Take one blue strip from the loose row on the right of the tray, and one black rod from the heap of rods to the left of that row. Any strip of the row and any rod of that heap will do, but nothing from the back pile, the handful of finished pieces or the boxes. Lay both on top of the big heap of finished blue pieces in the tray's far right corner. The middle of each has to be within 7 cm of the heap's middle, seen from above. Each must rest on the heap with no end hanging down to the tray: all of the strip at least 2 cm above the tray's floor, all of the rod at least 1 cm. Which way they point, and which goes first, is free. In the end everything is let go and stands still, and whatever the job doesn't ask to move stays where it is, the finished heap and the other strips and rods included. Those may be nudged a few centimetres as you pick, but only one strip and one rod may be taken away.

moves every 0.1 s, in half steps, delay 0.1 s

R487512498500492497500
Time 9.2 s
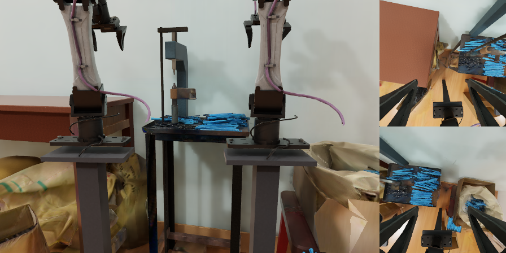C511 R563474484503588547600499495090 L428478492507589546600496491090

R476524494503482495500
R460542488503470492500
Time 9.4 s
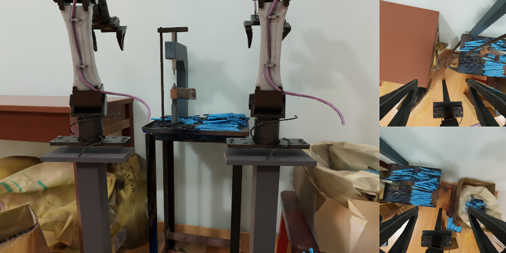C511 R563475484503588547600499496090 L428478492507589546600496491090

R444546485506458486500
R437546489511450485487
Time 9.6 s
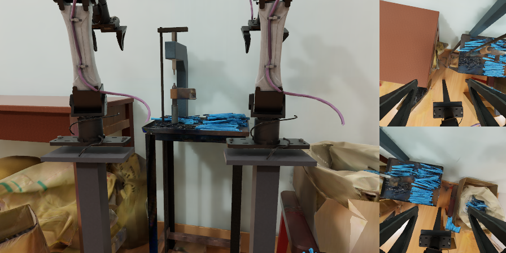C511 R560479483501589546600498503090 L428478492507589546600496491090

R437546492512448484487
R439548495512448484482
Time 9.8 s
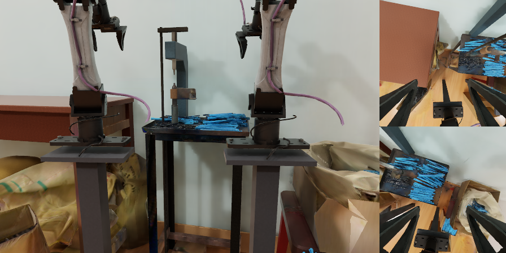C511 R554484481497588547599495515081 L428478492507589546600496491090

R439548498512448484489
R439550498512448484484
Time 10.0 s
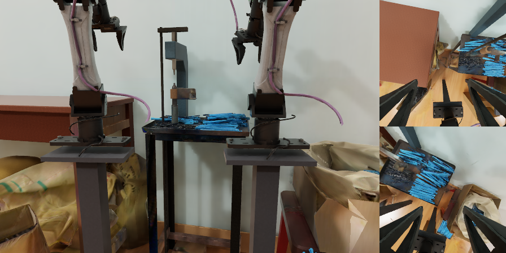C511 R549488480494587548596491528070 L428478492507589546600496491090

R439550498515448484489
R438550499515450484484
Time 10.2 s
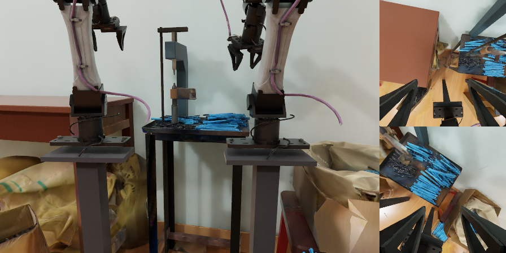C511 R544493479490587548591488540060 L428478492507589546600496491090

R439548501515450484489
R440548502515450484484
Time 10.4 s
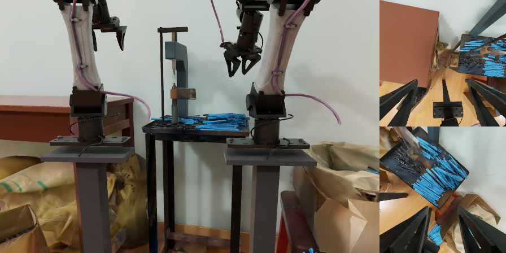C511 R538498478486586548584484552050 L428478492507589546600496491090

R442548504514450482489
R440550502514450482484
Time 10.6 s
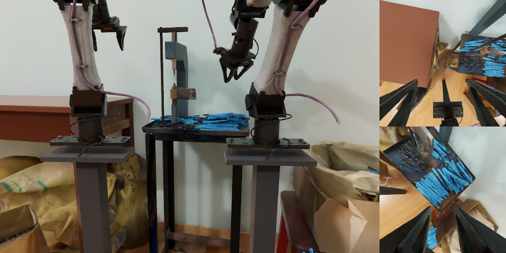C511 R533503477483586548576480562040 L428478492507589546600496491090

R439548504515450484490
R439552506514450485484
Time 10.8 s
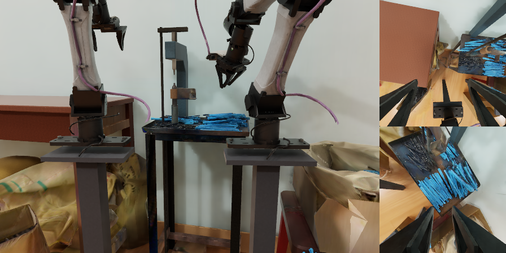C511 R528507476480586547566476571030 L428478492507589546600496491090

R439554506514450485489
R437556511512450484489
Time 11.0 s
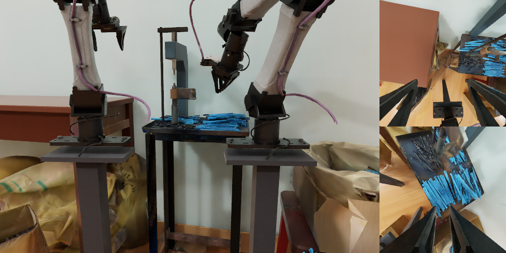C511 R521513476476586546553472580018 L428478492507589546600496491090

R436556509512450484495
R436554512514450485500
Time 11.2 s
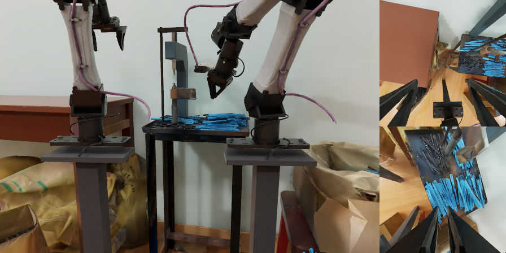C511 R516518476474586543541469586013 L428478492507589546600496491090

R436554512514450485500
R437552516514450485500
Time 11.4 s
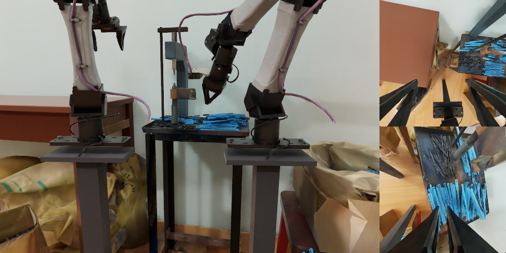C511 R512522476472586542532467589013 L428478492507589546600496491090

R440548516513452488500
R454536514510462491500
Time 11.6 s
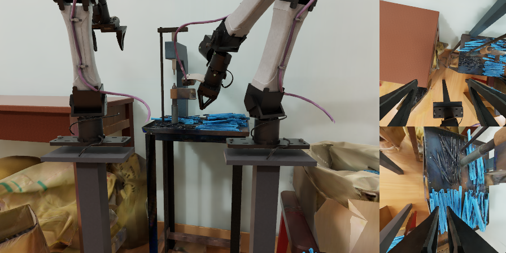C511 R508526476470587540519465591013 L428478492507589546600496491090

R461530513509474495500
R465524512507482496500
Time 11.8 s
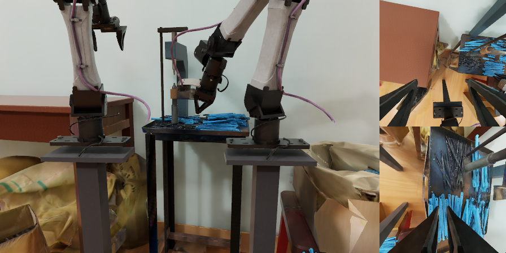C511 R504530478469587539511462592013 L428478492507589546600496491090

R467524511504486499500
R473520508503490497500
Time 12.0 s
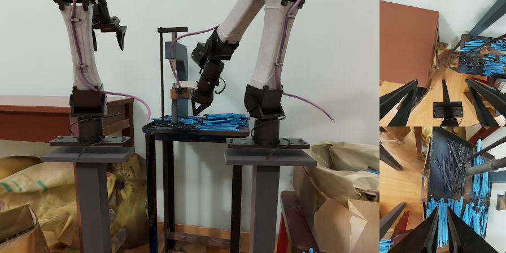C511 R502532478468586539507461592013 L428478492507589546600496491090

R478516509503492497500
R480512507504494499500
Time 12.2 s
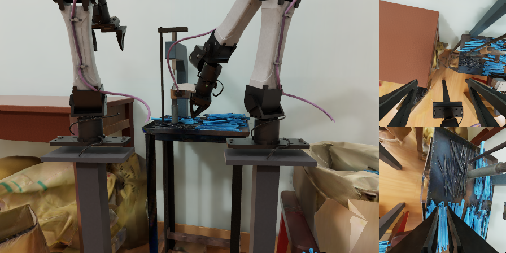C511 R500533479468587538505461592013 L428478492507589546600496491090

R481510509504494499500
R481508509
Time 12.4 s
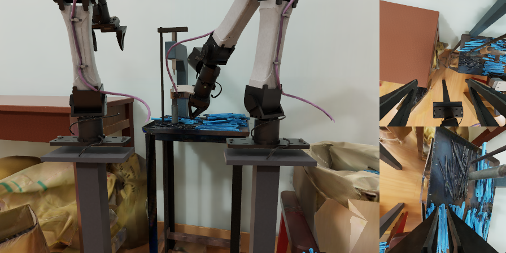C511 R499535479467586538504461592013 L428478492507589546600496491090

R481510506
R484508506
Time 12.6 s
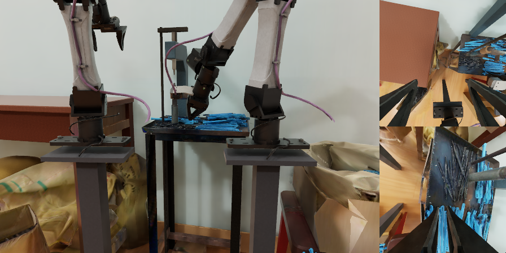C511 R498536480467586539503460592013 L428478492507589546600496491090

R488502505
R491498505
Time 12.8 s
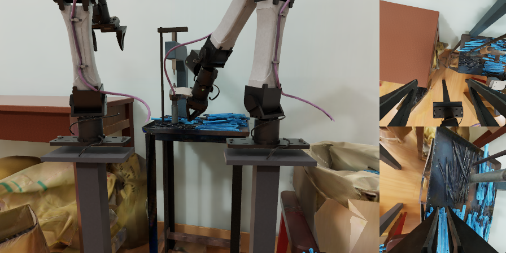C511 R497536480467586538502460592013 L428478492507589546600496491090

R493496504
R491498502
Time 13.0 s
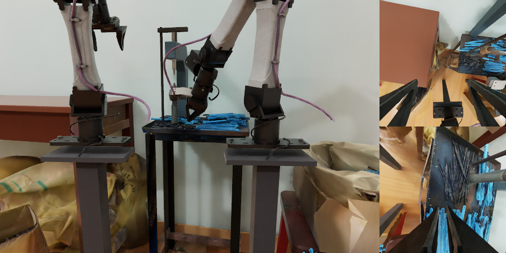C511 R497536480467586539502460592013 L428478492507589546600496491090

R493498501
R493498501
R493498501
R493498501
R493498501
R494498502
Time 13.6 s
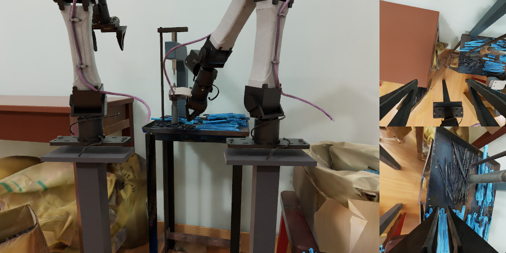C511 R497536480467586539502460591013 L428478492507589546600496491090

hold
hold
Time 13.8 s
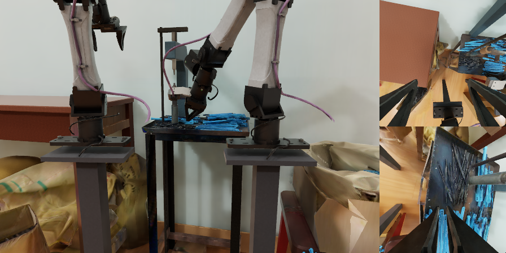C511 R496536481467586539502459591013 L428478492507589546600496491090

hold
hold
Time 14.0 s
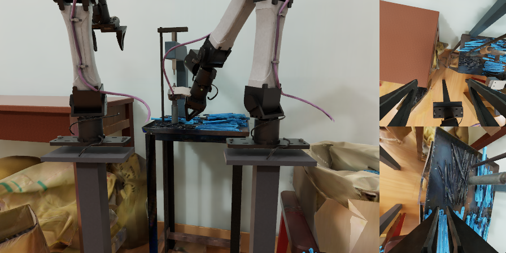C511 R496536481467586539502459591013 L428478492507589546600496491090

R501512507502500496500
R502522517502502493500
R502534523503504492500
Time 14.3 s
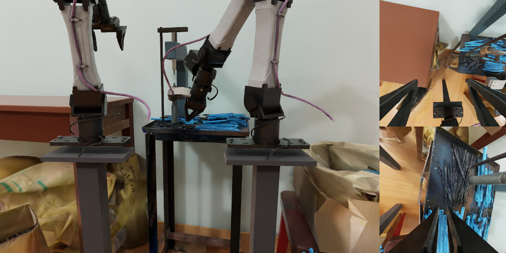C511 R496537481468586539502460591013 L428478492507589546600496491090

R501532526506504492500
R501524526507504496500
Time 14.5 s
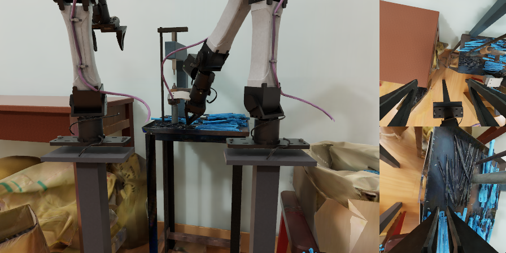C511 R496541482470588538501460592013 L428478492507589546600496491090

R499518523507502496500
R500516518506502498500
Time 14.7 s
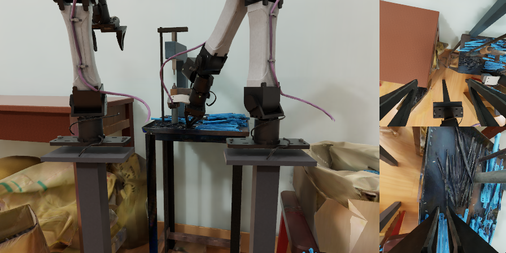C511 R496543484472588539502459591013 L428478492507589546600496491090

R501516516506502498500
R501514516506502498500
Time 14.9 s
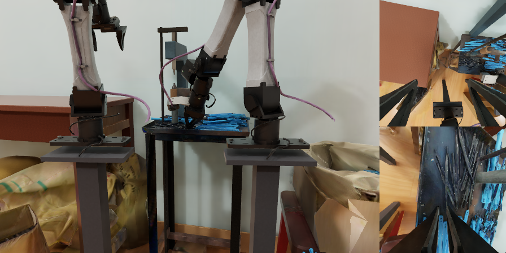C511 R496545485473588540502459591013 L428478492507589546600496491090

R501508510
R501510510
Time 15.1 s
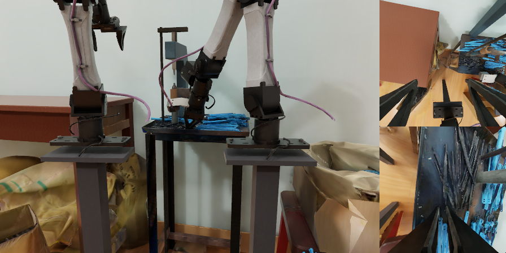C511 R496546486474587541502458591013 L428478492507589546600496491090

R501510510
R501510507
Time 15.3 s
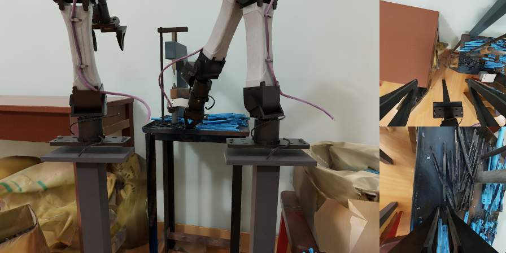C511 R496546486474587542502457590013 L428478492507589546600496491090

R502506506
R504506502
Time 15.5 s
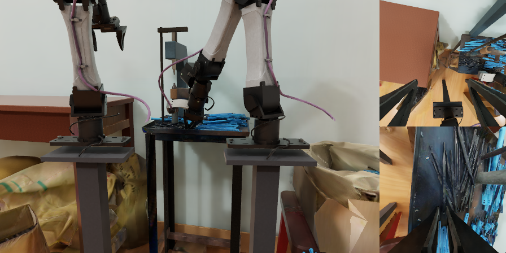C511 R496547487474587542502457590013 L428478492507589546600496491090

R504506502
R506506500
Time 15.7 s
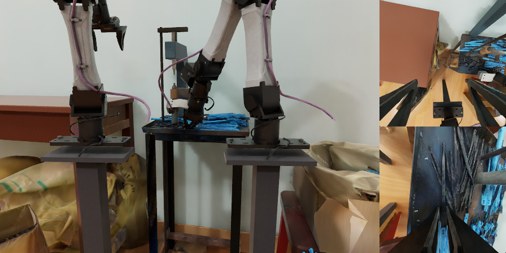C511 R496547487474587543502456590013 L428478492507589546600496491090

R506506500
R506506500
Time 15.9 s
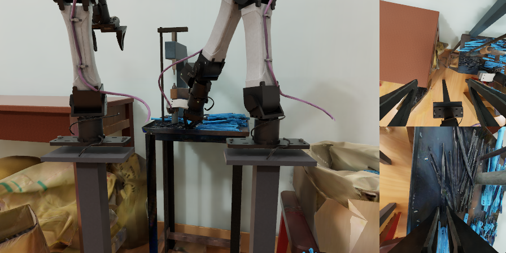C511 R495547487473586543502456590013 L428478492507589546600496491090

R506506500
R507506499
R507506499
R507506499
R507506499
R506506498
R506506498
R504506496
R504506496
R504506496
R504506496
R506506498
R506506498
R504506496
R504506496
R504506496
R504506496
R504506496
R504506496
R506506498
R504506496499502499487
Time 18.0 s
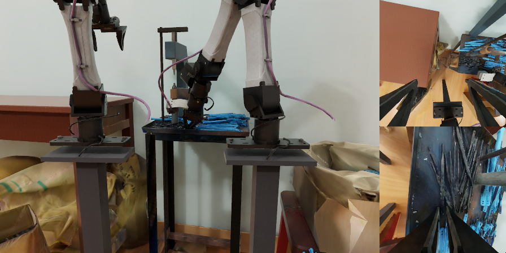C511 R495547487473586543502456590013 L428478492507589546600496491090

R504506496499502499487
R504502496
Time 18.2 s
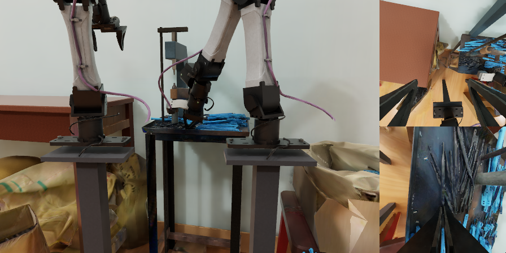C511 R496547487474586543501456590003 L428478492507589546600496491090

R506504498
R506504498
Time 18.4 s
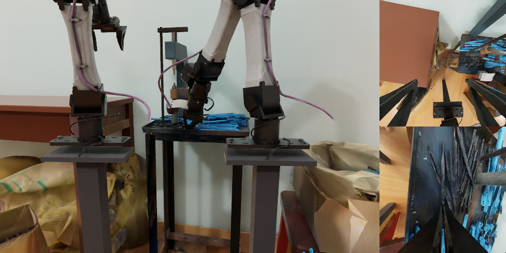C511 R496547487474586543502456590003 L428478492507589546600496491090

R506504495
R509492489
R512482484
R518466476
R523450469
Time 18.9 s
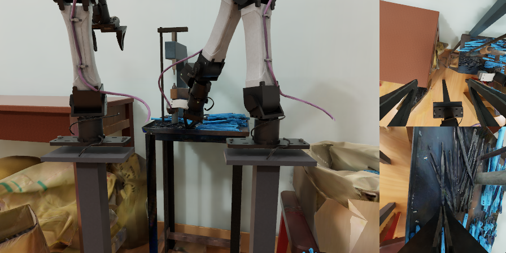C511 R496546487474587543501456590003 L428478492507589546600496491090

R523442466
R525448462
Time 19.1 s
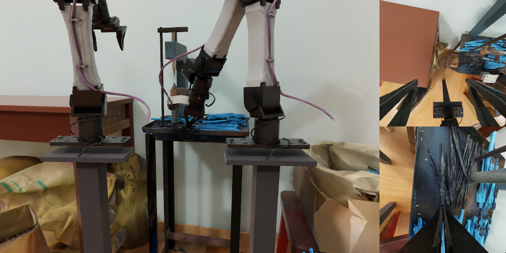C511 R497542486473586544502455589003 L428478492507589546600496491090

R522472464495502497499
R517490471493500495499
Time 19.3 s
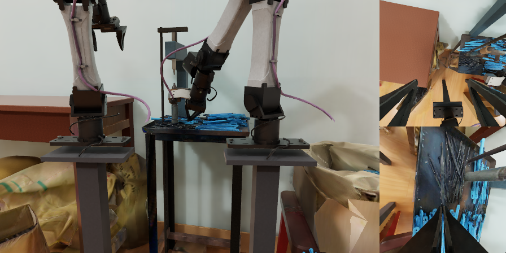C511 R498537485473585545502454589002 L428478492507589546600496491090

R513502478495500497499
R509502484
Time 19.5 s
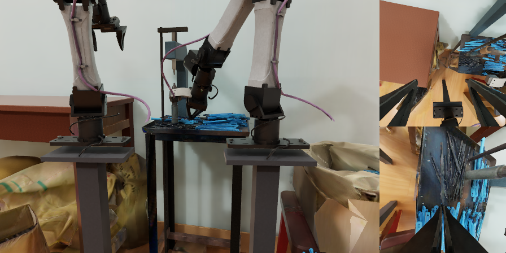C511 R499537483474586544502455589002 L428478492507589546600496491090

R505498488
R505498488
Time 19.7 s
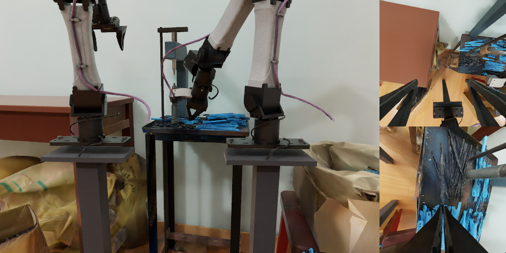C511 R499537483474586543502456590002 L428478492507589546600496491090

R505498488
R505498488
R505498488
R503498489
R503496492
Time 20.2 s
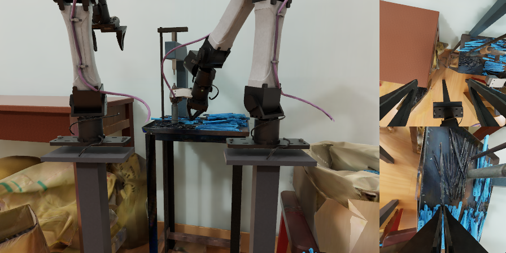C511 R499537483475587543501456590002 L428478492507589546600496491090

R503496492
R503496492
R503496492
R503496492
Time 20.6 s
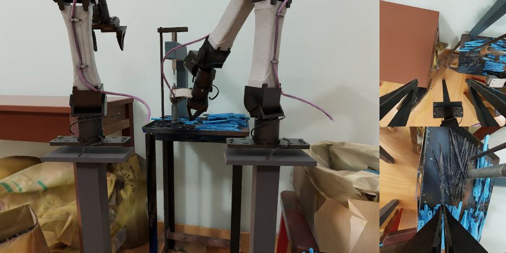C511 R499537483475587543501456590002 L428478492507589546600496491090

R502496493
R499498496
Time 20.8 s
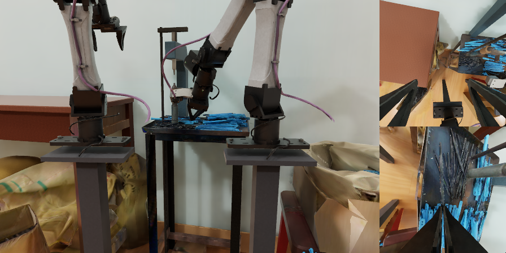C511 R500537482475587543501456590002 L428478492507589546600496491090

hold
hold
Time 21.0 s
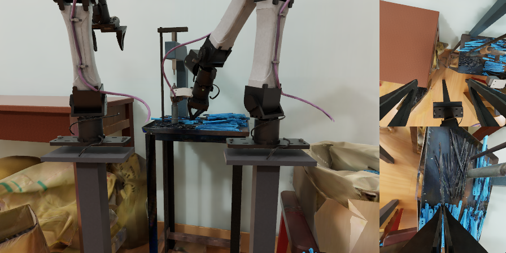C511 R500536482474586543501456590002 L428478492507589546600496491090

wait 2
R524494494
R550488490
R577480490499502499499
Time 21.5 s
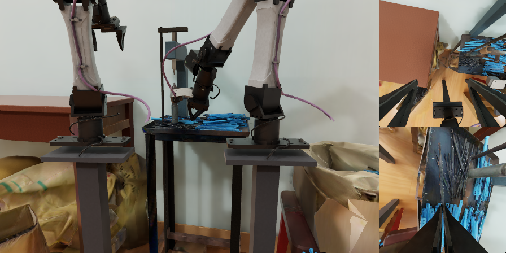C511 R501536481475587543502456590002 L428478492507589546600496491090

R585476494
R584480492496496498499
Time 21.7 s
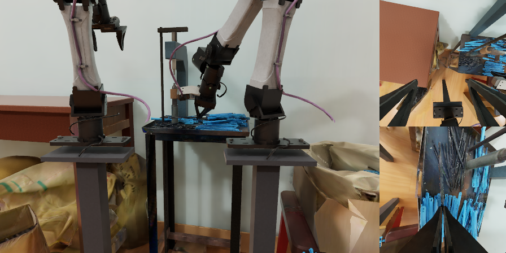C511 R508534481476586545505455589002 L428478492507589546600496491090

R583488493489496499499
R582490496485496498499
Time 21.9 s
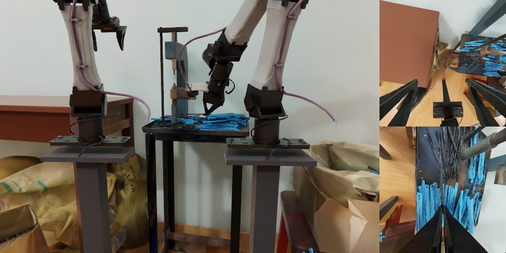C511 R515531482477586546507454589002 L428478492507589546600496491090

R578490500482496498499
R565478522484494501499
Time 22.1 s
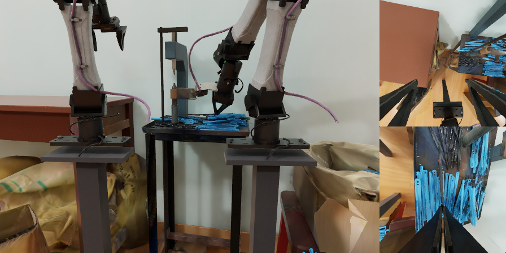C511 R523532481479588542509459591002 L428478492507589546600496491090

R559474542487494501499
R555482550484494501499
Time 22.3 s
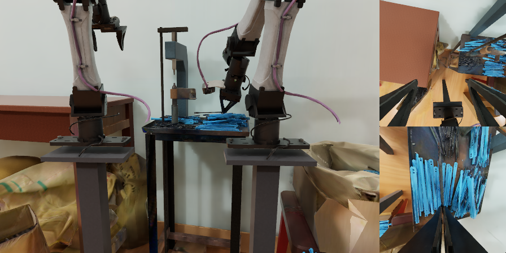C511 R530529484481589540510461591002 L428478492507589546600496491090

R543492558483496502499
R533494567483498502499
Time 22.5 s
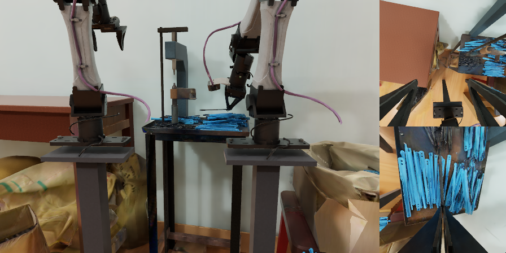C511 R535528489482591538511464593002 L428478492507589546600496491090

R525496574486498502499
R522500579489498502499
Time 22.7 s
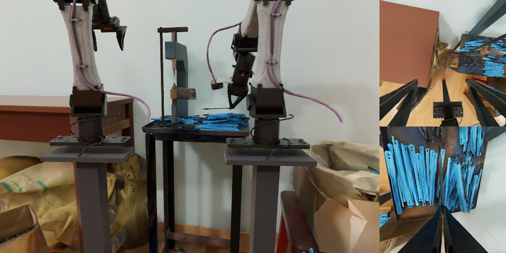C511 R537528495482592534512467594002 L428478492507589546600496491090

R524504581489500502499
R524508581490500504499
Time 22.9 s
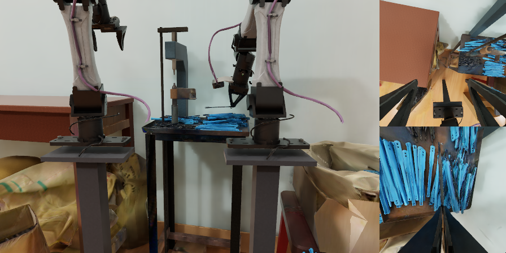C511 R539527502483593533512469594002 L428478492507589546600496491090

R521518575491498502499
R516526563494498502499
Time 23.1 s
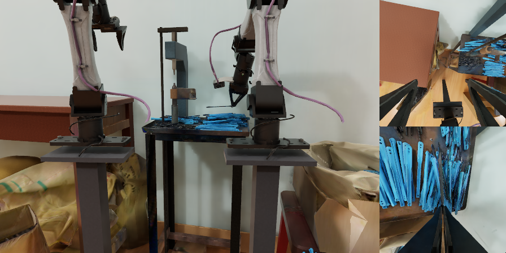C511 R541528510483593532513470594002 L428478492507589546600496491090

R513530550494496502499
R510528542496496504499
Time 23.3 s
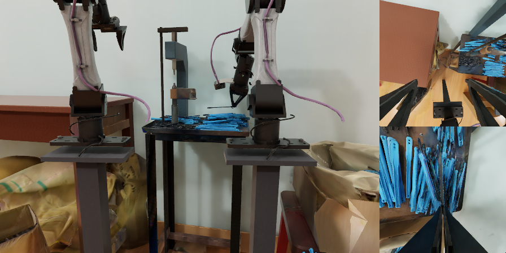C511 R542529514483594531513471595002 L428478492507589546600496491090

R511522539
R508514527
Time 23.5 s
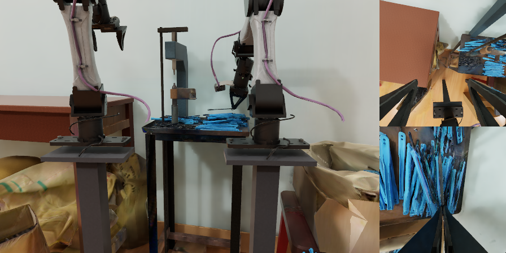C511 R543531517483594530513472595002 L428478492507589546600496491090

R505518520
R504522513
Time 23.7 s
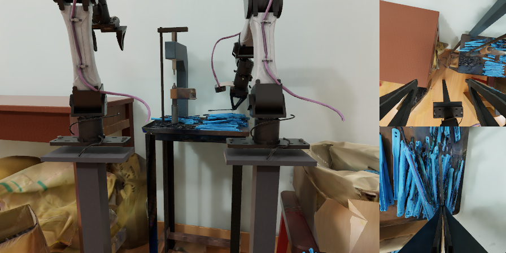C511 R543532519483594530513472595002 L428478492507589546600496491090

R504526513
R504528513
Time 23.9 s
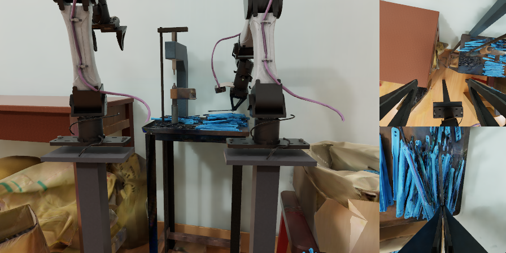C511 R543533519483594529512473595002 L428478492507589546600496491090

R504530513
R505532512
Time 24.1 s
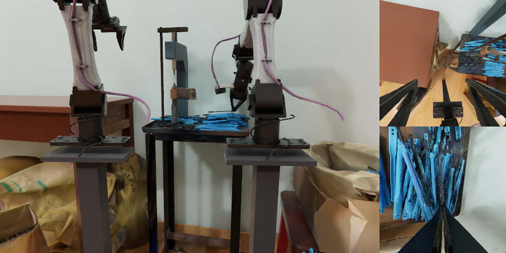C511 R543534520483594530512472595002 L428478492507589546600496491090

R505530509
R504526504
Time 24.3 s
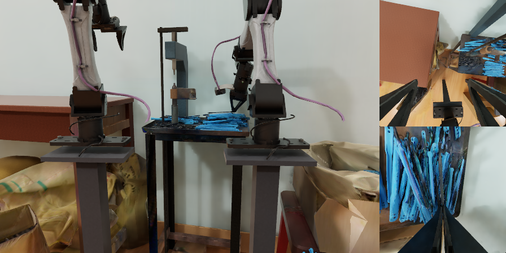C511 R543535521483594530512472595002 L428478492507589546600496491090

R504522502
R503520500
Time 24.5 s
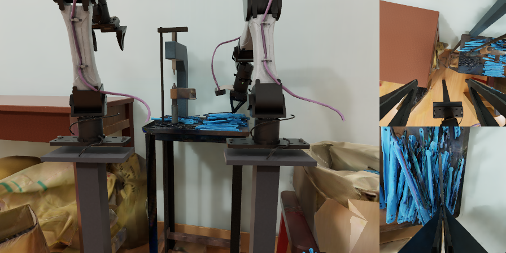C511 R544535521483594530512471595002 L428478492507589546600496491090

R501522499496498504499
R503522497496498504499
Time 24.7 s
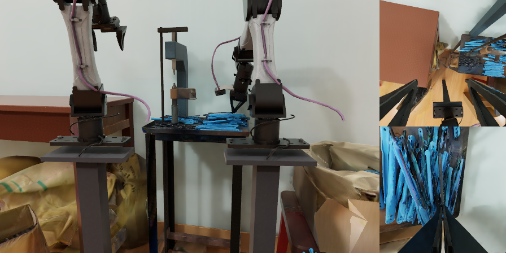C511 R544535521483594531512471595002 L428478492507589546600496491090

R503522497496498504499
R503522497496498504499
R503522497496498504499
R503522497496498504499
R503520497
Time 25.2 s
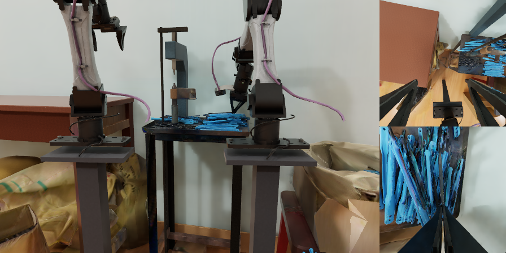C511 R544536521482594531512471595002 L428478492507589546600496491090

R500512497
hold
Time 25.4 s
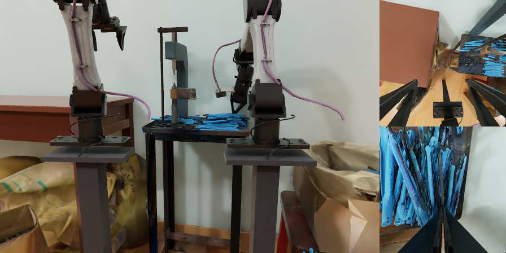C511 R544538521482594529512473596002 L428478492507589546600496491090

hold
hold
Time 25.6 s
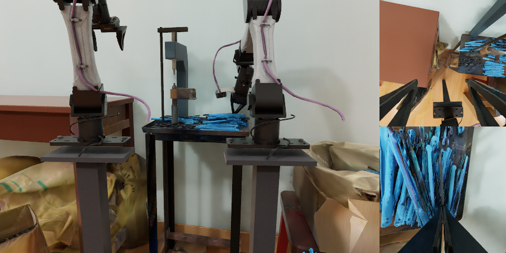C511 R544538521481594529512473596002 L428478492507589546600496491090

hold
R500498500500500500514
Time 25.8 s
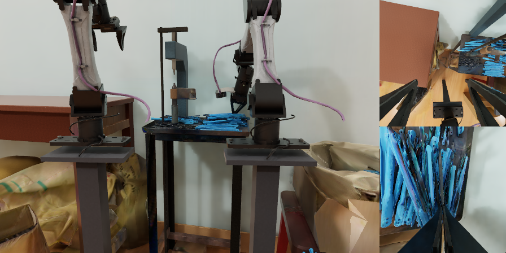C511 R544538521481594529512473596002 L428478492507589546600496491090

R500498500500500500509
R500498500500500500505
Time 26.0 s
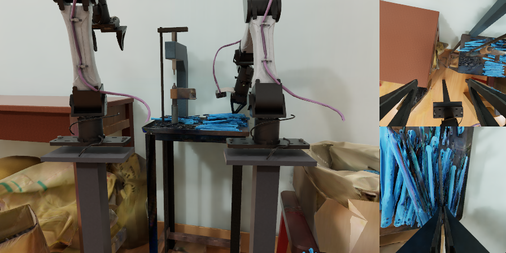C511 R544538521481594529512473596008 L428478492507589546600496491090

hold
hold
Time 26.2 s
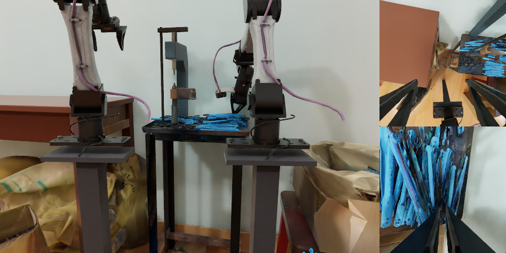C511 R544538521481594529512473596010 L428478492507589546600496491090

hold
hold
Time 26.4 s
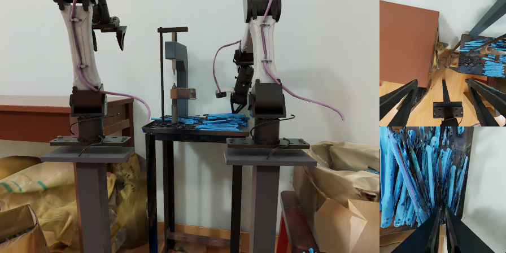C511 R544538521481594529512473596009 L428478492507589546600496491090

hold
R508460488
R517420477
R514406461500502500500
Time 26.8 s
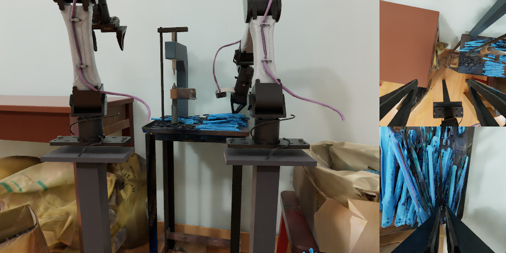C511 R544538520481594528512474596009 L428478492507589546600496491090

R504396456503502500500
R489420437496504501500
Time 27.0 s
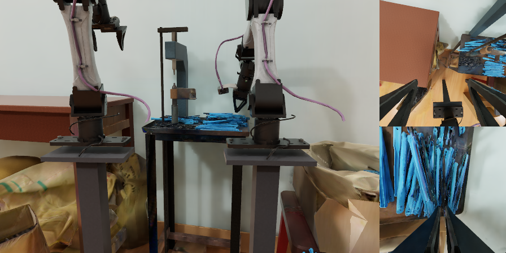C511 R546532517481594527513475596009 L428478492507589546600496491090

R482452417489508502500
R481480410481510503500
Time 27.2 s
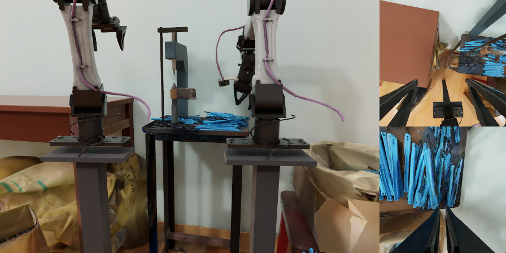C511 R546526514481594529514474595009 L428478492507589546600496491090

R477498402480512505508
R477500411481514503508
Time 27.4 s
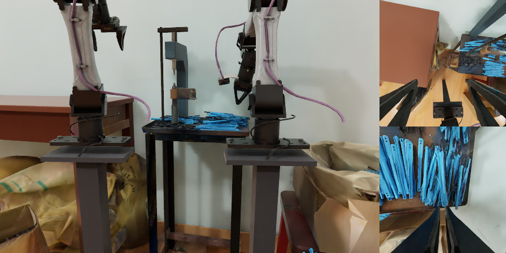C511 R545525507481595524516479596010 L428478492507589546600496491090

R478502418486514502505
R483496442490510501500
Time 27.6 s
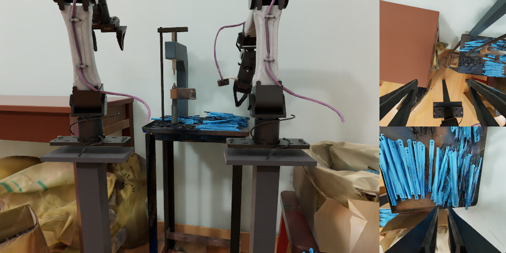C511 R543527500480596520518484597016 L428478492507589546600496491090

R489504461494510500500
R492512473494508500500
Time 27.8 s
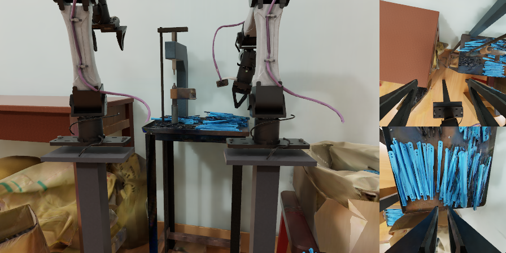C511 R542527496480596517520487597016 L428478492507589546600496491090

R492518475496506498500
R493512483
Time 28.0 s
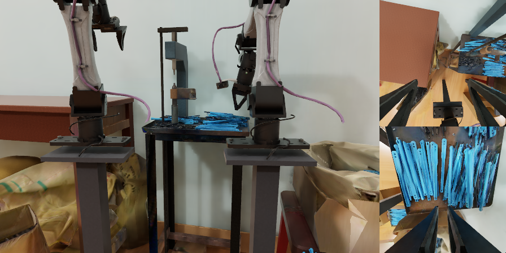C511 R542529493480597514522490597016 L428478492507589546600496491090

R495508491501506499500
R498504494503506497500
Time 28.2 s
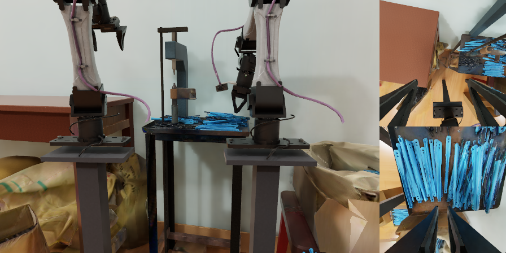C511 R541532491480597513522492597016 L428478492507589546600496491090

R497500497504504499500
R496502496
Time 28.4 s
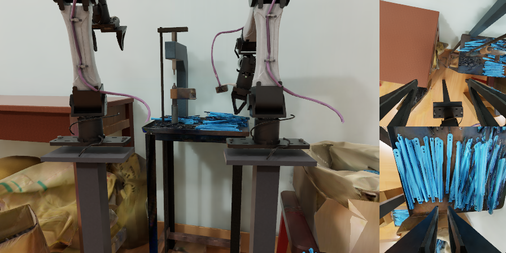C511 R541533491480597512524493597016 L428478492507589546600496491090

R496504493503504497500
R496498496
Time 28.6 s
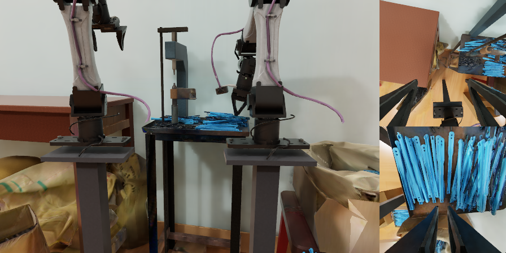C511 R541534490480597512524493597016 L428478492507589546600496491090

R496492498
R497488503506502498500
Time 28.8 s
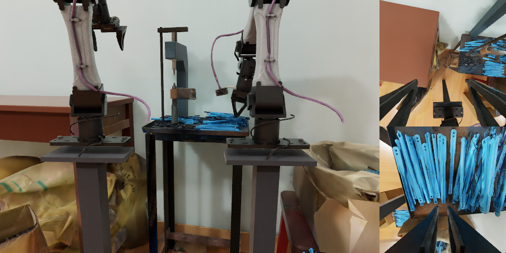C511 R541535490480597511524494597016 L428478492507589546600496491090

R497488503506502498500
R499488501
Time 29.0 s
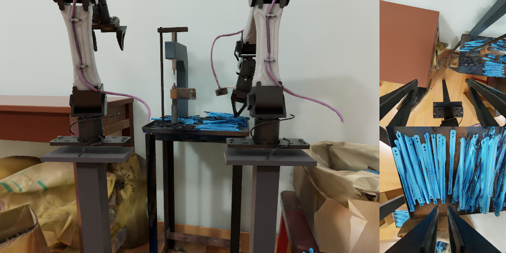C511 R541535490480597512525493597016 L428478492507589546600496491090

R499488501
R499488501
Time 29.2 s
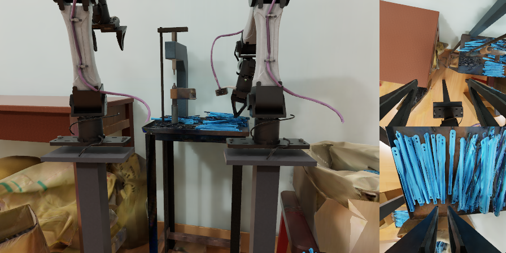C511 R541535490480597512525493597016 L428478492507589546600496491090

R499488501
R499488501
R500490500
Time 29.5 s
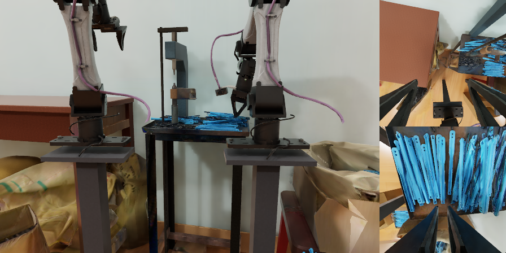C511 R540535490480597513525492597016 L428478492507589546600496491090

R500494500
hold
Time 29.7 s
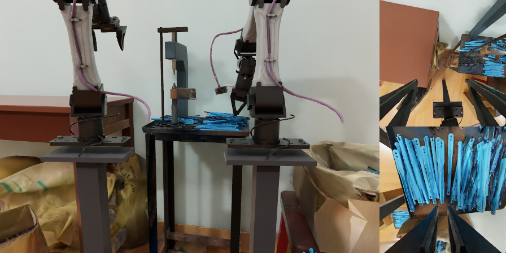C511 R540534490480597514525491596016 L428478492507589546600496491090

hold
hold
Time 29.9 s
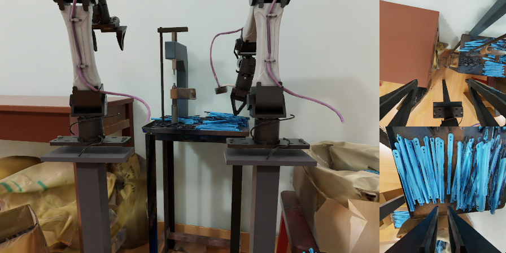C511 R540533490480597514525491596016 L428478492507589546600496491090

R507512499496500496500
R511524501493500493500
R511536501491500492500
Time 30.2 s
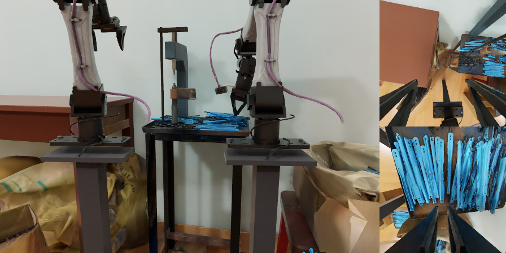C511 R541534490481597514525491596016 L428478492507589546600496491090

R510544499489500494500
R507544499489500497500
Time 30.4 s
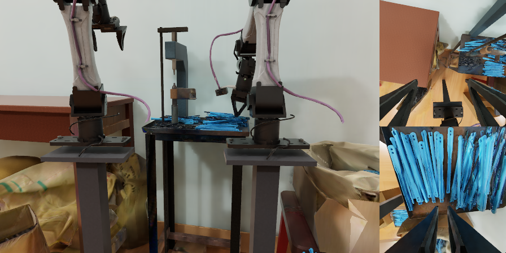C511 R541536490483598512525492596016 L428478492507589546600496491090

R504538499490500498500
R503534500490500498500
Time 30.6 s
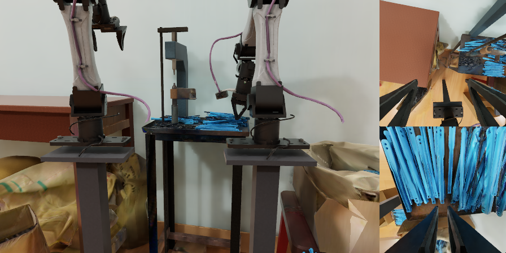C511 R542538490484598511525493597016 L428478492507589546600496491090

R503532497490500498500
R501532499492500500500
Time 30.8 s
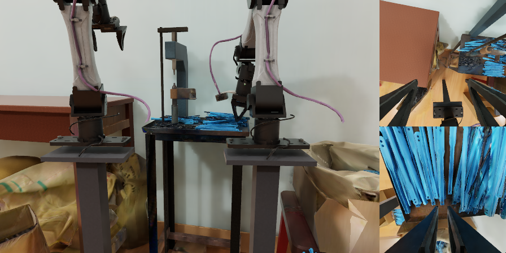C511 R542540490484598509525495597016 L428478492507589546600496491090

R501528499493500498500
R501528499492500500500
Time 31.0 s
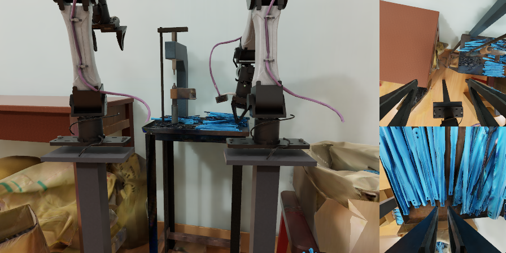C511 R542541490484598508525496597016 L428478492507589546600496491090

R500524497494500500500
R500520497
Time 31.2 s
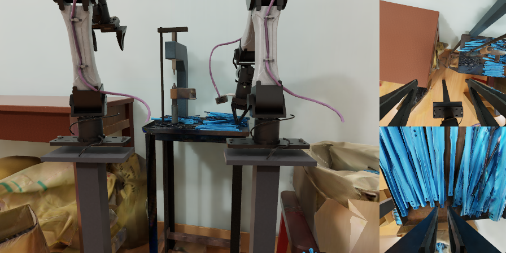C511 R542542491484598508525496597016 L428478492507589546600496491090

R501516499
R500514497
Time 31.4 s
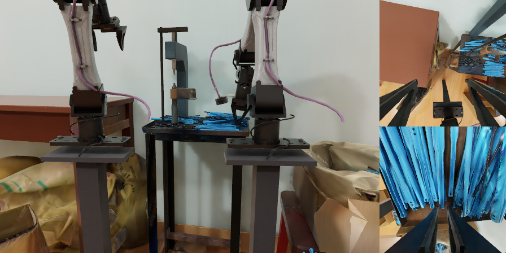C511 R542543491484598508525496597016 L428478492507589546600496491090

R502514496494500500500
R500514494494500500500
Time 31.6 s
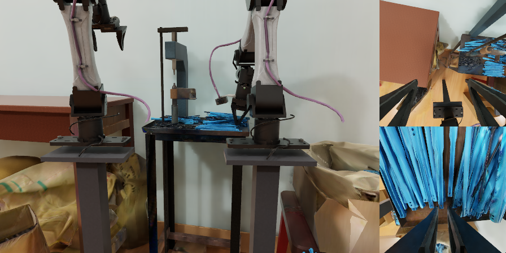C511 R542543491484598508525496597016 L428478492507589546600496491090

R500514494493500501500
R500514494493500501500
R500514494494500500500
R500514494494500500500
R500514494494500500500
R500514494494500500500
R500514494494500500500
R500512494494500500500
R500508497
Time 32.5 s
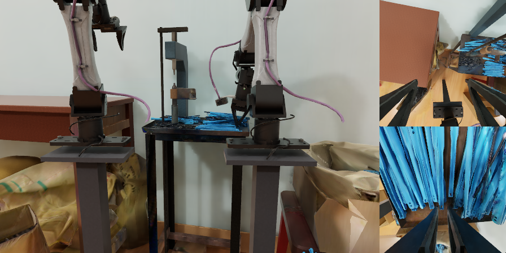C511 R542544491484599507525497597016 L428478492507589546600496491090

hold
hold
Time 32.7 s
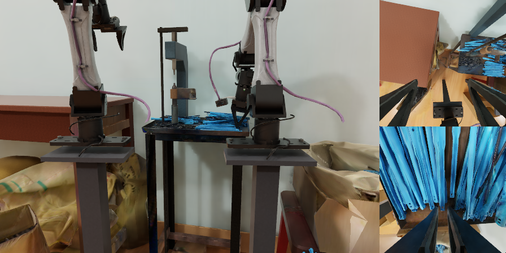C511 R542544490485599506525498597016 L428478492507589546600496491090

hold
R500500500499498501490
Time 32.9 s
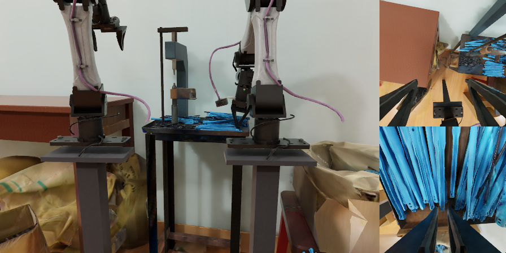C511 R542545490485599506525498597016 L428478492507589546600496491090

R500500500499498501490
R500500500500498500495
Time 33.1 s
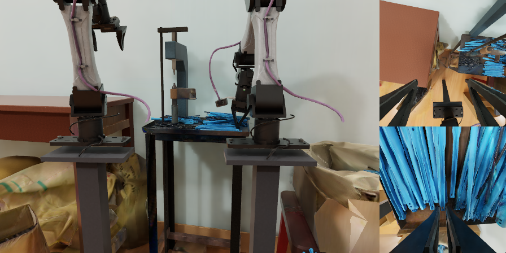C511 R542545490485599506525498597009 L428478492507589546600496491090

hold
hold
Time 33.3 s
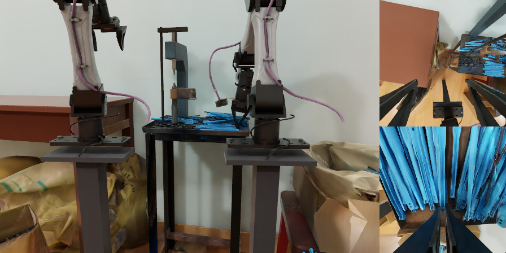C511 R542545490485599506525498597007 L428478492507589546600496491090

hold
R500478500
R500460500
R500428500
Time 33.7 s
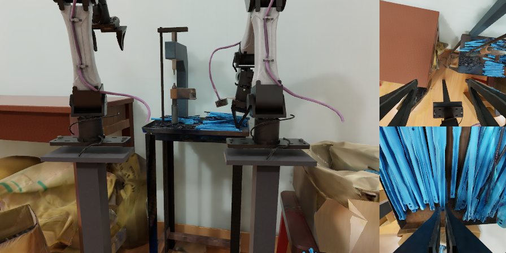C511 R542545490485599505525499597007 L428478492507589546600496491090

R501402504
R500386503
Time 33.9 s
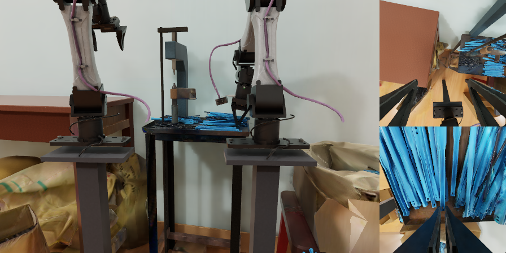C511 R542541490485599504525500597007 L428478492507589546600496491090

R499388496
R501424486
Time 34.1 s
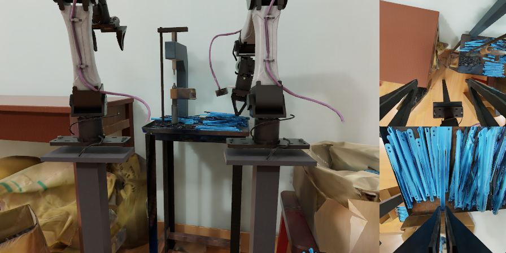C511 R542533493485599507525497597007 L428478492507589546600496491090

R500456482
R500478482
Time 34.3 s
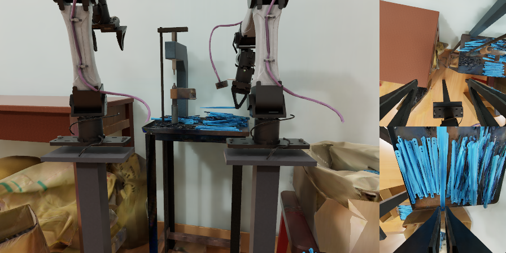C511 R542528492485599507525497597007 L428478492507589546600496491090

R501480489
R499480496
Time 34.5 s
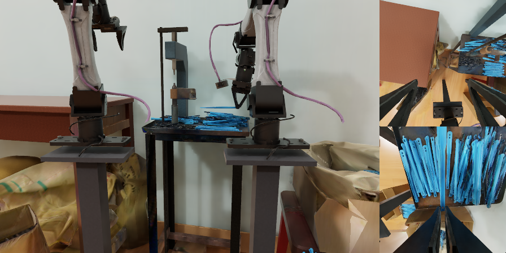C511 R542528491485599505525499597007 L428478492507589546600496491090

R500480500
R500480500
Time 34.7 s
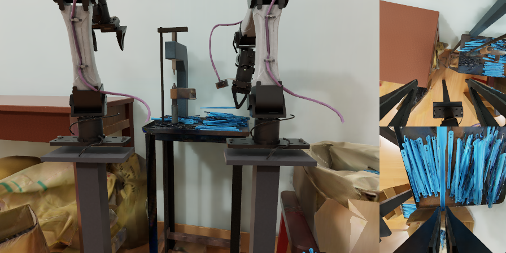C511 R542528491485599504525500597007 L428478492507589546600496491090

R500480500
R501480501
R501480501
R501480501
R501480501
R501480501
R500480503
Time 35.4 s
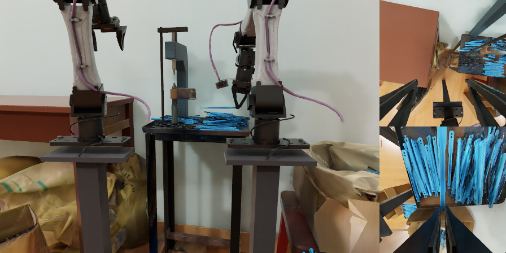C511 R542528490485599504525500597007 L428478492507589546600496491090

R500482503
R500490503
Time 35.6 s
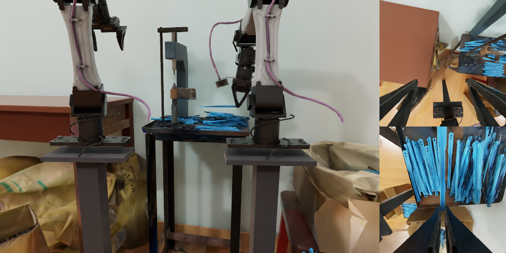C511 R542526491485599505525499597007 L428478492507589546600496491090

hold
hold
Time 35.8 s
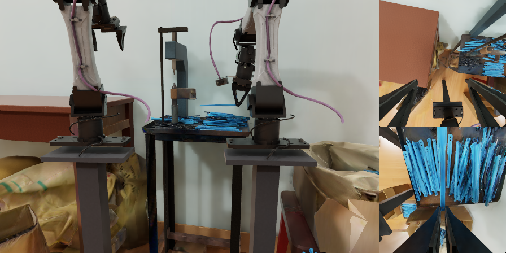C511 R542525490485599505525499597007 L428478492507589546600496491090

hold
R500500503501510501500
R498500504501518501500
R497504505503534503500
R497506508503544503500
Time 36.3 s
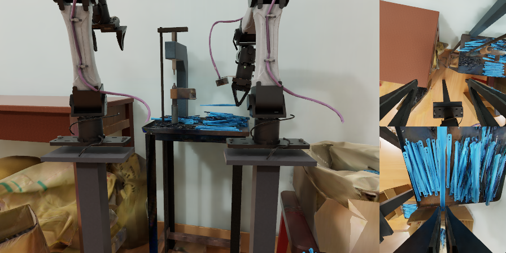C511 R542525491485599506528499596007 L428478492507589546600496491090

R495512507504552502500
R495516507503556503500
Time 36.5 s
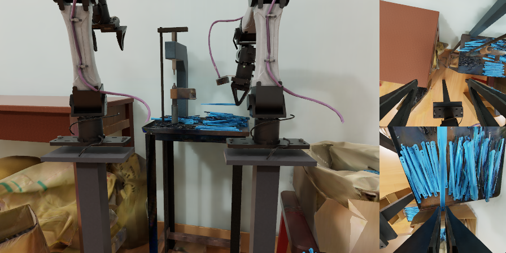C511 R542525491485598508538498593007 L428478492507589546600496491090

R495518507503558503500
R497516511505560503500
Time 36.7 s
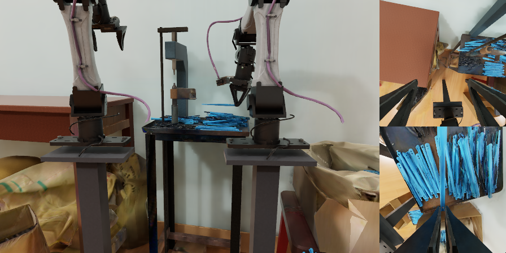C511 R542526491485598510549498587007 L428478492507589546600496491090

R497516511505560503500
R498516510505560503500
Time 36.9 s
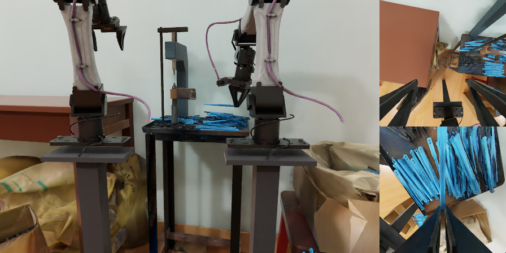C511 R541527492486598512560498580007 L428478492507589546600496491090

R499516511507560502500
R501516513507560502500
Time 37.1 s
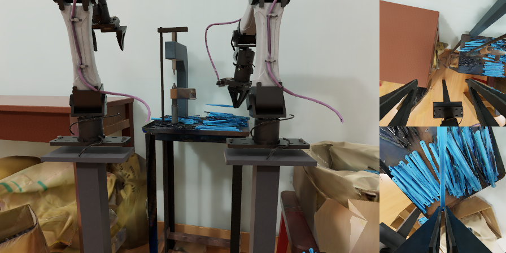C511 R541527492488598514570498572007 L428478492507589546600496491090

R501514513507560502500
R502514514508560503500
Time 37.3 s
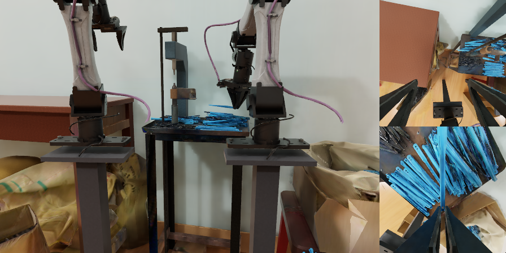C511 R541528492490598516578498562007 L428478492507589546600496491090

R502516514508560503500
R501516513508560503500
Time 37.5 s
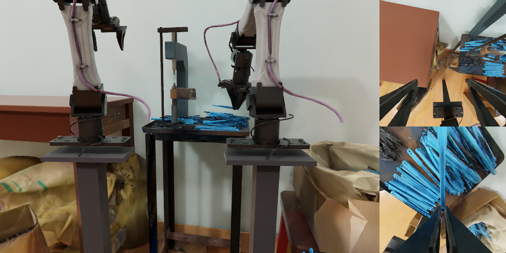C511 R541529492491598518586498551007 L428478492507589546600496491090

R501514513507562502500
R501514513508562500500
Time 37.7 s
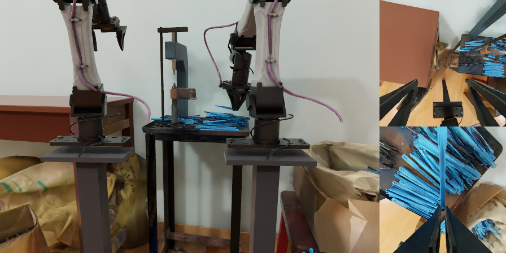C511 R541530493493598519592499539007 L428478492507589546600496491090

R504514513510562502500
R505514512510562502500
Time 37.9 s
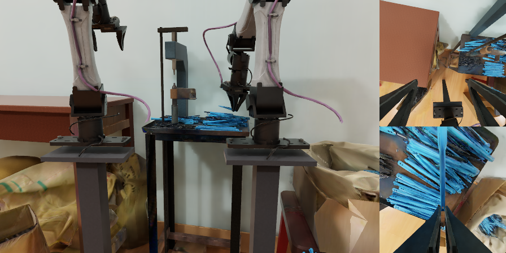C511 R541530493496598520596499527007 L428478492507589546600496491090

R506514513510562502500
R505512514510562502500
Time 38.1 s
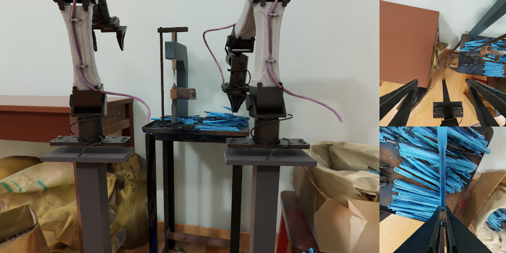C511 R541531493498598521599499514007 L428478492507589546600496491090

R505518514508558500500
R505522512508554500500
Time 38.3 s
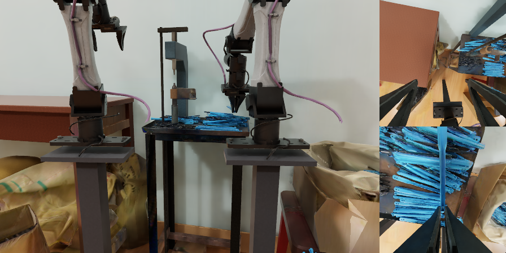C511 R541531494501597523600499497007 L428478492507589546600496491090

R505524509507544499500
R507524507504532499500
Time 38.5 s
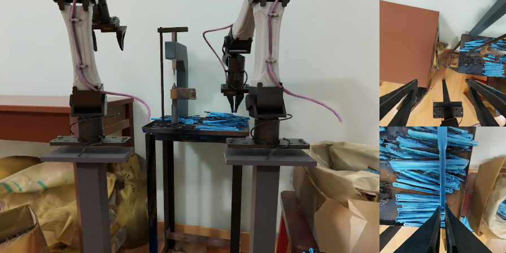C511 R541532494503597524599500489007 L428478492507589546600496491090

R507520507504520499500
R507520507503512497500
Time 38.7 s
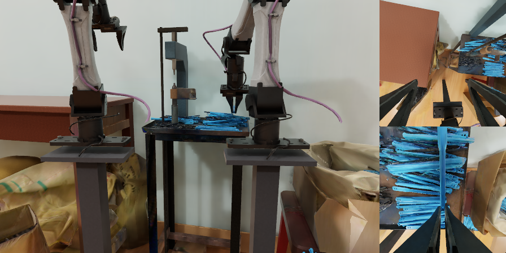C511 R541532494504597524599500483007 L428478492507589546600496491090

R507520505501508499500
R507520505500506497500
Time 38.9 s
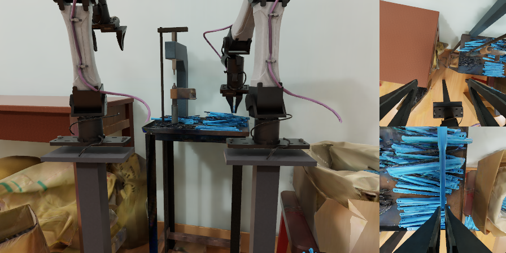C511 R541532494504597525598501481007 L428478492507589546600496491090

R505520503500506497500
R505520503500506497500
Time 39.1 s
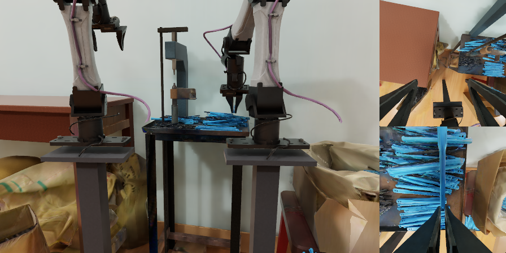C511 R541532494504597525598501481007 L428478492507589546600496491090

R505520503500506497500
R505520503500506497500
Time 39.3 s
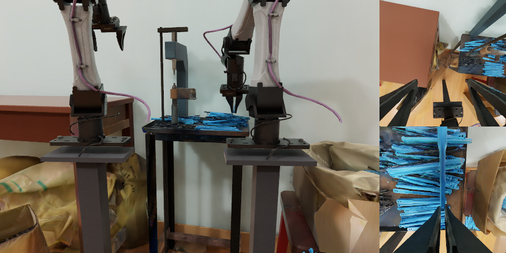C511 R541532494504597525598501481007 L428478492507589546600496491090

R505520503
R505518503
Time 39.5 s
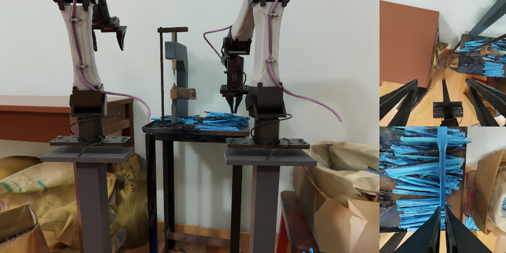C511 R542533494505597525598500480007 L428478492507589546600496491090

R505514503
R504514502
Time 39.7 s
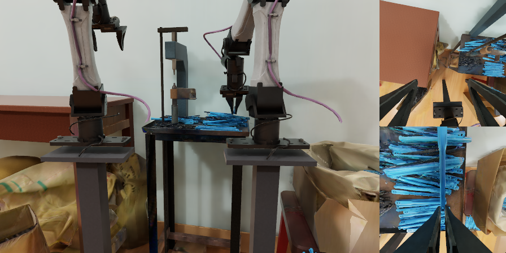C511 R542533494505597525598500479007 L428478492507589546600496491090

R504514502
R504514502
R504514502
R504514502
R504514502
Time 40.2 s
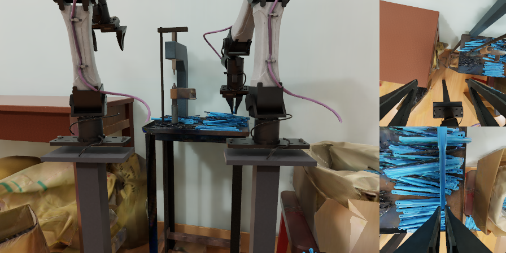C511 R542533494505597525598500479007 L428478492507589546600496491090

R504512502
R501506501
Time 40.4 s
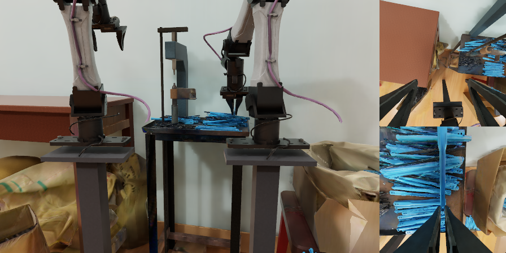C511 R542534494506597525598500479007 L428478492507589546600496491090

hold
hold
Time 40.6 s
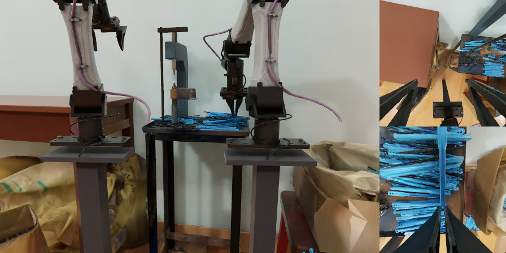C511 R542535494506597525598499478007 L428478492507589546600496491090

hold
hold
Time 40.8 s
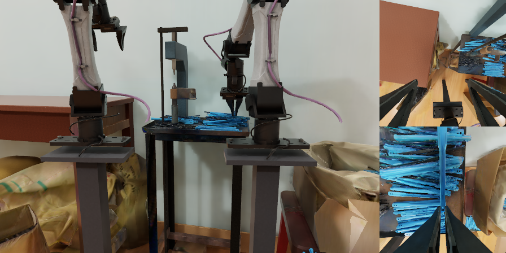C511 R542535495506597525598499478007 L428478492507589546600496491090

R499506499
R497512500
R496516498
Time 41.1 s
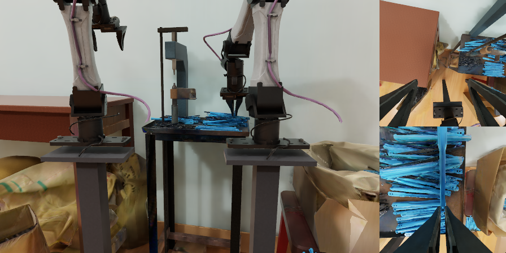C511 R542535494506597525598499478007 L428478492507589546600496491090

R496516501
R497516503
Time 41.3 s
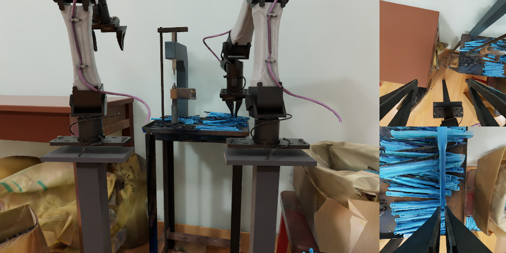C511 R542536494506597524598499478007 L428478492507589546600496491090

R498514504
R500510503
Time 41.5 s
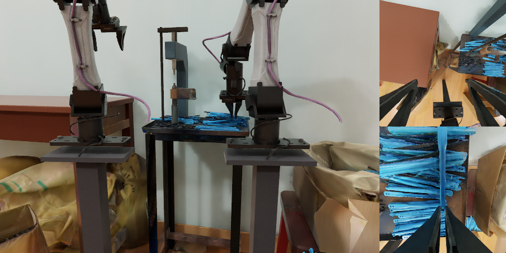C511 R542538494506597524598499478007 L428478492507589546600496491090

R500504503
hold
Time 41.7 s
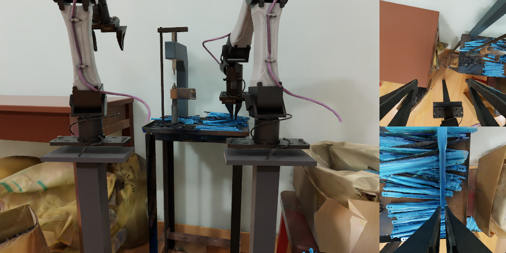C511 R542538494506597524598499478007 L428478492507589546600496491090

hold
hold
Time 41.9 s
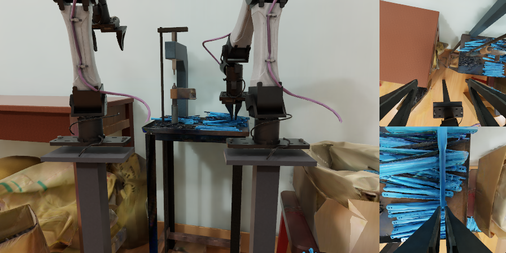C511 R542538494506597525598499478007 L428478492507589546600496491090

hold
R500500500500500500512
R500500500500500500512
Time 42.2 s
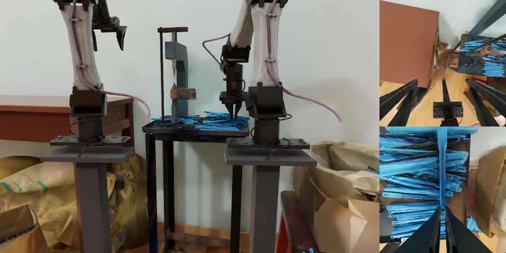C511 R542538494506597525598499478008 L428478492507589546600496491090

R500500500500500500508
hold
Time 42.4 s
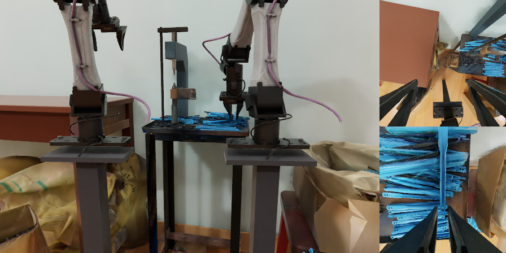C511 R542538494506597525598499478017 L428478492507589546600496491090

hold
hold
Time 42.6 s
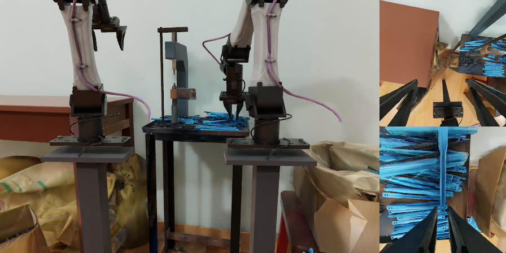C511 R542538494506597525598499478018 L428478492507589546600496491090

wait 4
R498478494
R498458489
R495420483504500499507
R495384483513500499507
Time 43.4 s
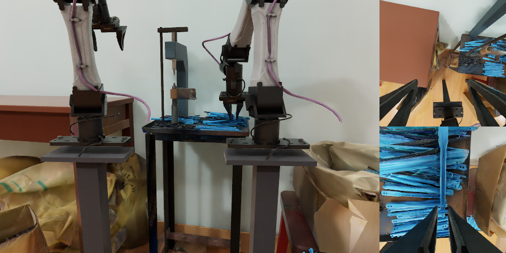C511 R541538493506597523598499478019 L428478492507589546600496491090

R495362486520500498505
R497362481520500495500
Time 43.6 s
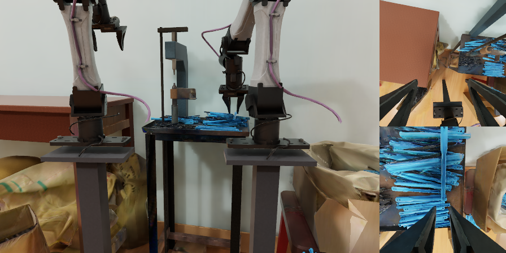C511 R541529492506596527598500479024 L428478492507589546600496491090

R501408480510502496500
R504452483
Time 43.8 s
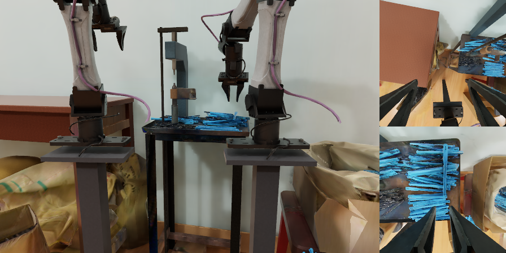C511 R540519492507594534598501479024 L428478492507589546600496491090

R508482488
R506488492
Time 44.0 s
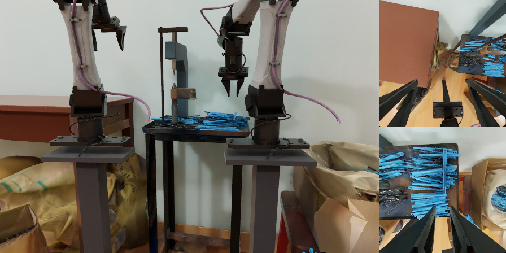C511 R540516490507594534598500479024 L428478492507589546600496491090

R504486499
R503484500
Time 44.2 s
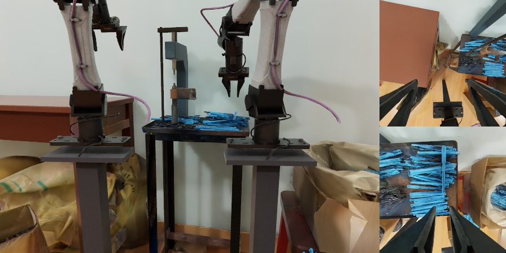C511 R540517490508594532598499479024 L428478492507589546600496491090

R501484501
R503484503
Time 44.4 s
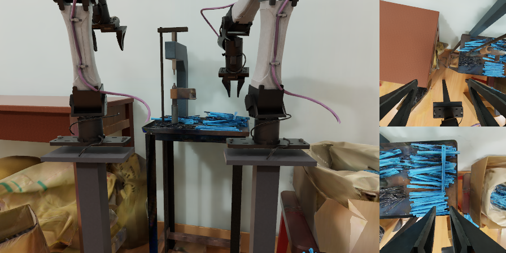C511 R540517489508594532598499478024 L428478492507589546600496491090

R503484503
R503484503
R503484503
R503484503
R503484503
R503484503
R501484504
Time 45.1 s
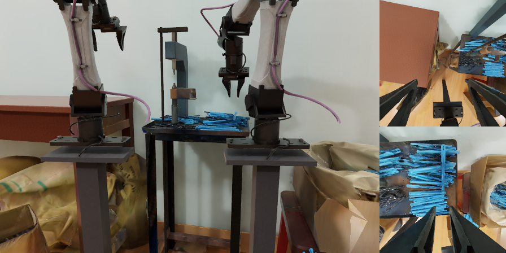C511 R540516489508594532598499478024 L428478492507589546600496491090

R501488504
R501490501
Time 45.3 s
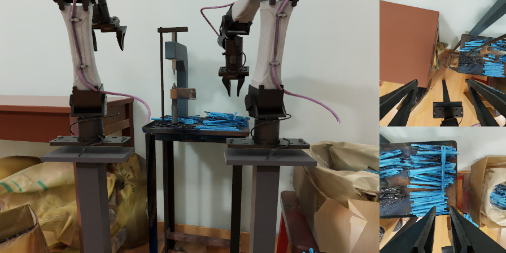C511 R540516489508594532598499478024 L428478492507589546600496491090

R501490501
R501490501
R501490501
R501490501
R501492504
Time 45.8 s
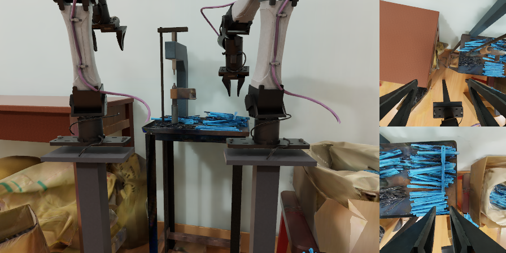C511 R540516489508594532598499478024 L428478492507589546600496491090

R501492504
R501494504
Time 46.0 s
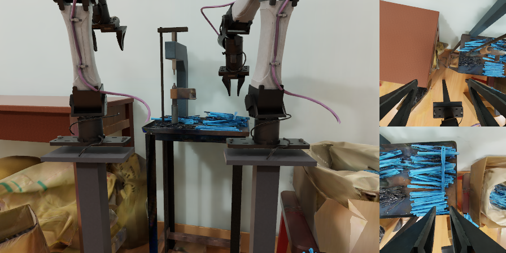C511 R540515489508594533598499478024 L428478492507589546600496491090

R501494501
R501494501
R501494501
R501494501
R501494501
R501494501
R501496501
R500496503
hold
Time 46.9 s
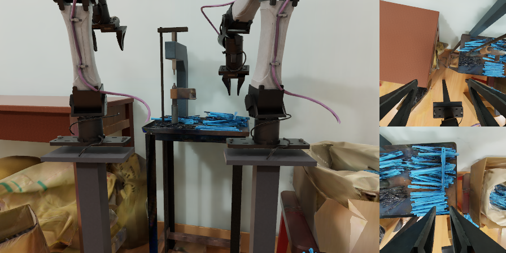C511 R540515489508594533598499478024 L428478492507589546600496491090

hold
hold
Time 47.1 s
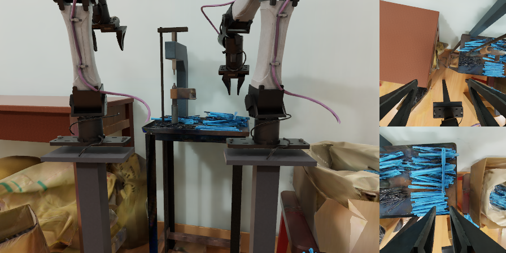C511 R540515490508594533598499478024 L428478492507589546600496491090

hold
hold
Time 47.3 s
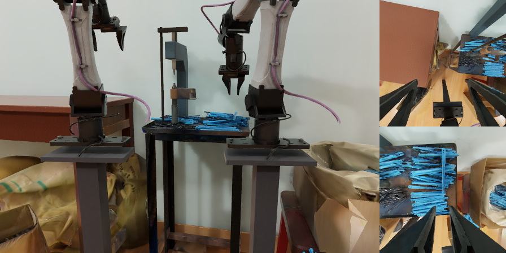C511 R540514490508594533598499478024 L428478492507589546600496491090

done
